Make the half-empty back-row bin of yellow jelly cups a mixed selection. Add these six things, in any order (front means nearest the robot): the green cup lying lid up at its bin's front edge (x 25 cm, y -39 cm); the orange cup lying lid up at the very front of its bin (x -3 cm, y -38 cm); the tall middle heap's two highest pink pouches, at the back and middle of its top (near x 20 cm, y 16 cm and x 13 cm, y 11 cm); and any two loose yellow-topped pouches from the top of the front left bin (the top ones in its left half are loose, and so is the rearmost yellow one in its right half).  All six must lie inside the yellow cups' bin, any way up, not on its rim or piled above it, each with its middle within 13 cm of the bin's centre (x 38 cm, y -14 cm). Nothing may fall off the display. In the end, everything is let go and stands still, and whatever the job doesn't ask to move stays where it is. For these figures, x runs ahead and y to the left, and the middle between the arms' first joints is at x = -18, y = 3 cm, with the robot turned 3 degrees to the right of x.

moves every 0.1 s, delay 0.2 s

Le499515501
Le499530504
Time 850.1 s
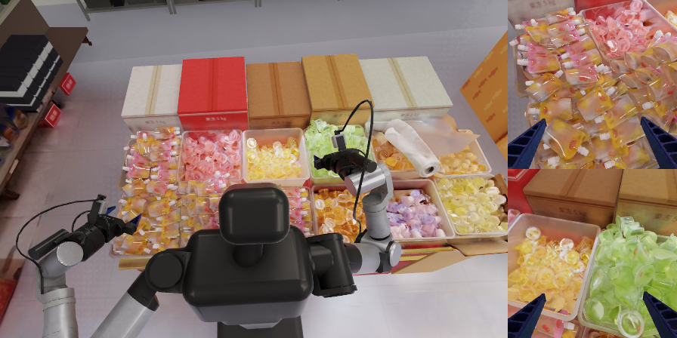C560 R565740403476557578596500529104e595742308 L380740344524557578596500471103e391703230

L501498501e499536506
L501498502e499536509
L500498502e499535511
L501497502e499534514
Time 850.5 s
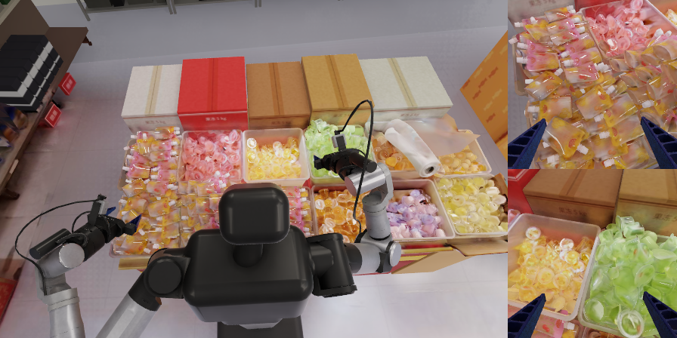C560 R565740403476557578596500529104e595742308 L380741343524558578596499471103e391713232

Le500538517
Le500541521
Le501542525
Le501542529
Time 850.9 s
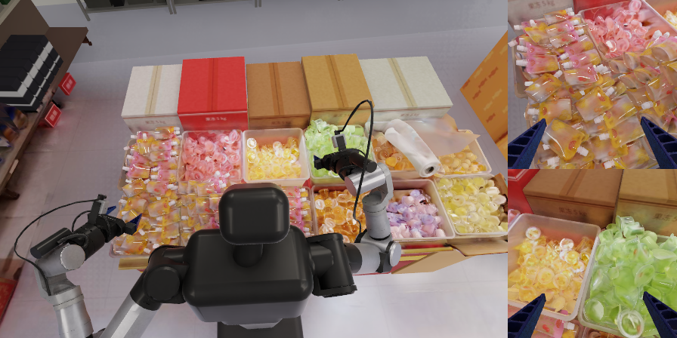C560 R565740403476557578596500529104e595742308 L381740344525557578595500470103e390724237

Le501541532
Le502539534
Le502536537
Le503534539
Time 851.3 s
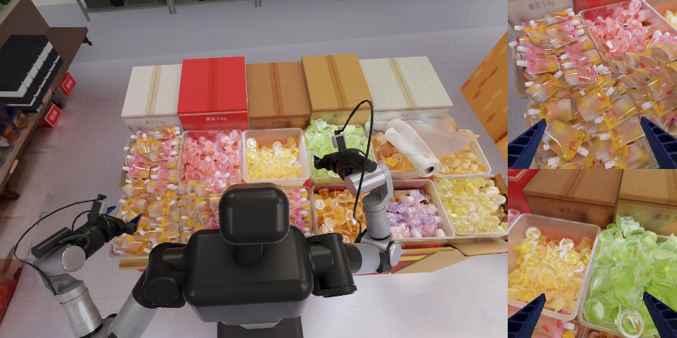C560 R565740403476557578596500529104e595742308 L381740344525557578595500470103e390736245

Le503528536
hold
L499502499
L499503499
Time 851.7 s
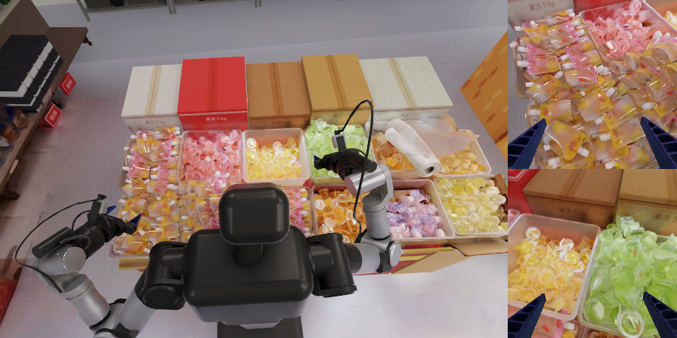C560 R565740403476557578596500529104e595742308 L381740344525557579595500470103e390743254

hold
hold
hold
R508508499495498495492
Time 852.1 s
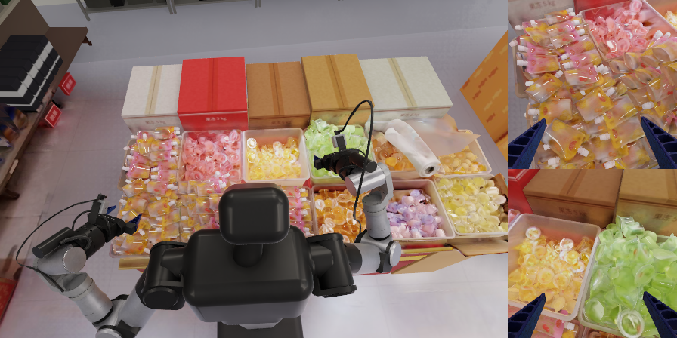C560 R565740403476557578596500529104e596742309 L381740344525557578595500470103e391745256

R515516498490496491492
R525527497482492485482
R532535496477488481486e526450513
R534539497475487481477e522445518
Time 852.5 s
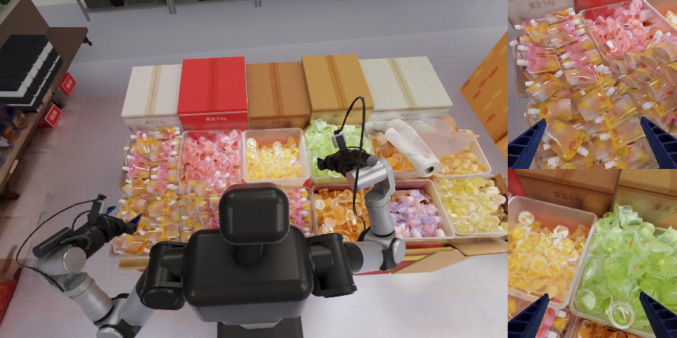C560 R570746402480570568593491537091e599734312 L381740344525557578596500470103e391746257

R532542497473486482484
R522541499475487485487
R514537503478488488495
R506527503484491492500e488482530
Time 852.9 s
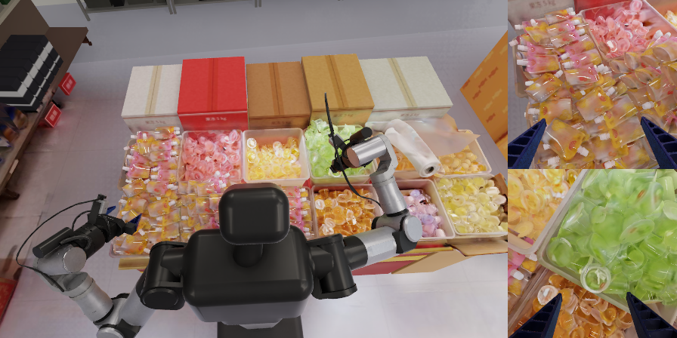C560 R582762402491593536579485559067e603719321 L381741344525557578596500470103e391746257

R501518503489494495500e492483520
R503508502495497497500
R500503500
hold
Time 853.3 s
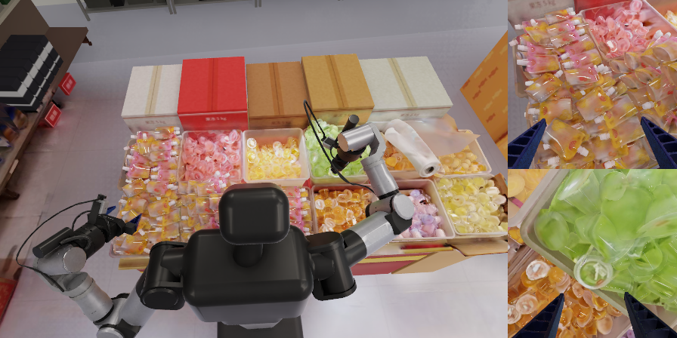C560 R584771403497598519571489569065e599714331 L381741344525557578596500470103e391746257

hold
R499508502
R499516504
R500520503
R500517502e500499500
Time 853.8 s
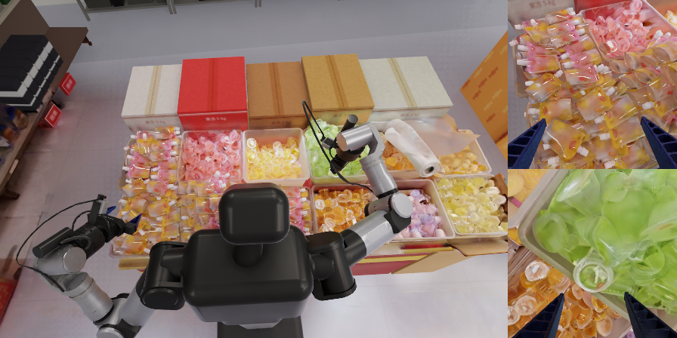C560 R583773404497598519571489569065e598714331 L381741344525557578596500470103e391746257

R500514502e501497500
R501511501
R500510501
R500511502
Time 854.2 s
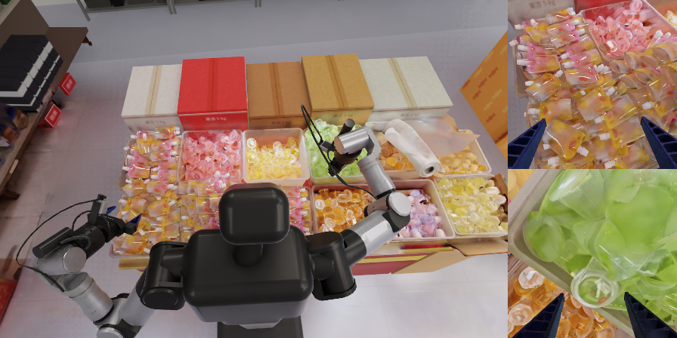C560 R583779405497598519571489569065e598715332 L381741344525557578596500470103e391746257

R501507501500501499460
R501504500500501499460
R500501500500500500460
R500501500500500500460e501496500
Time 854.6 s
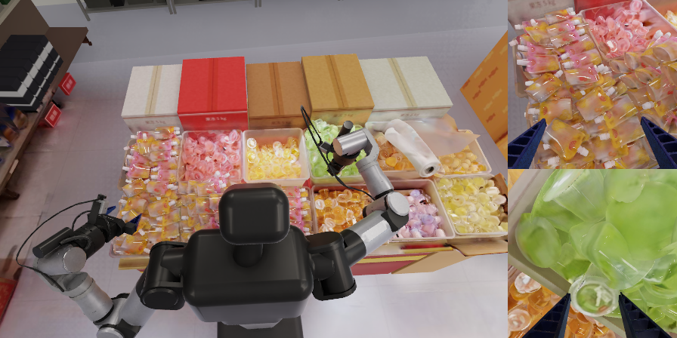C560 R583782405498598519572488569050e597716332 L381741344525557578596500470103e391746257

R500501500500500500460
R500502500500500500460
hold
R500490499
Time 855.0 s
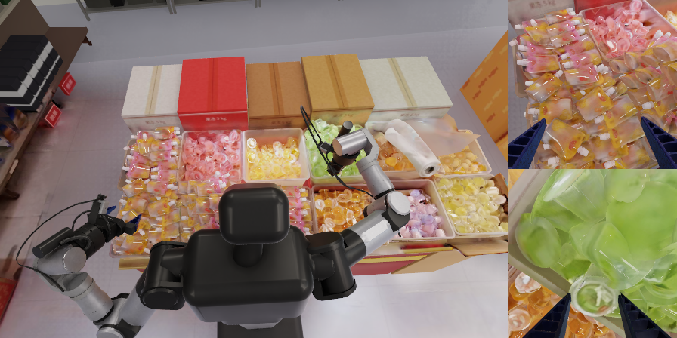C560 R583782405497598519572488569050e598715332 L381741344525557578596500470103e391746257

R500480498
R500464497
R498456498
R484461505503502501490
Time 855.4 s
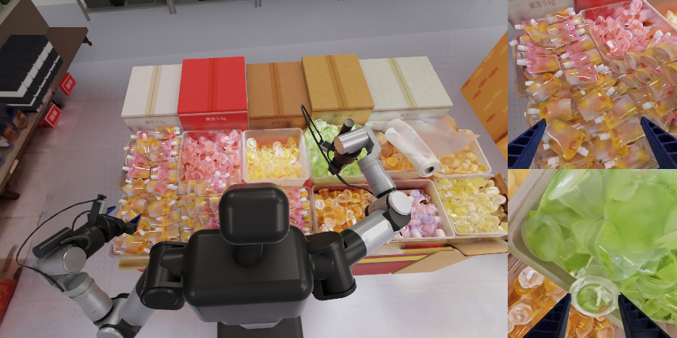C560 R583775404497598518572489569050e598712332 L381741344525557578596500470103e391746257

R469470511505505502490e495484510
R450484518506506503490e488491517
R441493524507508503490
R434500526508508505490
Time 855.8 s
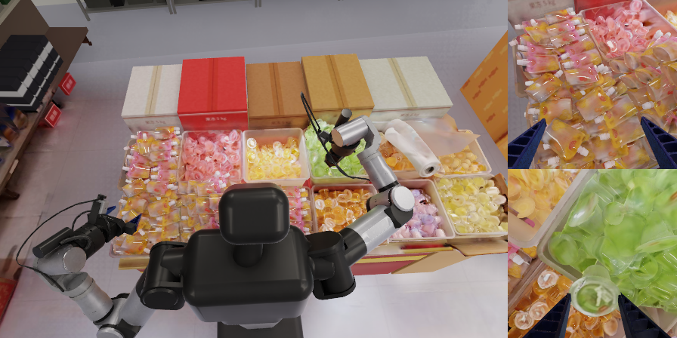C560 R572762408496597525577487562050e595708336 L381741344525557578596500470103e391746257

R435501526508508505490
R435502525507507505490
R434502526507507506490
R436507527508508506490
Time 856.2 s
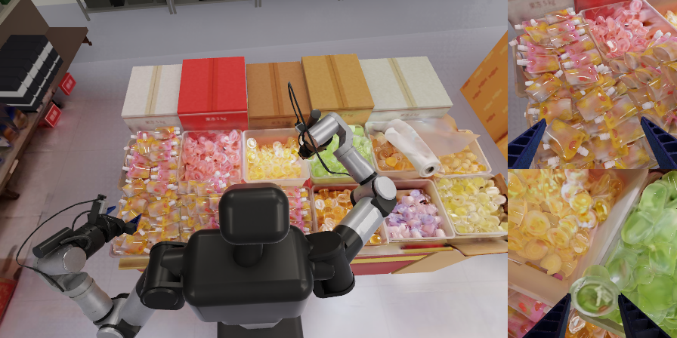C560 R545763418493593535585487550050e584711345 L381741344525557578596500470103e391746257

R438512527507508505490e461507519
R447528525505507505490e462512515
R457539527505506504490
R476555521502503502490
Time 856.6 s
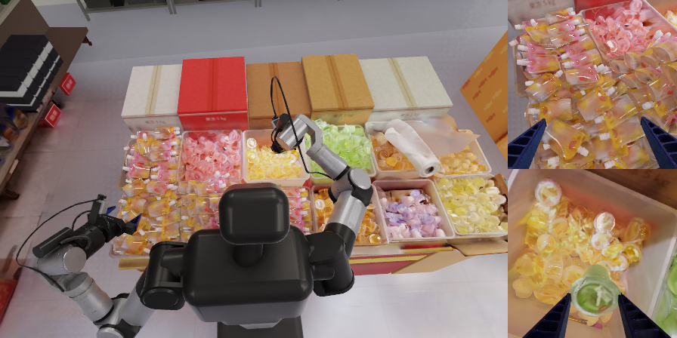C560 R519768429490588546592490539050e568717352 L381741344525557578596500470103e391746257

R489561517
R501557513
R500547510
R502534508
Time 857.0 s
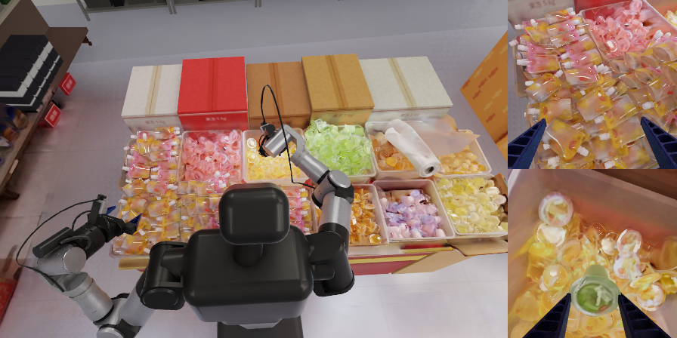C560 R511791436489587548593492537050e557724353 L381741344524557578596500470103e391746257

R502525505
R502517505
R501513504
R501506502500501500514
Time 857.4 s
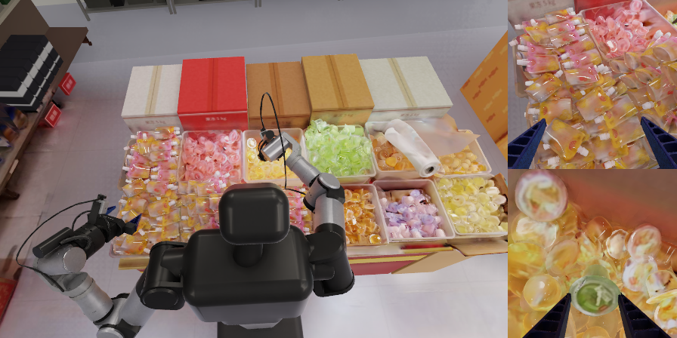C560 R511802439489587548593492537050e551727353 L381741344524557578596500470103e391746257

R502505500500501500511
R503505498499501499509
hold
hold
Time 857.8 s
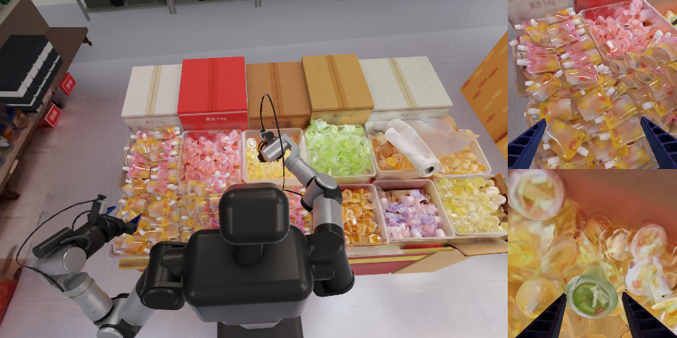C560 R511804439490587548593492536060e549728353 L381741344524557578596500470103e391746257

hold
hold
hold
hold
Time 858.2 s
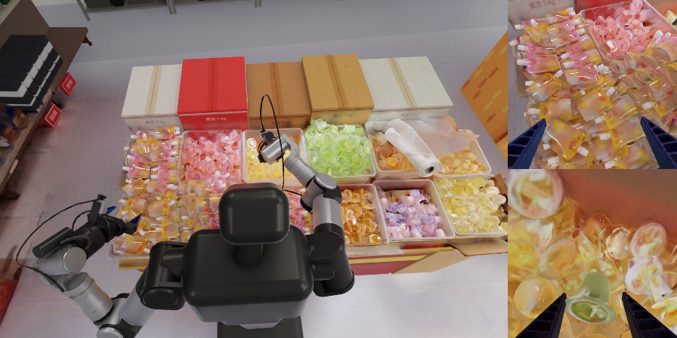C560 R511804439490587548593491536060e549727353 L381741344524557578596500470103e391746257

R500489498
R501479495
R500460490
R500446486
R504440481500500501500
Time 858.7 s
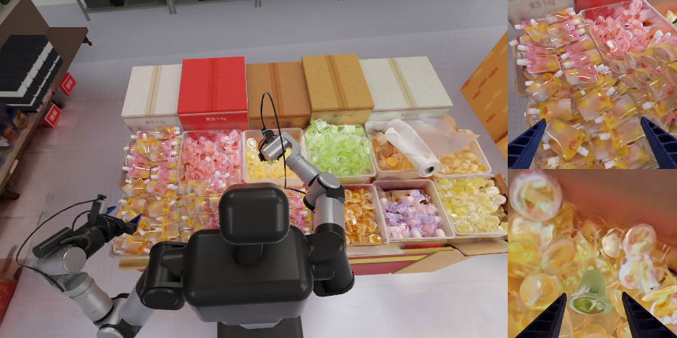C560 R513795437491588547593491535060e554725353 L381741344524557578596500470103e391746257

R507441475498501502500
R520458462494505502500
R529473453491508502500
R538494447489511502500
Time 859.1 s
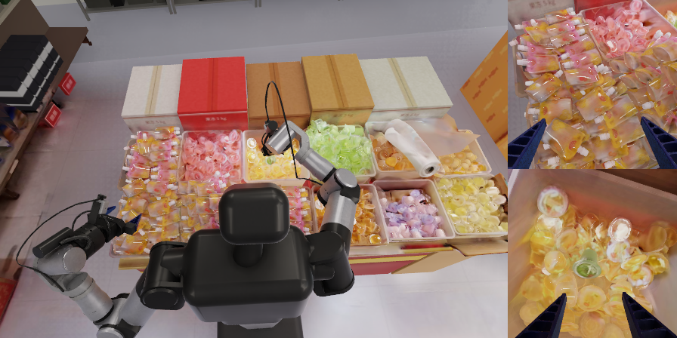C560 R518773426491589544595495531060e567719352 L381741344524557578596500470103e391746257

R540504447488512502500
R542513445487512501500
R542514446487513501500
R542515445487513500500
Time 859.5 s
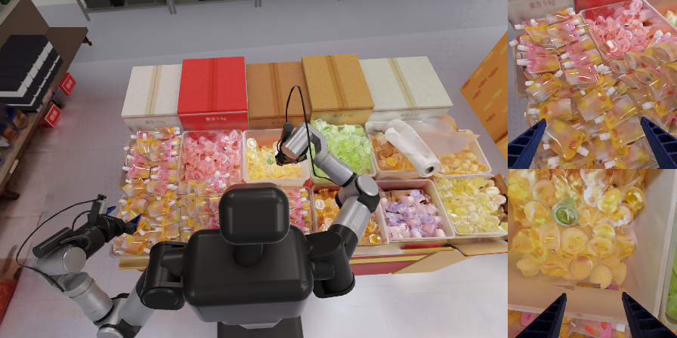C560 R535774405495596528599500514060e582718345 L381741344524557578596500470103e391746257

R542515446488514500500e537486470
R542515446488514499500e536479468
R545516446487513497500
R542516445487513497500
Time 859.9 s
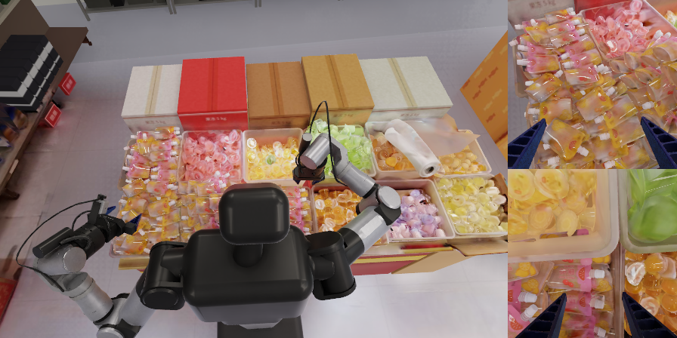C560 R553779383500599511600501493060e596716333 L381741344524557578596500470103e391746257

R542515445488514497500
R542516445488514497505e521477466
R542517445488514496505e518475468
R540521448489513495500
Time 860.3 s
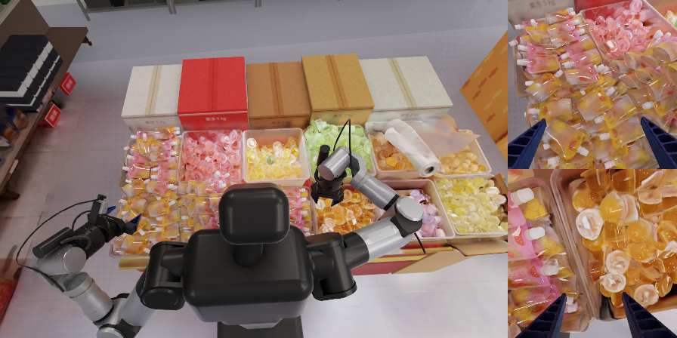C560 R571786361504600493596494474062e606709321 L381741344524557578596500470103e391746257

R536524451490511495500
R526526462493508497500
R518528472495505498500
R509523484497502499500
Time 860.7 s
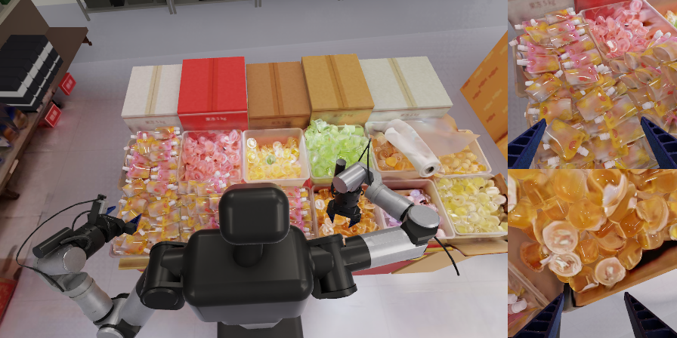C560 R586795343509597479590484460064e611703311 L381741344524557578596500470103e391746257

R503518491
R501509498
R501503498
hold
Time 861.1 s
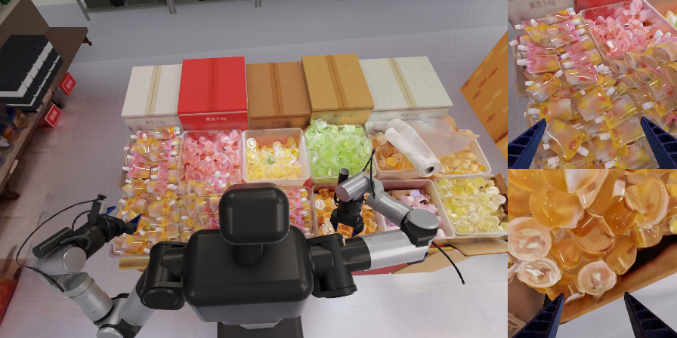C560 R588802339509597477589482459064e611705309 L381741344524557578596500470103e391746257

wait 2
R501507497
R502514495
R502516493
R502514494
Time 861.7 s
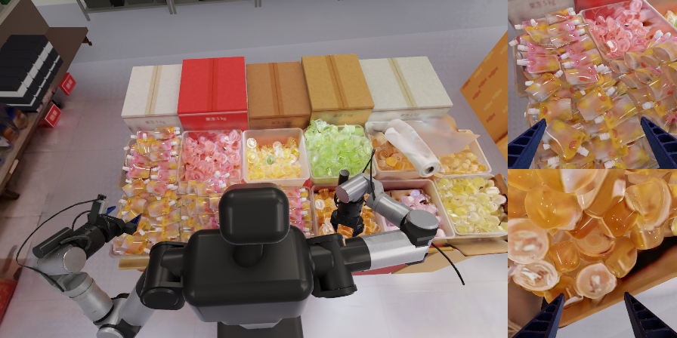C560 R589804339509597477589482459064e611706309 L381741344524557578596500470103e391746257

R501512496
R501511496
R501510497
R501509497
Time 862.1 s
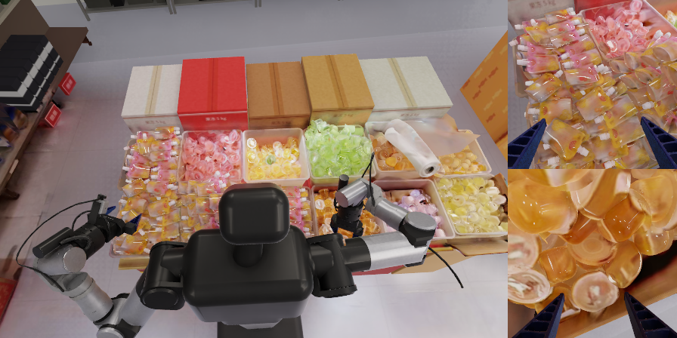C560 R589809337509597477589482459064e611709308 L381741344524557578596500470103e391746257

R500506498500501500460
R500503499500501500460
R500502499500500500460
R500501499500500500460
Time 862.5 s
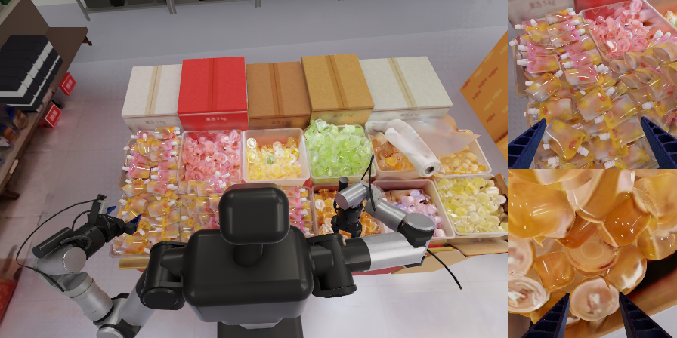C560 R589812336509597477589482458047e611710308 L381741344524557578596500470103e391746257

R500501499500500500460
R500501499500500500460
R500490501
R500479502
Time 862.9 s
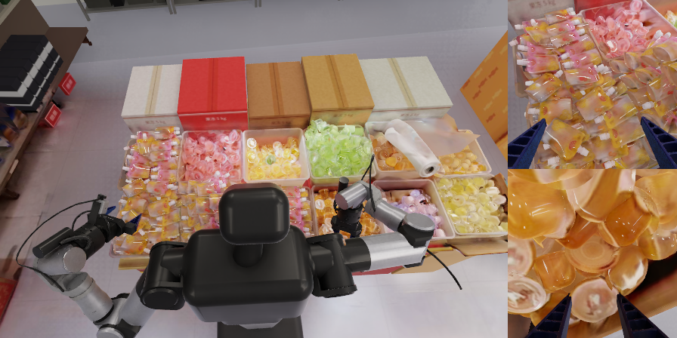C560 R589812336509597477589482458047e611709308 L381741344524557578596500470103e391746257

R498460508
R495448514501499501490
R486448532506495502490
R478452544509492503490
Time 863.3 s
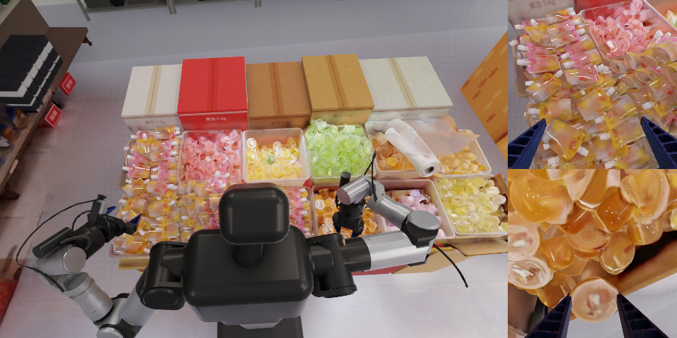C560 R589797339508597477589482458047e611703309 L381741344524557578596500470103e391746257

R470459553511491504490
R468465556511491504490
R466469558511490504490
R467470559512490503490
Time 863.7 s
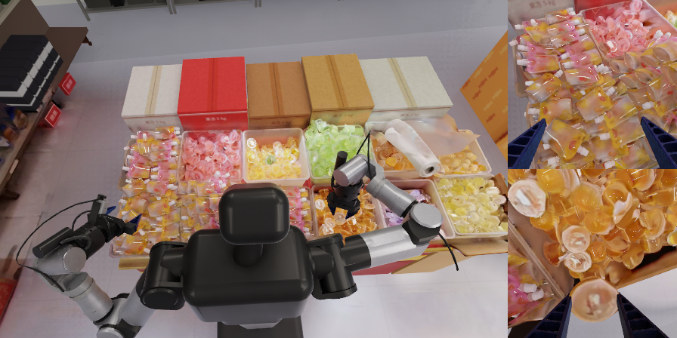C560 R577781357505599490594492467047e609701316 L381741344524557578596500470103e391746257

R465474559513490503490
R464477559512490503490
R461481558512490502490e475499536
R460484558512491502490e473495535
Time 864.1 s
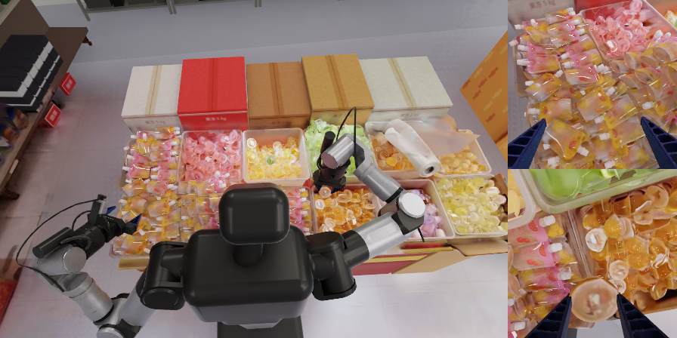C560 R563770381500600508598501481047e601706330 L381741344524557578596500470103e391746257

R460490558512490501490
R459495558512490501490
R457501556512491500490
R457505556512492500490
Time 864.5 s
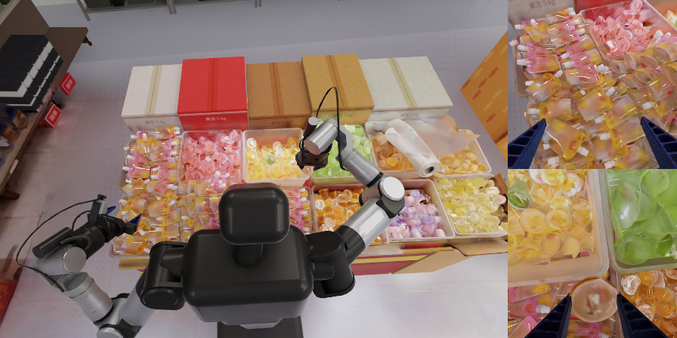C560 R545766405495597525600506496047e588707343 L381741344524557578596500470103e391746257

R460519552510492500490
R465530550509493500490
R478547536505496499490
R488557525
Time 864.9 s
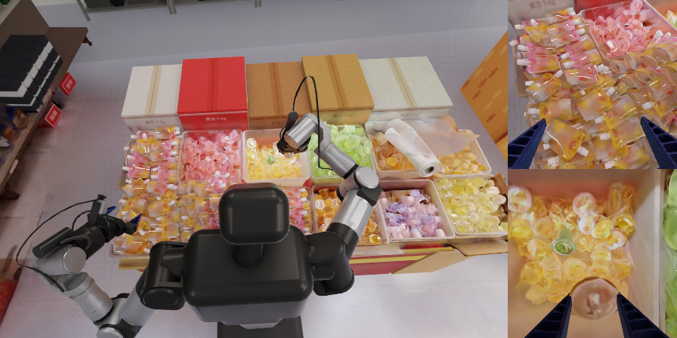C560 R528773427491591539599506509047e574712351 L381741344524557578596500470103e391746257

R498556514
R500549510
R502535507
R501527504
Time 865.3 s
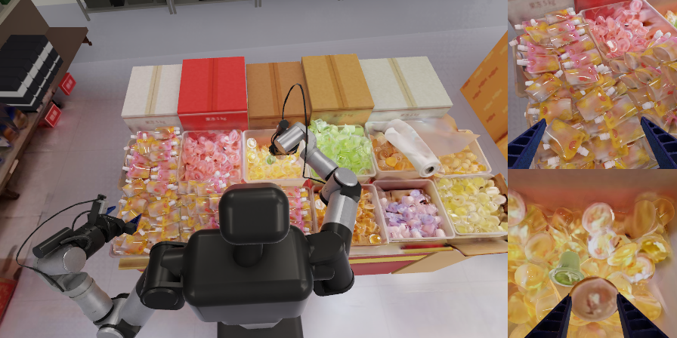C560 R524793435491591541599505511047e562720354 L381741344524557578596500470103e391746257

R501518504
R500514502
R500508501501500500514
R500504500501500500513
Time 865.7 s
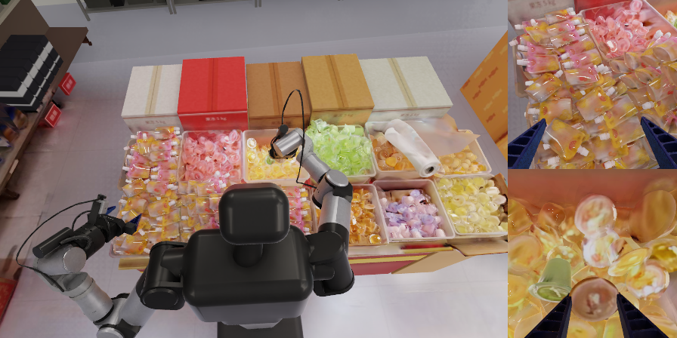C560 R524802436491591541599505510047e558723354 L381741344524557578596500470103e391746257

R499501499500500500511
hold
hold
hold
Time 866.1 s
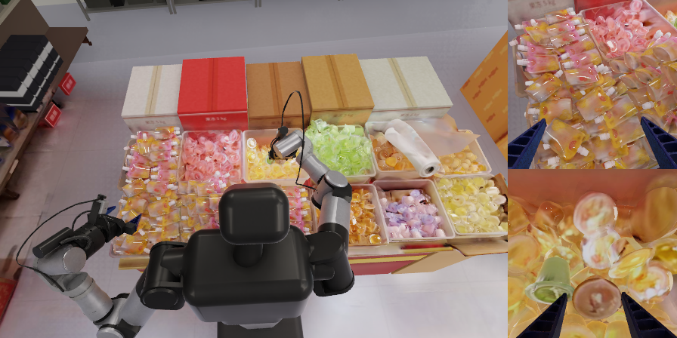C560 R524803436491591541599505510059e558724353 L381741344524557578596500470103e391746257

hold
R500489498
R501478495
R501457493
R500442489
R494435481501492500500
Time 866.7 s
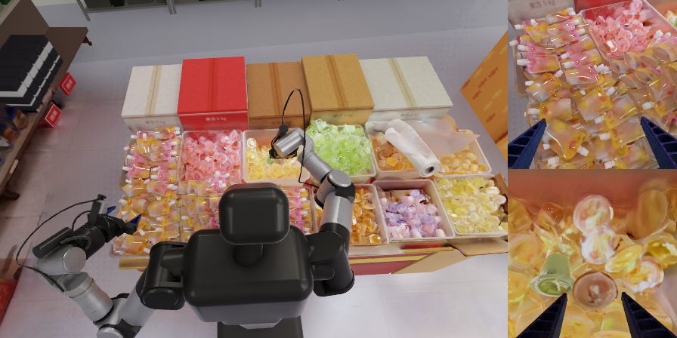C560 R525795434492591540599505509059e563720353 L381741344524557578596500470103e391746257

R488437471501486498500
R476452459501476496494
R467464452501468496494e516494494
R465480448502464496491e512501493
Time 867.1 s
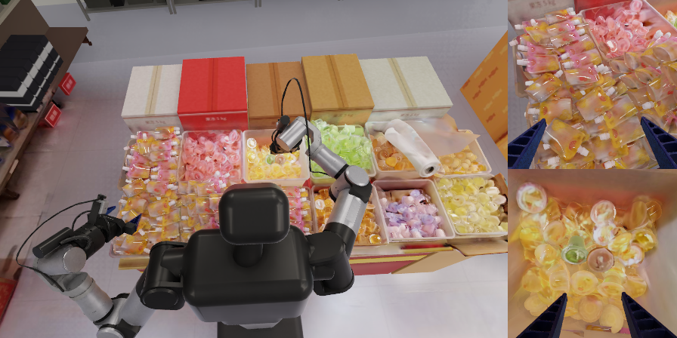C560 R521770422487591539596502528057e572713352 L381741344524557578596500470103e391746257

R465487450503464496494
R465494448504464496492
R464495449505464497495
R465496449507464498493
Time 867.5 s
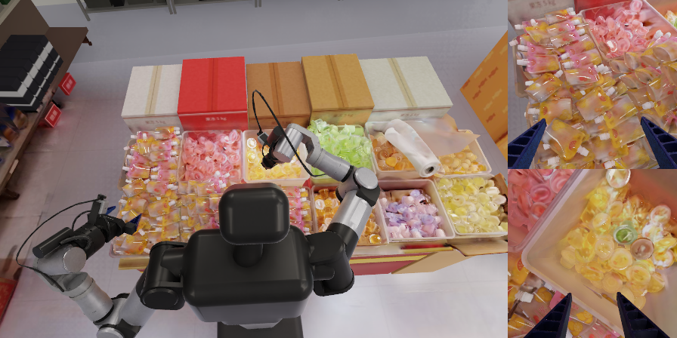C560 R507764401474591532569494572047e577712350 L381741344524557578596500470103e391746257

R465496450508464498495
R465497449509465499493
R464497449510466499500
R468499456509470500494
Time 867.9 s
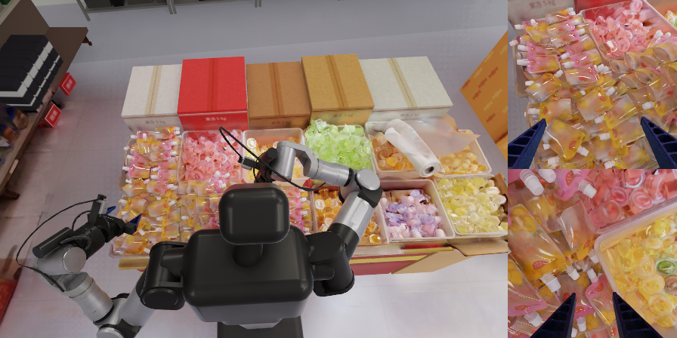C560 R493762380461588526525483595038e577713350 L381741344524557578596500470103e391746257

R471501463509474500500e490512502
R480505478506484500495e491513501
R487508487502491501500
R495505497501497500500
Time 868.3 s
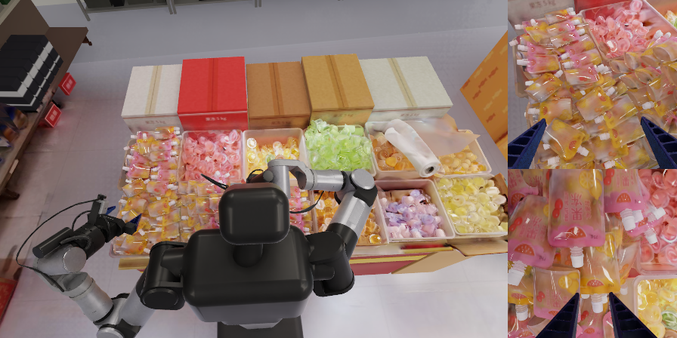C560 R482763365453586521490472595032e575715350 L381741344524557578596500470103e391746257

R498502498
hold
hold
hold
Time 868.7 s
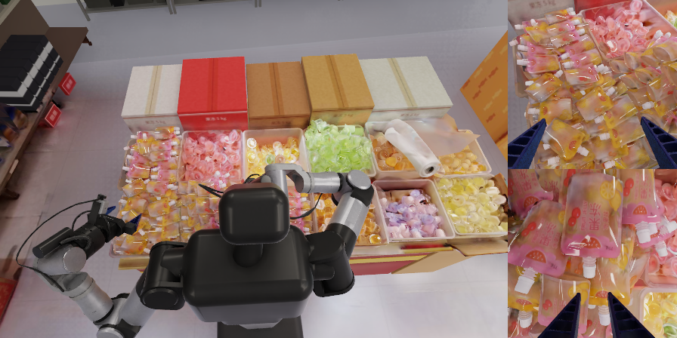C560 R480764365452586520488471595030e573717351 L380741344524557578596500470103e391746257

hold
R495507499500501501500
R490513499500502501500
R490515497
R492512499499501500500
R494511501
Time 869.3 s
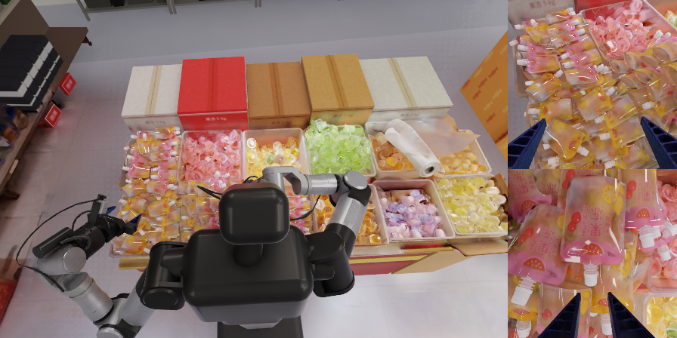C560 R477768364452585521489470595030e571720351 L381741344524557578596500470103e391746257

R495511502
R496510502
R496509502
R497505502500500500470
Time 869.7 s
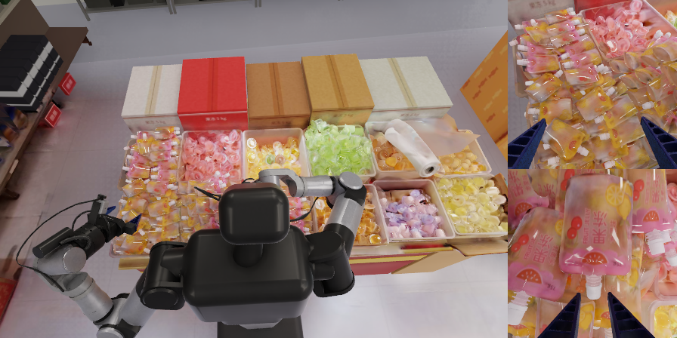C560 R475772365452585521490471595030e569722351 L381741344524557578596500470103e391746257

R499503501500500500470
R500501500500500500483
R500501500500500500484
R500501500500500500484
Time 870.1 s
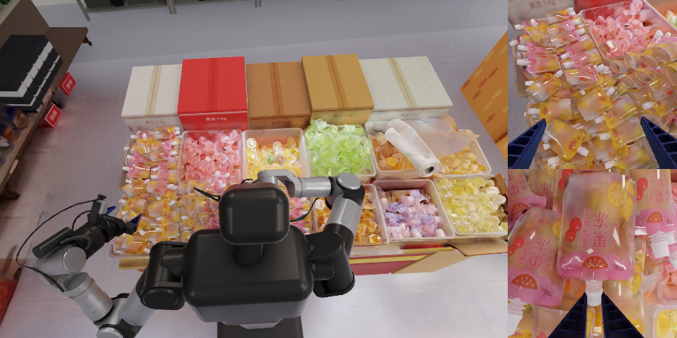C560 R474773365452585521490471595016e568723351 L381741344524557578596500470103e391746257

R500501500500500500484
R502490500
R505479500
R510468505500502500490
R514464507499505500490
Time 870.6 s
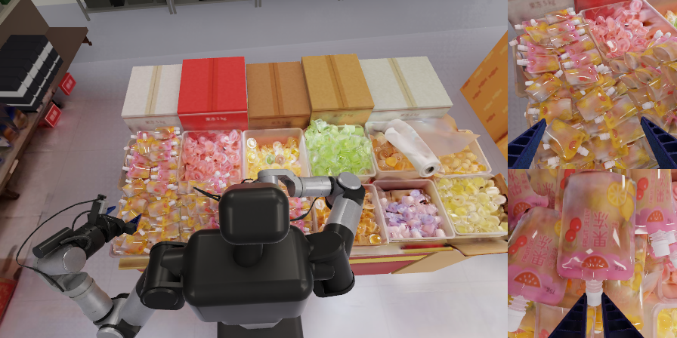C560 R475770365452585521490471595016e569721351 L380741344524557578596500470103e391746257

R528472521495515500490
R540482532490524500490
R549493541488532500490
R550499542488534500490
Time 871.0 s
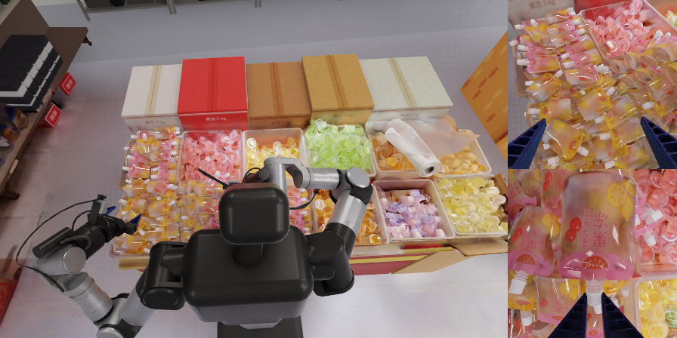C560 R486759372458588522509480598016e574714351 L380741344524557578596500470103e391746257

R551503541489534500490
R550502541490534500490
R551503540491535500490
R551502541492535501490
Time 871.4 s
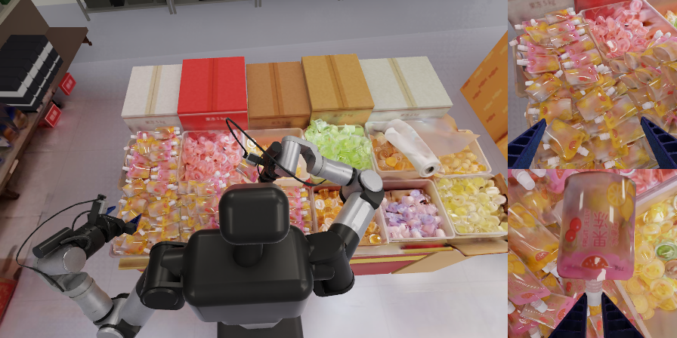C560 R506760389470592525554495584016e580711348 L380741344524557578596500470103e391746257

R551504542494535501490
R551507542495536501490
R546519540496533501490
R542531538497530501490e494504503
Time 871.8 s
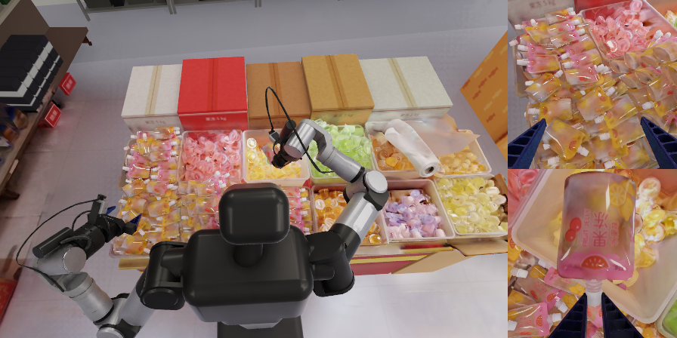C560 R526762406483594528588502547016e581710348 L380741344524557578596500470103e391746257

R525548527498519500490e492514502
R513557518499509499490
R501556509
R501548507
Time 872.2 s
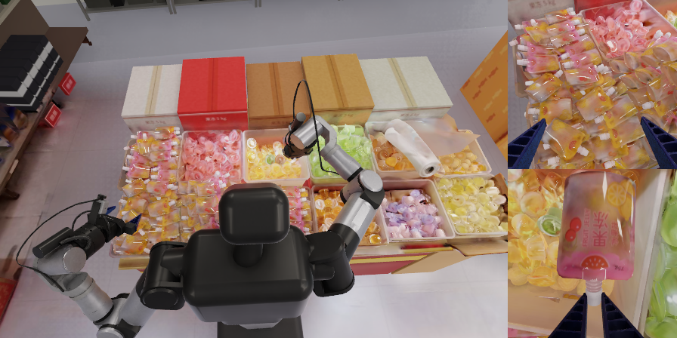C560 R537780419491595530598503520016e579714348 L380741344524557578596500470103e391746257

R499534505
R500525503
R501516503
R500513502
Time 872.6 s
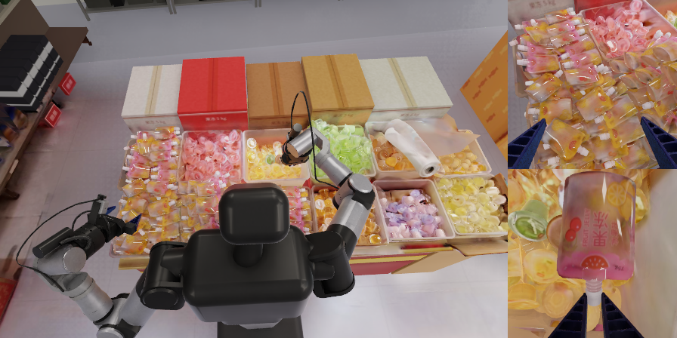C560 R537795421491595530598503519016e575721349 L380741344524557578596500470103e391746257

R500507501500500500514
R500502501500500500514
R500500500500500500512
hold
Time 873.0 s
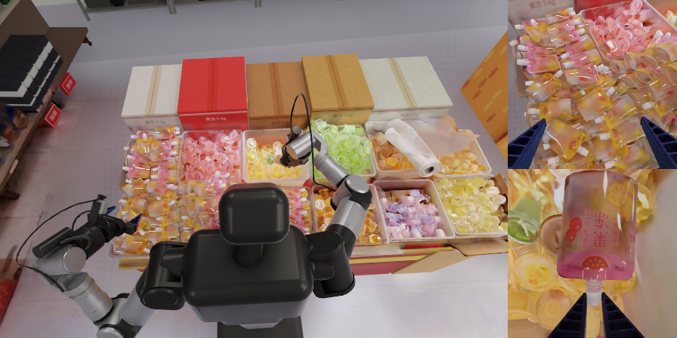C560 R537798422491595529598503519027e573722349 L380741344524557578596500470103e391746257

hold
hold
hold
hold
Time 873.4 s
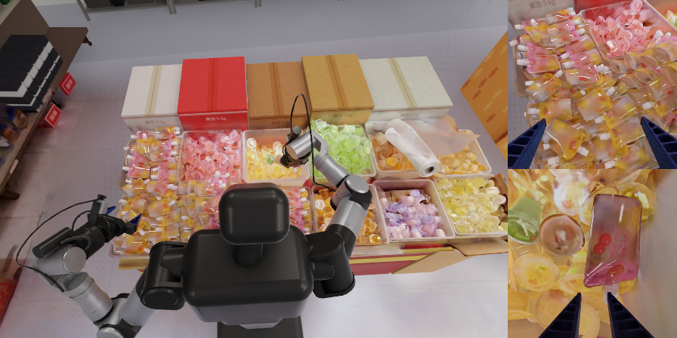C560 R537798422491595529598503519029e574722349 L380741344524557578596500470103e391746257

R501489499
R501478497
R500457495
R498443492501498501500
R484439487501488500500
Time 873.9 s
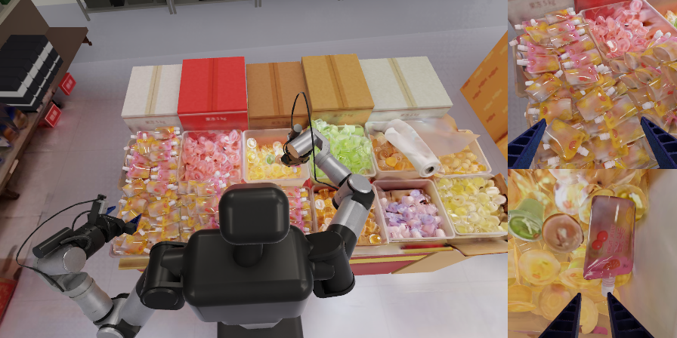C560 R537790420492596528598503518029e576719349 L380741344524557578596500470103e391746257

R470443480499479498500
R455457476499470498500
R449469476500466498500
R446483474500464499500
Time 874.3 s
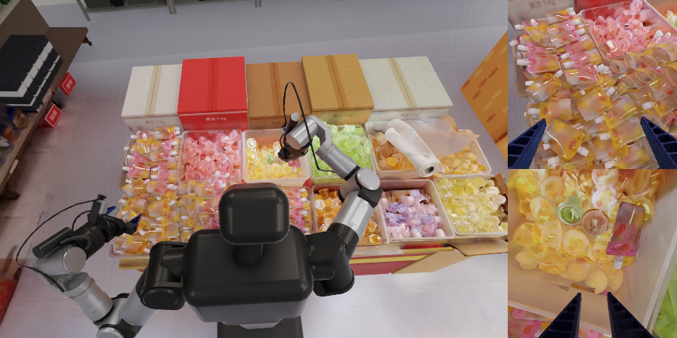C560 R527768412486596525590502544029e576711351 L380741344524557578596500470103e391746257

R446488476501464499500
R447492476501465500500
R446492476502464501500
R447493476503464502500
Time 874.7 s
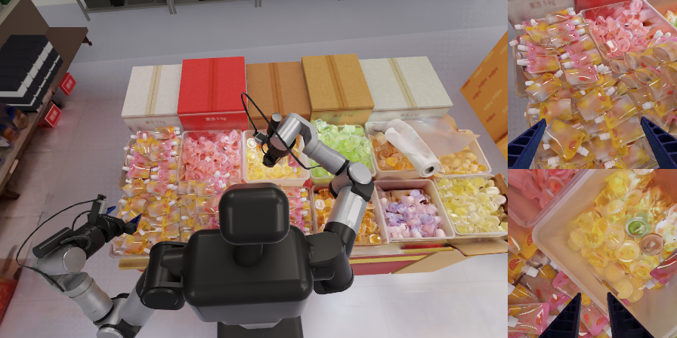C560 R505763401476596516555500583029e568708354 L380741344524557578596500470103e391746257

R446493475504465502500e476493508
R446493475505466503500e476493507
R447493476506465504500
R453497479505470504500
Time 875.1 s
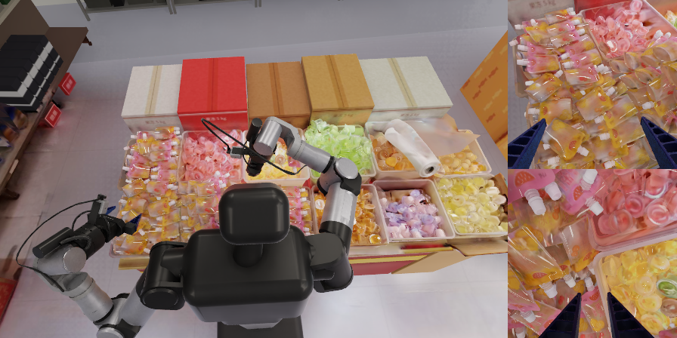C560 R483760391467594506507496600029e558707357 L380741344524557578596500470103e391746257

R459499483504476504500
R473504489503485503500
R484507494502492502500
R494506498501497500500
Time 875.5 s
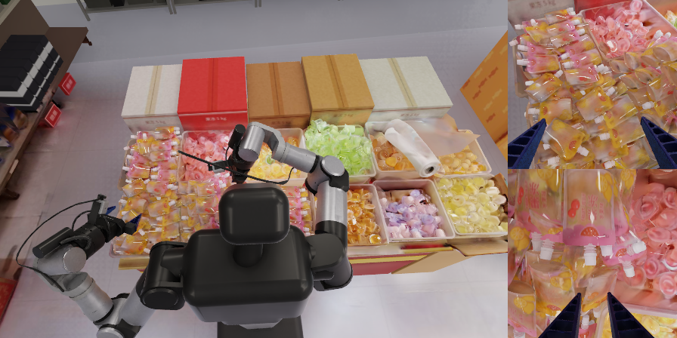C560 R467759383461592499472489595029e550708359 L380741344524557578596500470103e391746257

R498502499
hold
hold
hold
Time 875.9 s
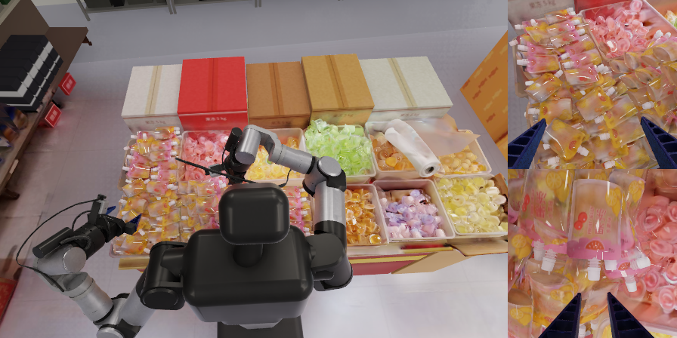C560 R465761382461592499469488594029e549709359 L380741344524557578596500470103e391746257

R497507500500503500500
R494515500500506500500
R494517498499504500500
R495514498499502500500
R496511500
R496511500
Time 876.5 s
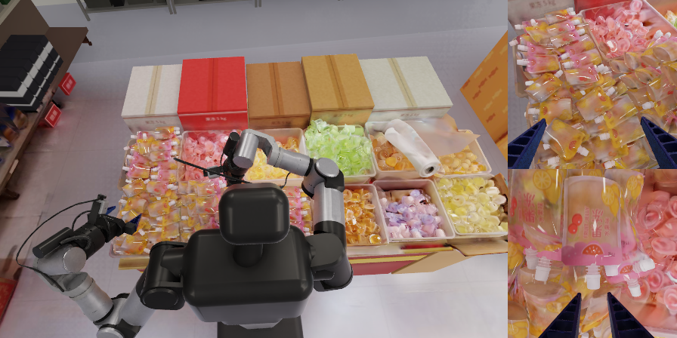C560 R463766382461592501475488596029e547711358 L380741344524557578596500470103e391746257

R496510500
R496510500
R498506500500500500470
R500503500500500500470
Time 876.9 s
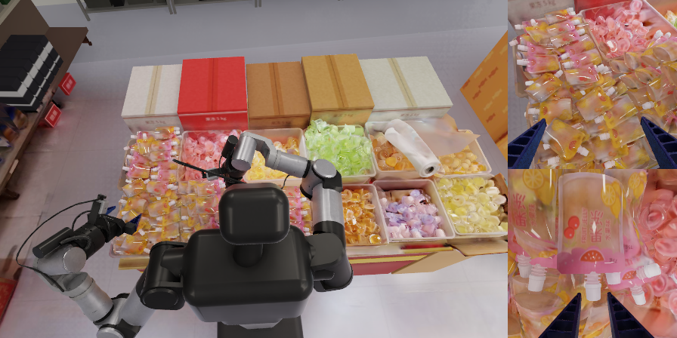C560 R462770382461592501476488596029e546713358 L380741344524557578596500470103e391746257

R500501500500500500483
R500501499500500500484
R500501500500500500484
R500501500500500500484
R502491500
R505481500
R509470502500502500490
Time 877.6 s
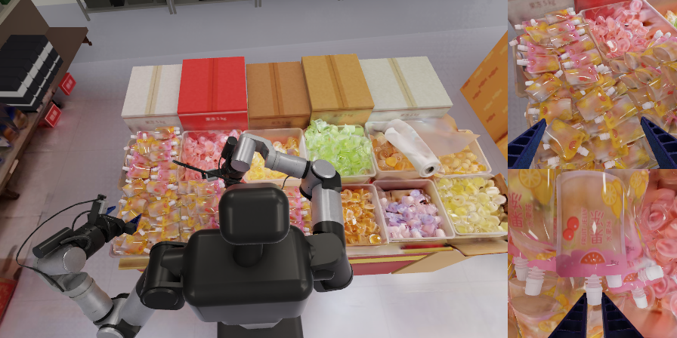C560 R462770382461592501476489596016e546712358 L380741344524557578596500470103e391746257

R512465503500504500490
R525472511499515498490
R536482517497526496490
R542493519497531496490
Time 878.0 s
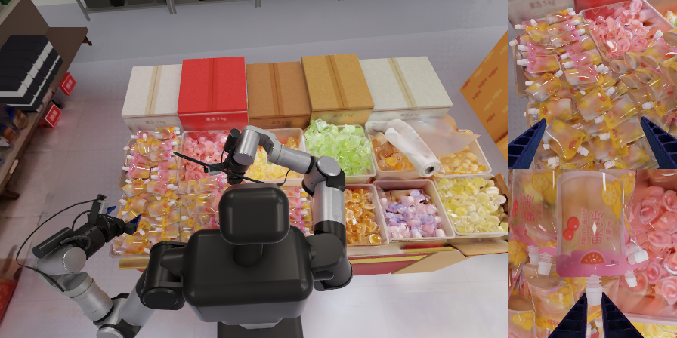C560 R468759384463593504486490599016e550707359 L380741344524557578596500470103e391746257

R542498519498532497490
R543503519498532498490
R543504520499532498490
R543504520500533499490
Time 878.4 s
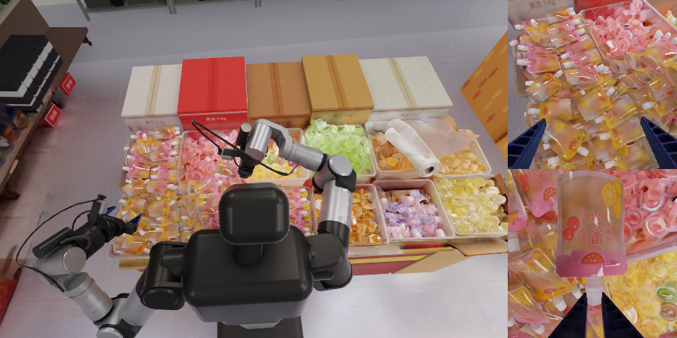C560 R486758393472595515533494594016e559704358 L380741344524557578596500470103e391746257

R542504519500533501490e524493493
R542504519501532502490e525493492
R543504519503532502490
R542509520504532503490
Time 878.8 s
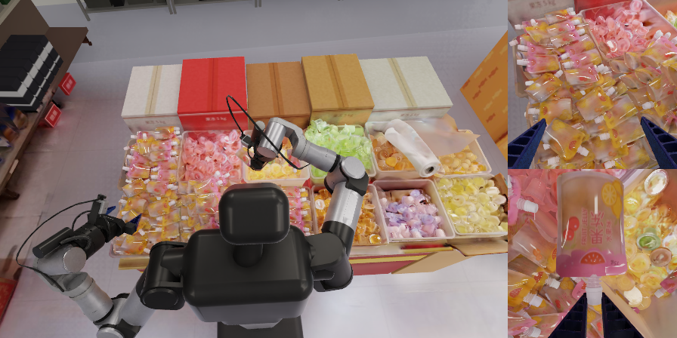C560 R503759402482595527574495567016e568704355 L380741344524557578596500470103e391746257

R542513520504532504490
R539525522504530505490
R536536523505527505490
R523550518502517503490
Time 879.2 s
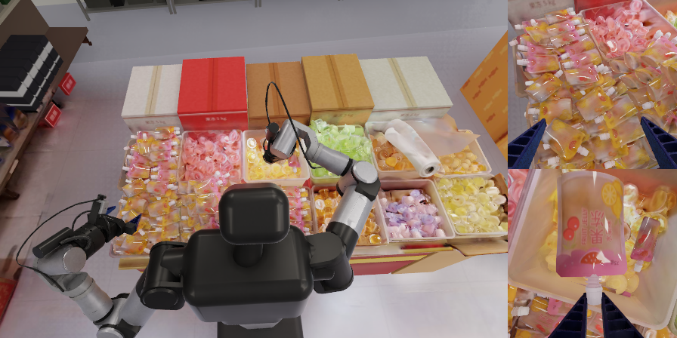C560 R520765412492592539596497527016e575707352 L380741344524557578596500470103e391746257

R510556514500507502490
R501551510
R502543508
R500530507
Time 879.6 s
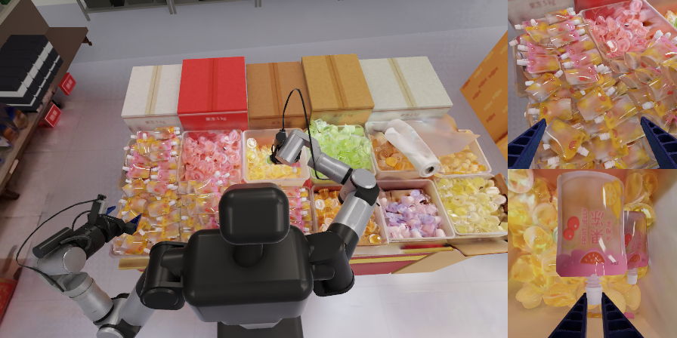C560 R526786418495591542599500511016e576715349 L380741344524557578596500470103e391746257

R501522504
R501514504
R500512503e495511499
R500507502500500499514e496508499
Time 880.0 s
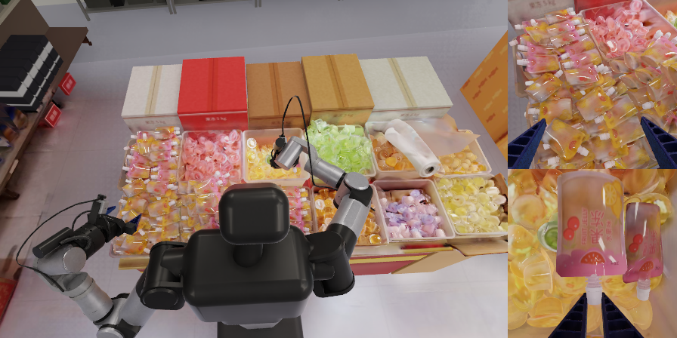C560 R526796420495591542599500511016e574721349 L380741344524557578596500470103e391746257

R499503500500501500515
R500499501501500500512
hold
hold
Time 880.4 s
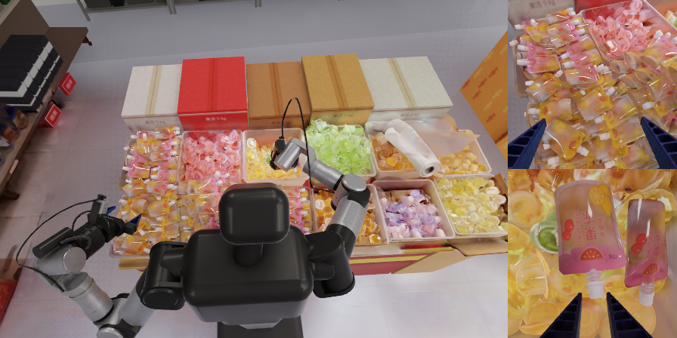C560 R526798421496591542599500511029e573723349 L380741344524557578596500470103e391746257

hold
hold
R501490498 L505505504493492494493
R501480496 L511510509485484488493
R500459492 L516513513482480487488e480470489
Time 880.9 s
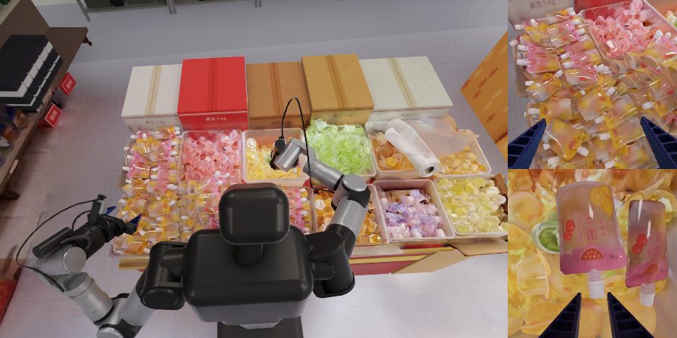C560 R526797420496591542599499511029e574721349 L381741344523559578597494476101e389743256

R500445489 L517515514481478487491e475462491
R513439488 L517519511480476487487
R525442485 L517517513481475488491
R543452485 L518516514483474490486
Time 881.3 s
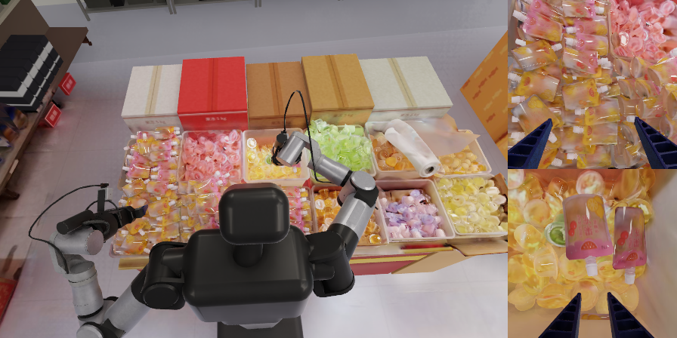C560 R529778416496591542599500511029e581714347 L386747350513574566594470515086e381732257

R551461486e536483472 L518516514485473491490e474459527
R558475486e534488468 L518516513486472492488e476454532
R555482487 L516517512485471493492
R548487490 L516516513487470495490
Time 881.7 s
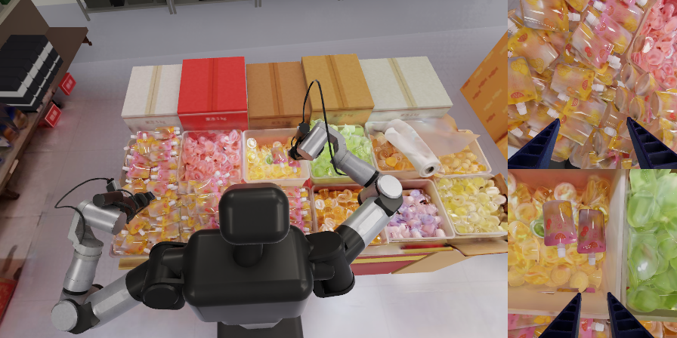C560 R549761410496591542599499511029e594705338 L393753356501586551572464560071e371716268

R539490493 L515516514489468496493
R526494495 L515517513490468497489
R518496496 L513517512490468499492
R508498498 L509518512492467502488
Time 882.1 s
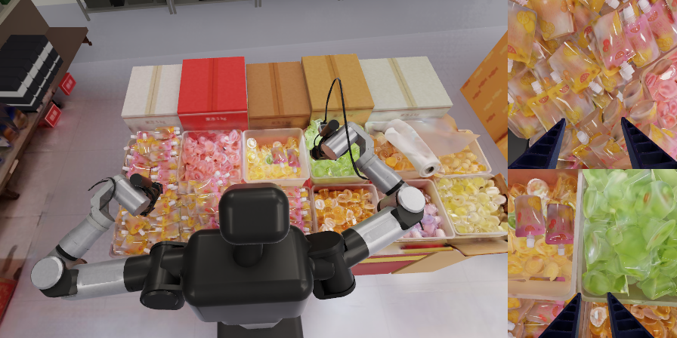C560 R566757408496591542599499511029e602700329 L401760362489594533532472590058e370689289

R503499500 L509522513492461503491e581411578
L515528515492459504484e578457582
L516528516494465505488
L508529513497471505486
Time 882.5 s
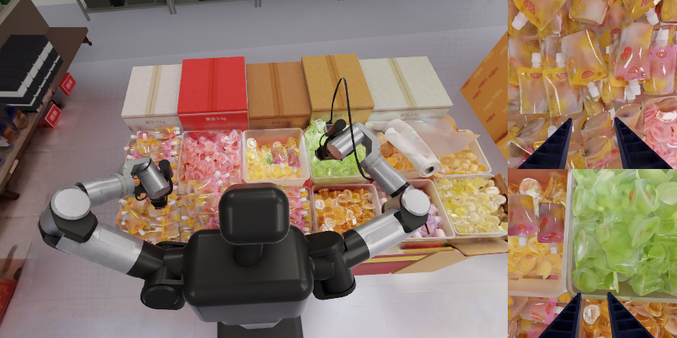C560 R568757407496591542599499511029e604699327 L405767367475596514484481597042e390657313

L504531512499476505491
L499526506499487503495
L496518503499497501500
L496509501
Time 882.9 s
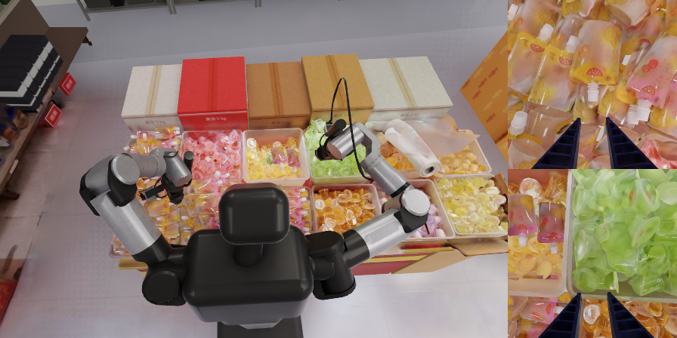C560 R568757407496591542599499511029e604699327 L407778372467594501454482587028e406659332

L498504500e496505501
Le496503500
hold
hold
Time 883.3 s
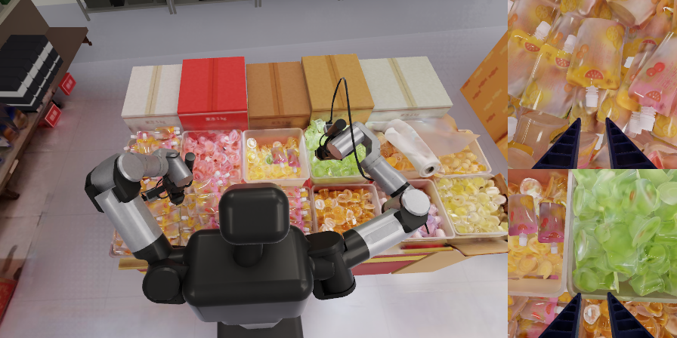C560 R568757407496591542599500511029e604699327 L406780372467594501454483587028e406661334

hold
L498507499500503500500
L495514499499506500500
L493516497498505500500
L494514498499503500500
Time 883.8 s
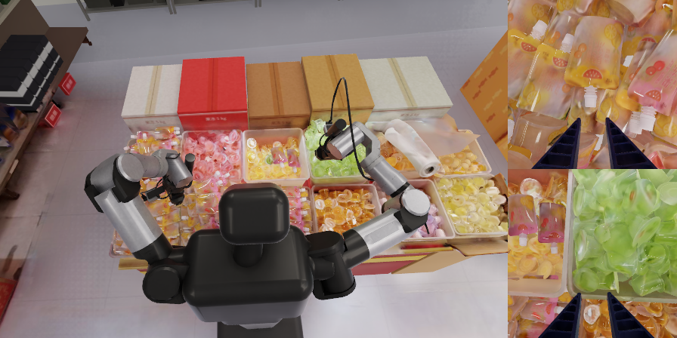C560 R568757407496591542599500511029e604699327 L405783372467594502457483589028e406663335

L495512500
L496511500e493511503
L496510500e492511502
L497509500
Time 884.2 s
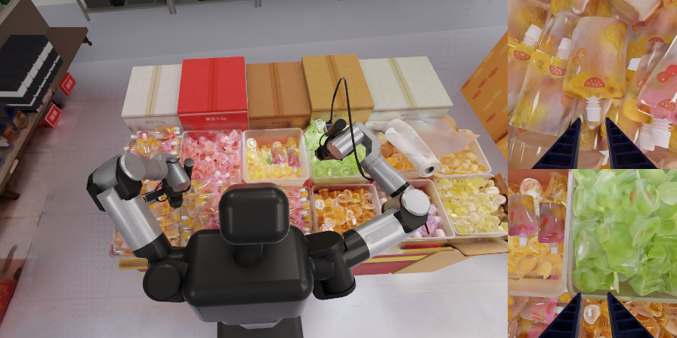C560 R568757407496591542599500511029e604699327 L403788372467594502460484590028e405666337

L498505500500500500471
L500502501500500500471
L500501500500500500483
L500501500500500499484
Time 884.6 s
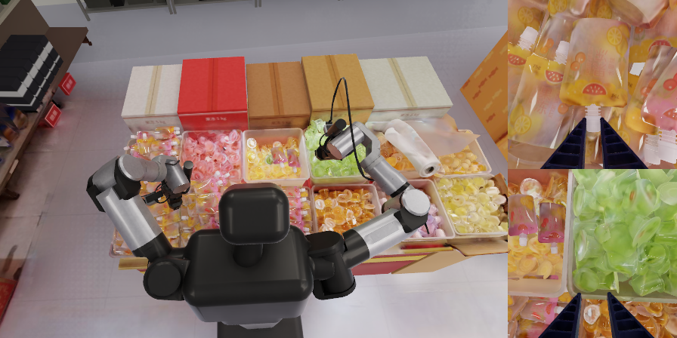C560 R568757407496591542599500511029e604699327 L402790371467594502460484590017e403668337

L500500500500500499484
hold
hold
hold
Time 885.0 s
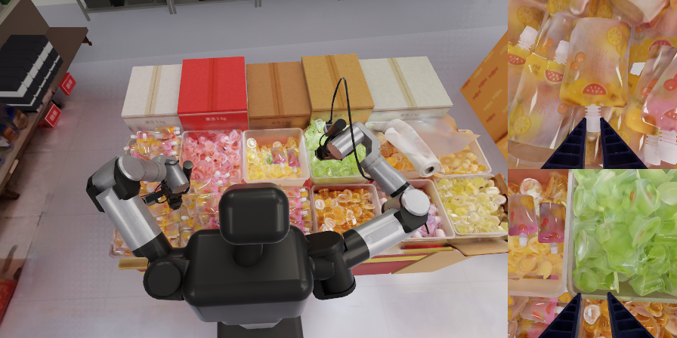C560 R568757407496591542599500511029e604699327 L402790371467594502460484590017e403668337

L501496492
L502491485
L501479484
L500468489
L500455493501508498490
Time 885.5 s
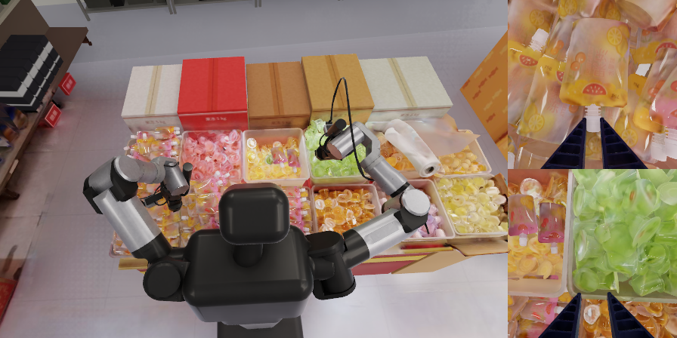C560 R568757407496591542599500511029e604699327 L403786367468595502459484590017e400664332

L500445495502516496490
L500449496504525495490
L500457498505532494490
L499465498506534495490e446536440
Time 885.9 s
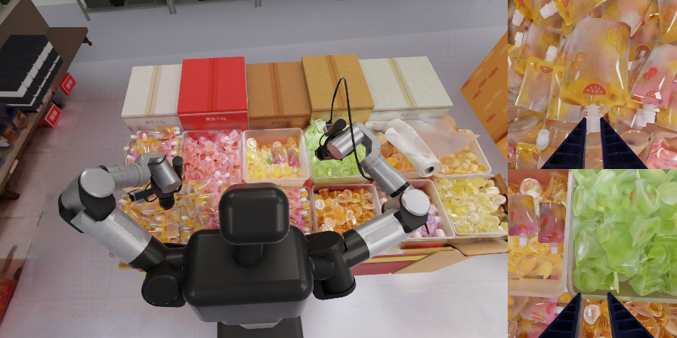C560 R568757407496591542599500511029e604699327 L402766365473596511480483596017e388661315

L500468501509533496490e448559446
L504471503510533497490
L505472505511533498490
L510476509513533499490e485561477
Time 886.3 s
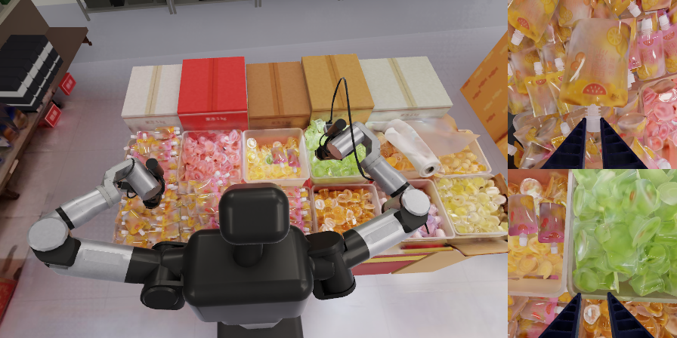C560 R568757407496591542599500511029e604699327 L402754364488595530527474593017e371677293

L514479513513533498490e492551485
L523486518514533497490
L526491523515531497490
L537500530515530496490
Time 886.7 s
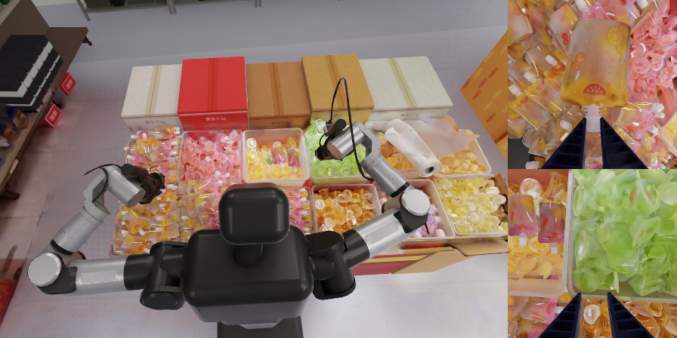C560 R568757407496591542599500511029e604699327 L408746369510587548567459562017e366697285

L546507536515529494490
L554510534514524497490
L558509531512519500490
L564507525509514503490
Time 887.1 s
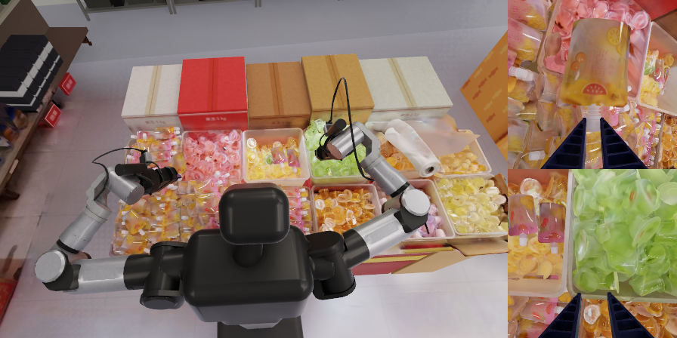C560 R568757407496591542599500511029e604699327 L426747384536574557581446520017e367702292

L568505524506510505490
L575502518503507507490
L573499515501503509490
L572499513500501510490
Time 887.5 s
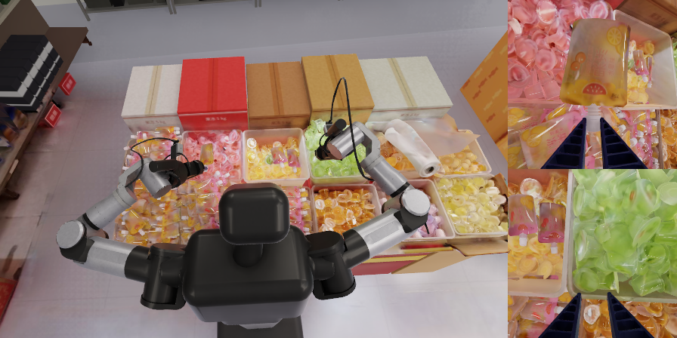C560 R568757407496591542599500511029e604699327 L451750394538572557587451504017e376708315

L571499514500500510490e576512566
L570500514499499510490e582504554
L570501513499498510490
L566509516499498510490
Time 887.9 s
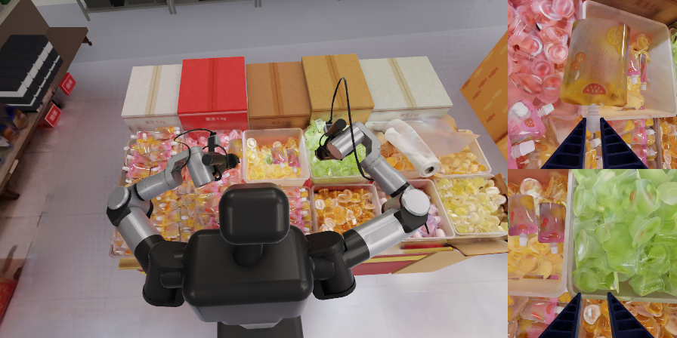C560 R568757407496591542599500511029e604699327 L480751400527578556593463506017e402715341

L562518518499499509490
L547537522499498507490
L537550523500499506490
L518561522499499504490
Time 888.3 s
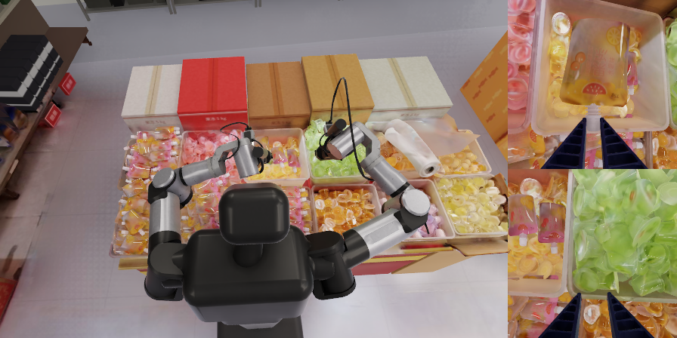C560 R568757407496591542599500511029e604699327 L506759408518582555596474507017e431715351

L509562520
L500557518
L502548513
L501534511
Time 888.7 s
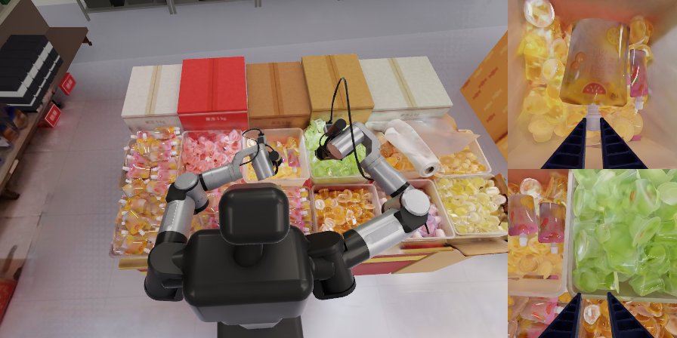C560 R568757407496591542599500511029e604699327 L512783416515583554597477508017e443721349

L500525507
L500517506
L500514504
L499507503501500501514
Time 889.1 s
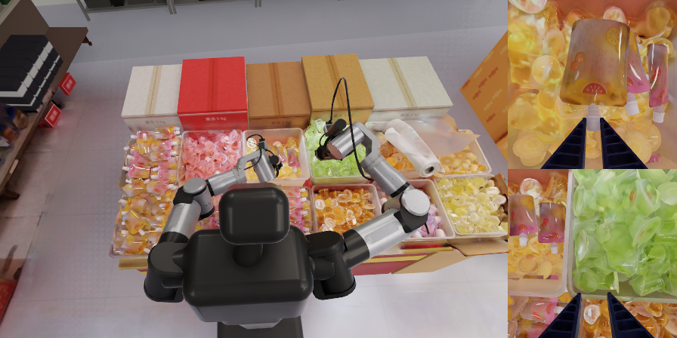C560 R568757407496591542599500511029e604699327 L512794419515583554597477509017e447725347

L500502501501500501512
L501500501500500500509
Le500494502
Le500494502
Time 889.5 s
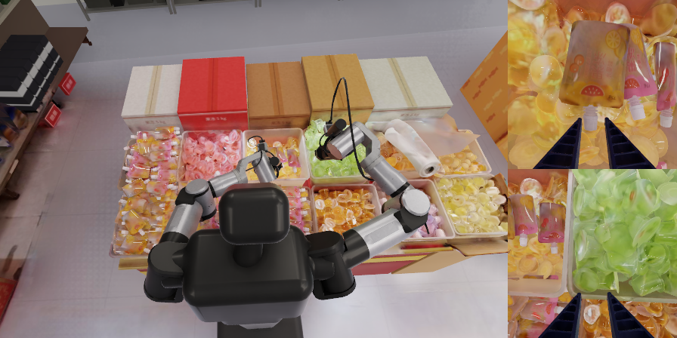C560 R568757407496591542599500511029e604699327 L512796420514583554597478509027e449726347

L499499502
hold
hold
hold
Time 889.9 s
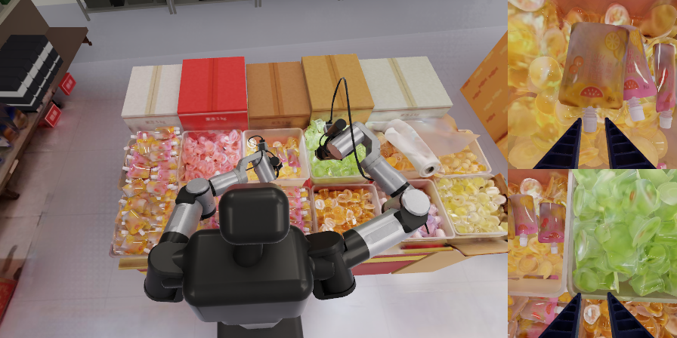C560 R568757407496591542599500511029e604699327 L512796420514582555597478509027e449725347

hold
hold
hold
hold
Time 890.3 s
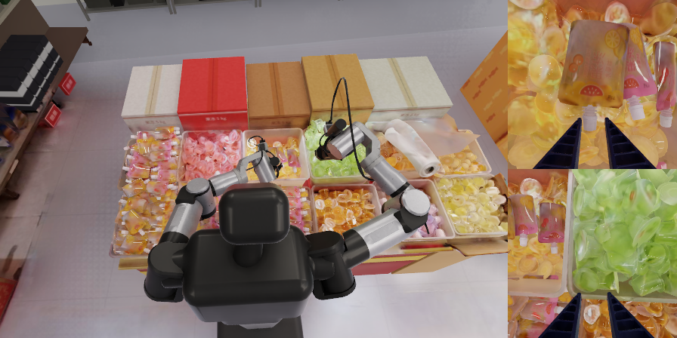C560 R568757407496591542599500511029e604699327 L512796420514583554597478509027e448725347

L498489497
L498479494
L499460488
L498446483
L495436482
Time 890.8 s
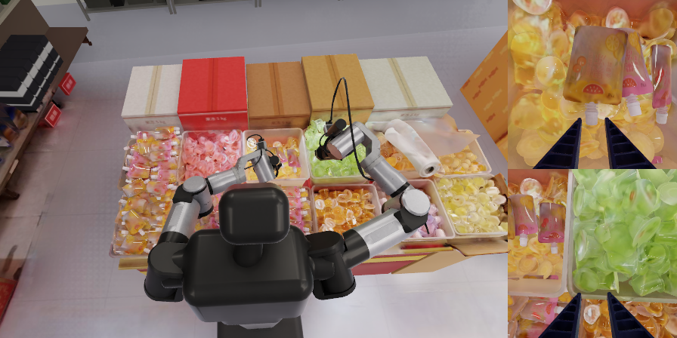C560 R568757407496591542599500511029e604699327 L511788417513583554597478510027e444721349

L492434479
L476443478500500499500
L461452476499499499500
L446470477498498499500
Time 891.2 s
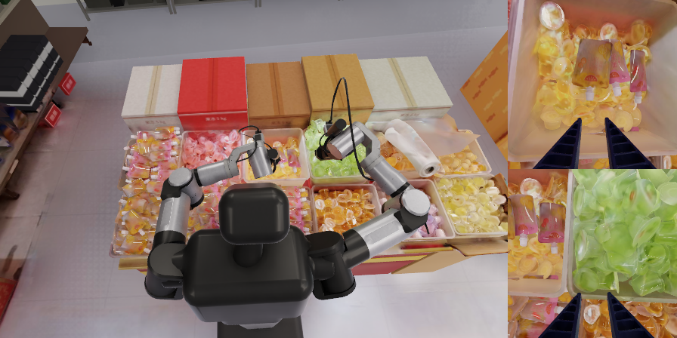C560 R568757407496591542599500511029e604699327 L505764409514583554597477510027e433713352

L441482478498498499500
L435493479498498499500
L435496480498498499500
L434499480497497499500
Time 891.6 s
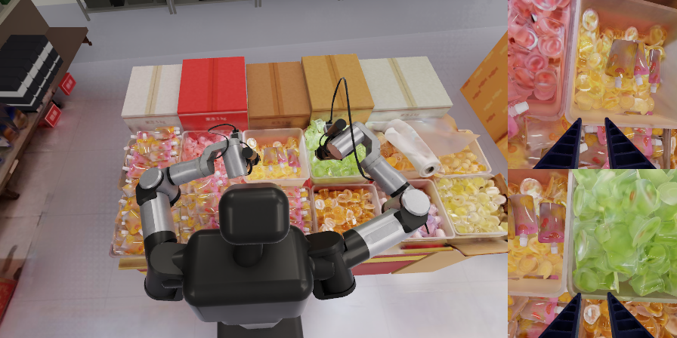C560 R568757407496591542599500511029e604699327 L481755400513585552596476514027e412709348

L435498480497497499500
L435500479498497499500
L435502478498496500500
L436505475497494500500
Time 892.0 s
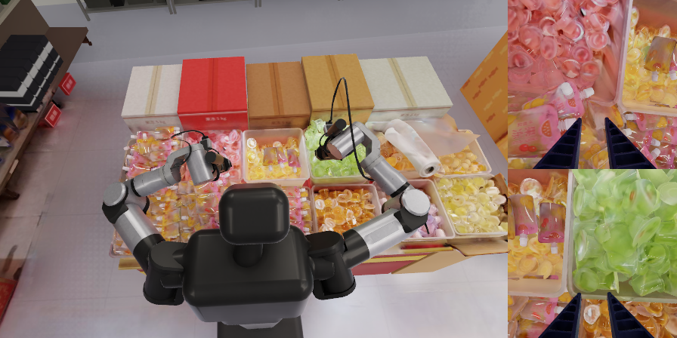C560 R568757407496591542599500511029e604699327 L454754391512586549595476520027e388707333

L437507473497493500500
L438511470496492501500
L439514468496491502500e475466438
L441517465496489502500e488443439
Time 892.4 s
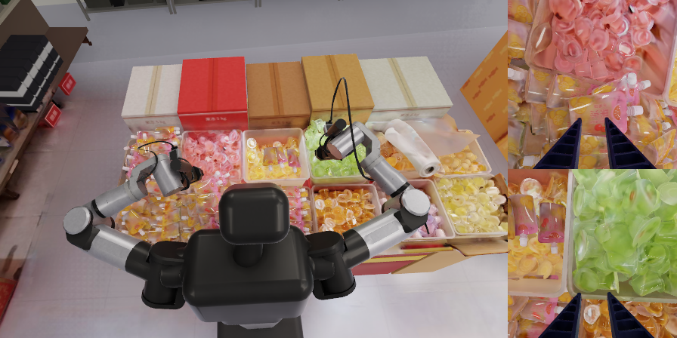C560 R568757407496591542599500511029e604699327 L428757379507589546592477531027e373695311

L443521462496488503500
L444524460496487504500
L440528454495485504500e538426480
L439529451495484504500
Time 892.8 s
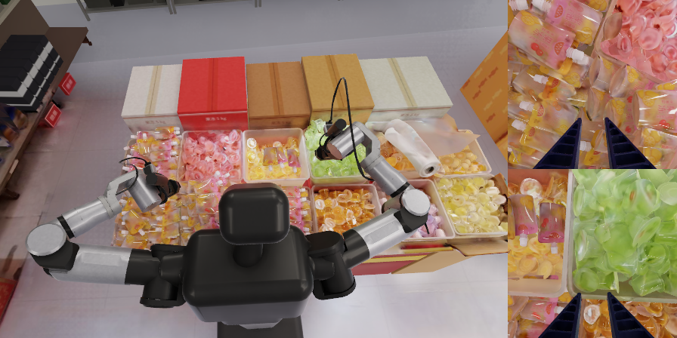C560 R568757407496591542599500511029e604699327 L406763367498590544586479546027e373671291

L447528456497485503500
L454531459498488503500
L459533461498490502500
L474533469498493501500
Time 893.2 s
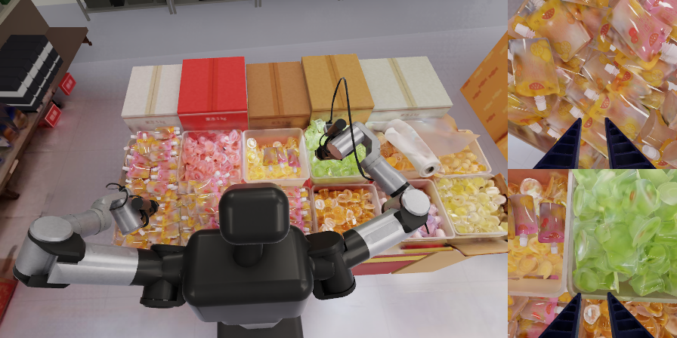C560 R568757407496591542599500511029e604699327 L383775349484591538576486564027e380658286

L483532476499495501500
L493524485
L496517490
L498508497
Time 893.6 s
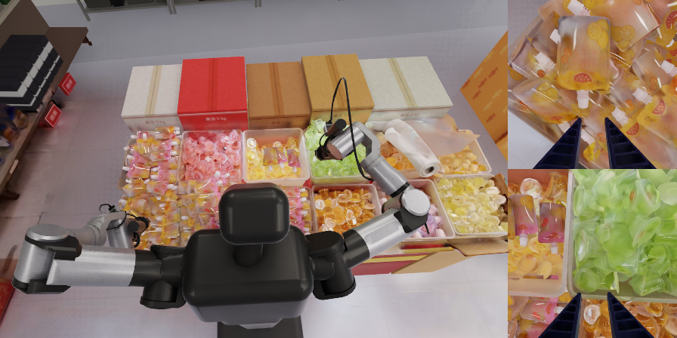C560 R568757407496591542599500511029e604699327 L376787338481591536571488569027e376663284

L499503498
hold
hold
hold
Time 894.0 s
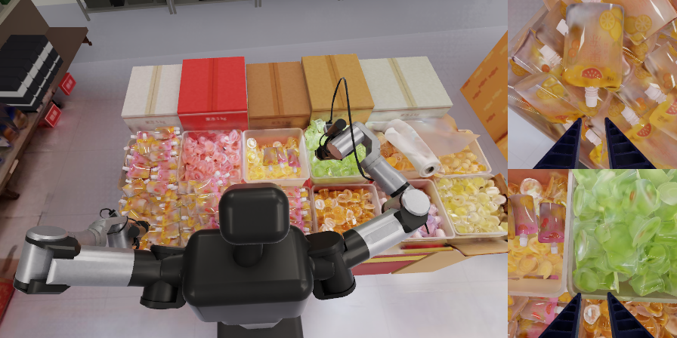C560 R568757407496591542599500511029e604699327 L375789337481591536571488570027e374666284

hold
L498507503
L496514506
L495515505
L495514504500501500500
L496512503
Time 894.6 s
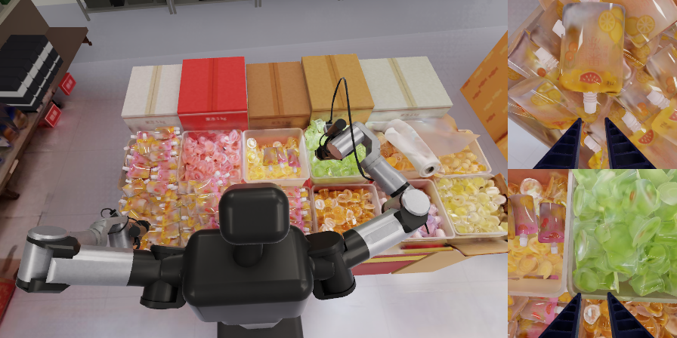C560 R568757407496591542599500511029e604699327 L374793339481591536571487569027e372670285

L497511503
L498510503
L498509502
L498505501500500500472
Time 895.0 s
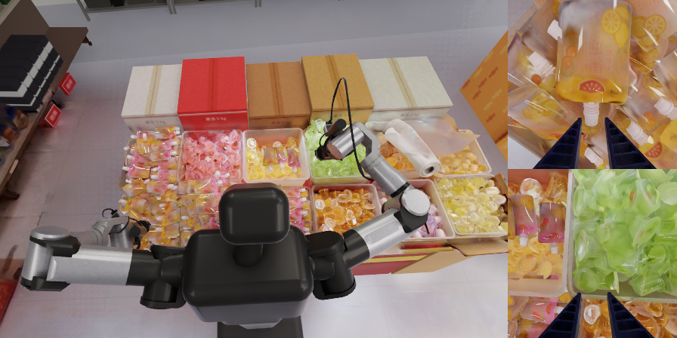C560 R568757407496591542599500511029e604699327 L373798341481591536571487569027e371674287

L499502500500500500472
L500501500500500500484
L500501499500500500484
L500501499499500500484
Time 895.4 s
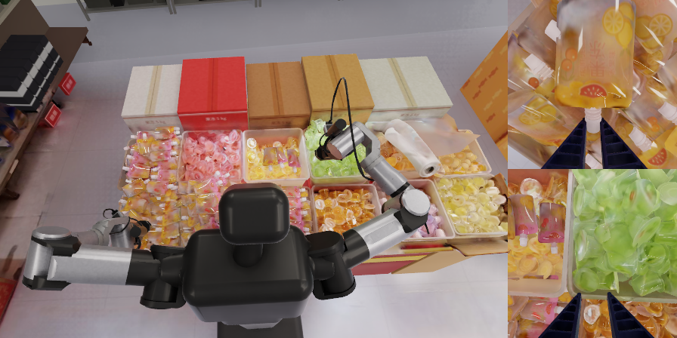C560 R568757407496591542599500511029e604699327 L373799341481591537571487569016e370676287

hold
hold
L501490499
L502481498
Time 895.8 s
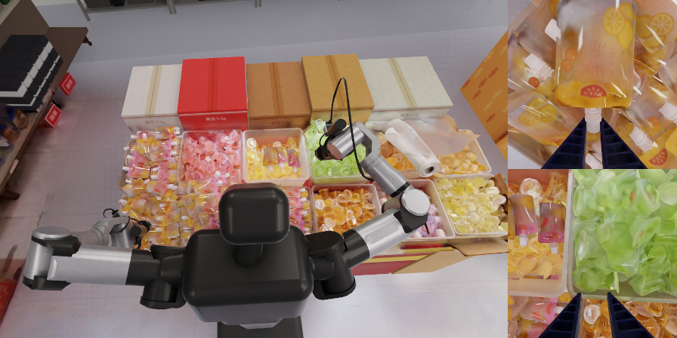C560 R568757407496591542599500511029e604699327 L373799341481591536571487569016e371674287

L503468504
L506461510
L519460527502503501490
L534463538502504502490
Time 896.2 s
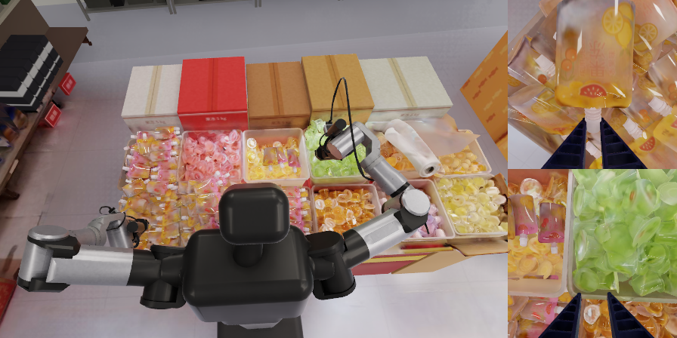C560 R568757407496591542599500511029e604699327 L373788342481592535571488570016e373668286

L545465544503506501490
L550467546503508500490
L553468544503509499490
L556468543504510499490
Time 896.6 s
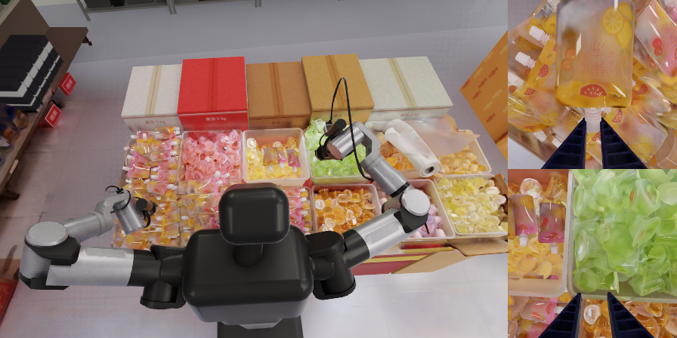C560 R568757407496591542599500511029e604699327 L388774357481591538575489565016e373670289

L557468541505511498490
L559469539505511497490
L559470537504511498490e513561556
L561472535504512498490e525548560
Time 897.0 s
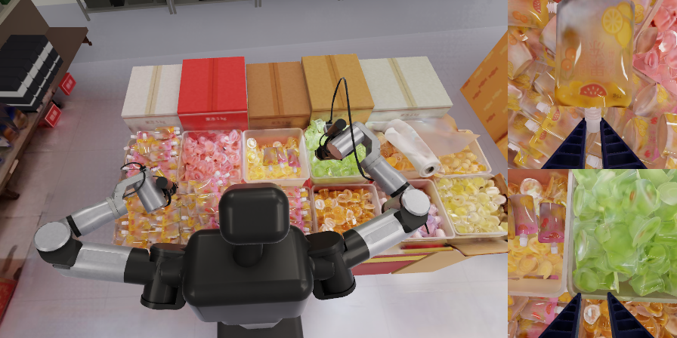C560 R568757407496591542599500511029e604699327 L410763374488589544583484554016e370690303

L563475533503512498490
L563479531502511500490
L565485528501511501490
L567488525501511501490
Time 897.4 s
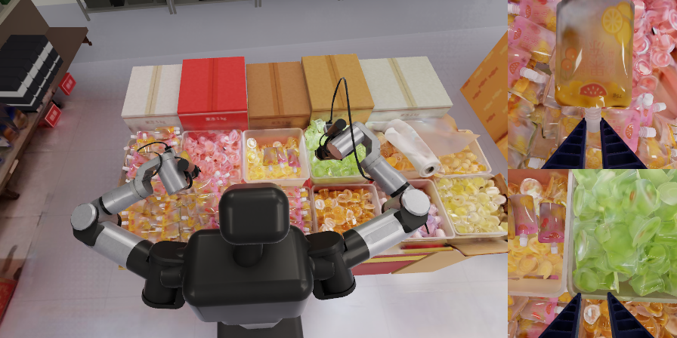C560 R568757407496591542599500511029e604699327 L434754388497587549590481540016e381705326

L567493521499510502490e552490540
L568497519498510502490e554486534
L568500517498510502490
L568503516498509503490
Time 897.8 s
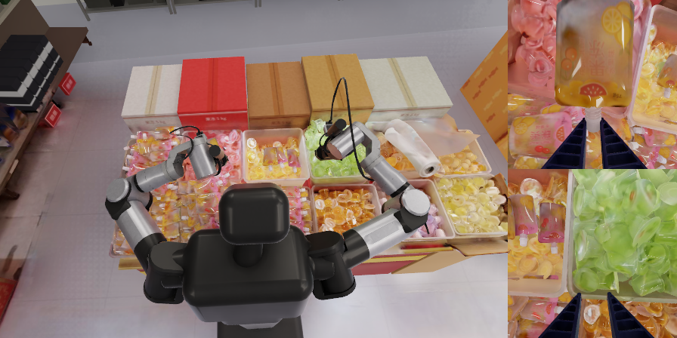C560 R568757407496591542599500511029e604699327 L462751398502587549595483527016e402706344

L566511517498509503490
L564519518498509502490
L549537519498506501490
L536550520498504501490
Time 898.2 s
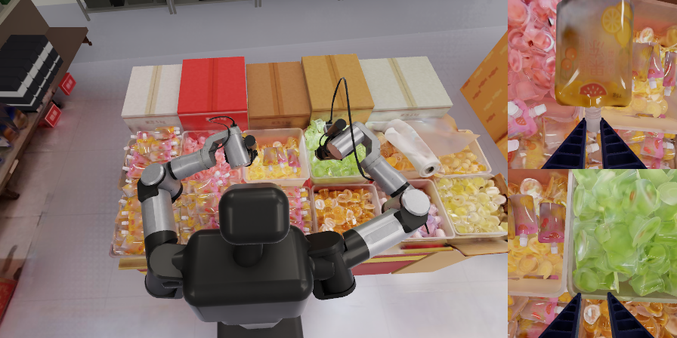C560 R568757407496591542599500511029e604699327 L489756406505588546598487514016e425706352

L517562518
L507565515
L500558512
L501549508
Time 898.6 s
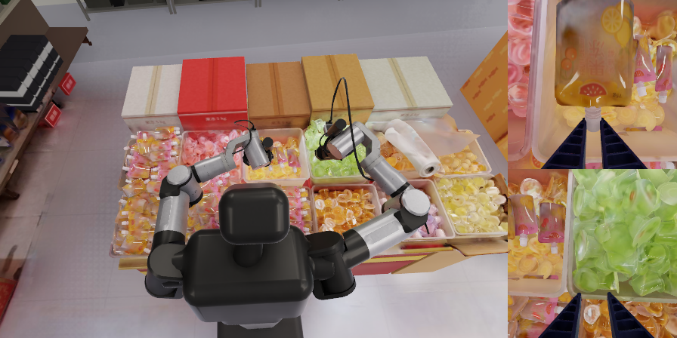C560 R568757407496591542599500511029e604699327 L499778415506589546599487511016e439713352

L501534507
L500526504
L501517504
L501514502
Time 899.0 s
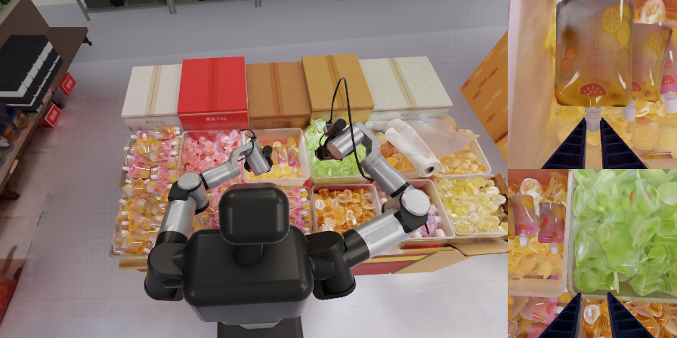C560 R568757407496591542599500511029e604699327 L499794418506589545599488511016e444720350

L501507501500501500514
L500503499500501500512
L501501499500501500510
hold
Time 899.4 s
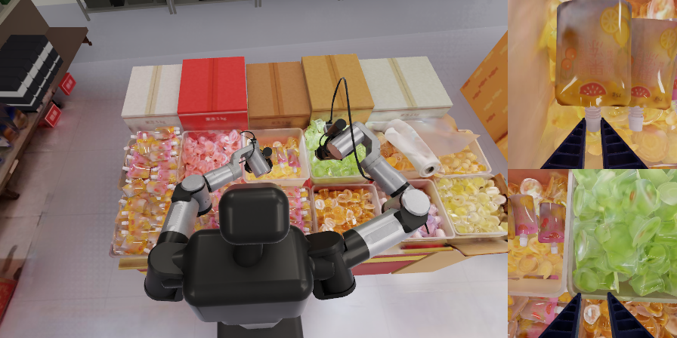C560 R568757407496591542599500511029e604699327 L499797419506589545599488511026e445722349

hold
hold
hold
hold
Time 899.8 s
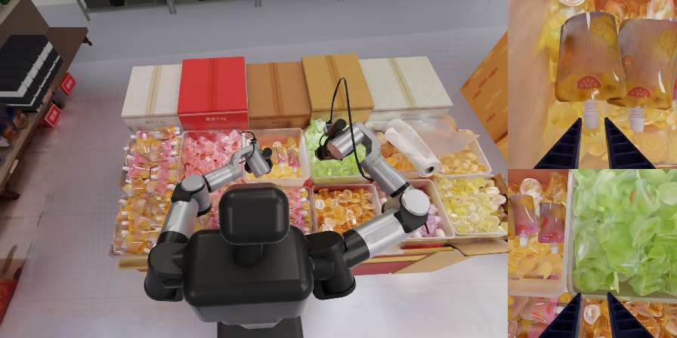C560 R568757407496591542599500511029e604699327 L499797419506589545599488511026e445722349

L500489496
L499479493
L498458488
L497444483
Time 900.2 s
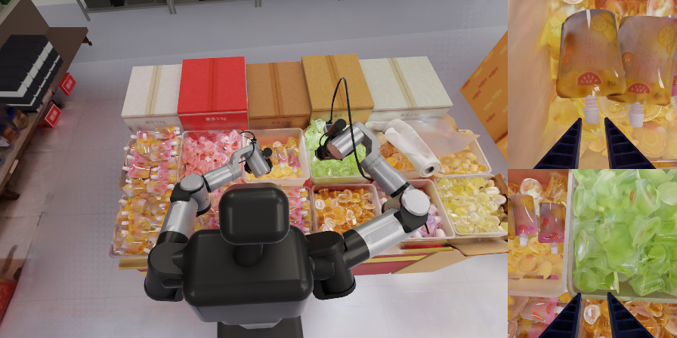C560 R568757407496591542599500511029e604699327 L499794417506589545599488511026e443720350

L498436482
L498437481
L498446485
L499455488
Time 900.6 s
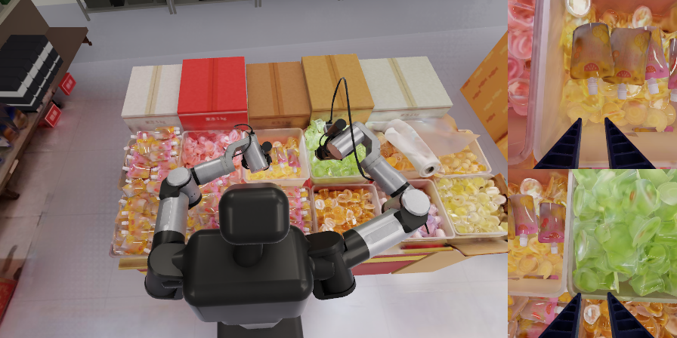C560 R568757407496591542599500511029e604699327 L497771410505589544599488511026e436712352

L499470491
L499479495
L499490497
L500495499
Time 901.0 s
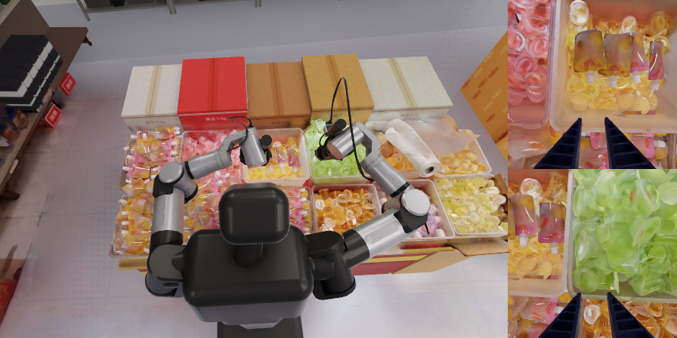C560 R568757407496591542599500511029e604699327 L497758406506589545599488510026e434705353

hold
hold
hold
hold
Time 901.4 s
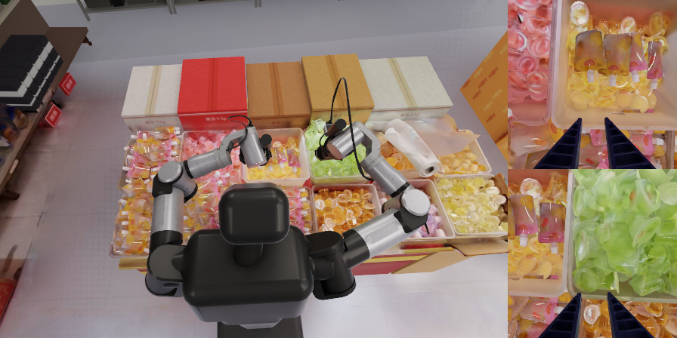C560 R568757407496591542599500511029e604699327 L497757406506589545599488510026e433705353

hold
hold
hold
hold
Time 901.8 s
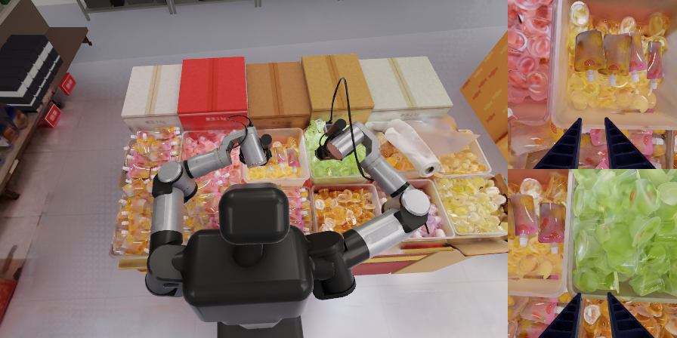C560 R568757407496591542599500511029e604699327 L497757406506589545599488511026e433705353

hold
hold
hold
hold
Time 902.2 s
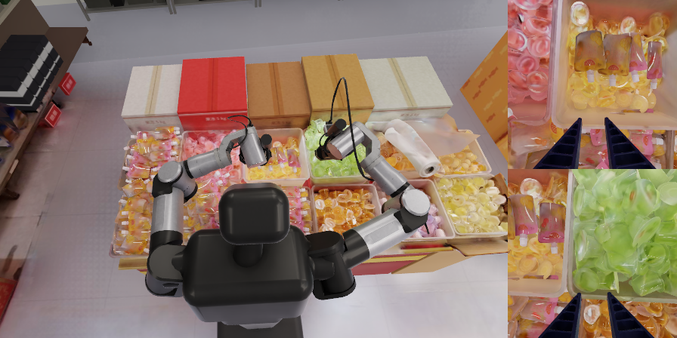C560 R568757407496591542599500511029e604699327 L497757406506589545599488511026e433705353

hold
hold
hold
hold
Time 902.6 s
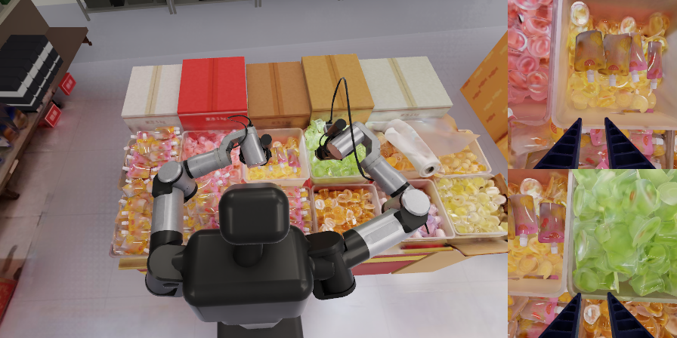C560 R568757407496591542599500511029e604699327 L497757406506589545599488511026e433705353

done
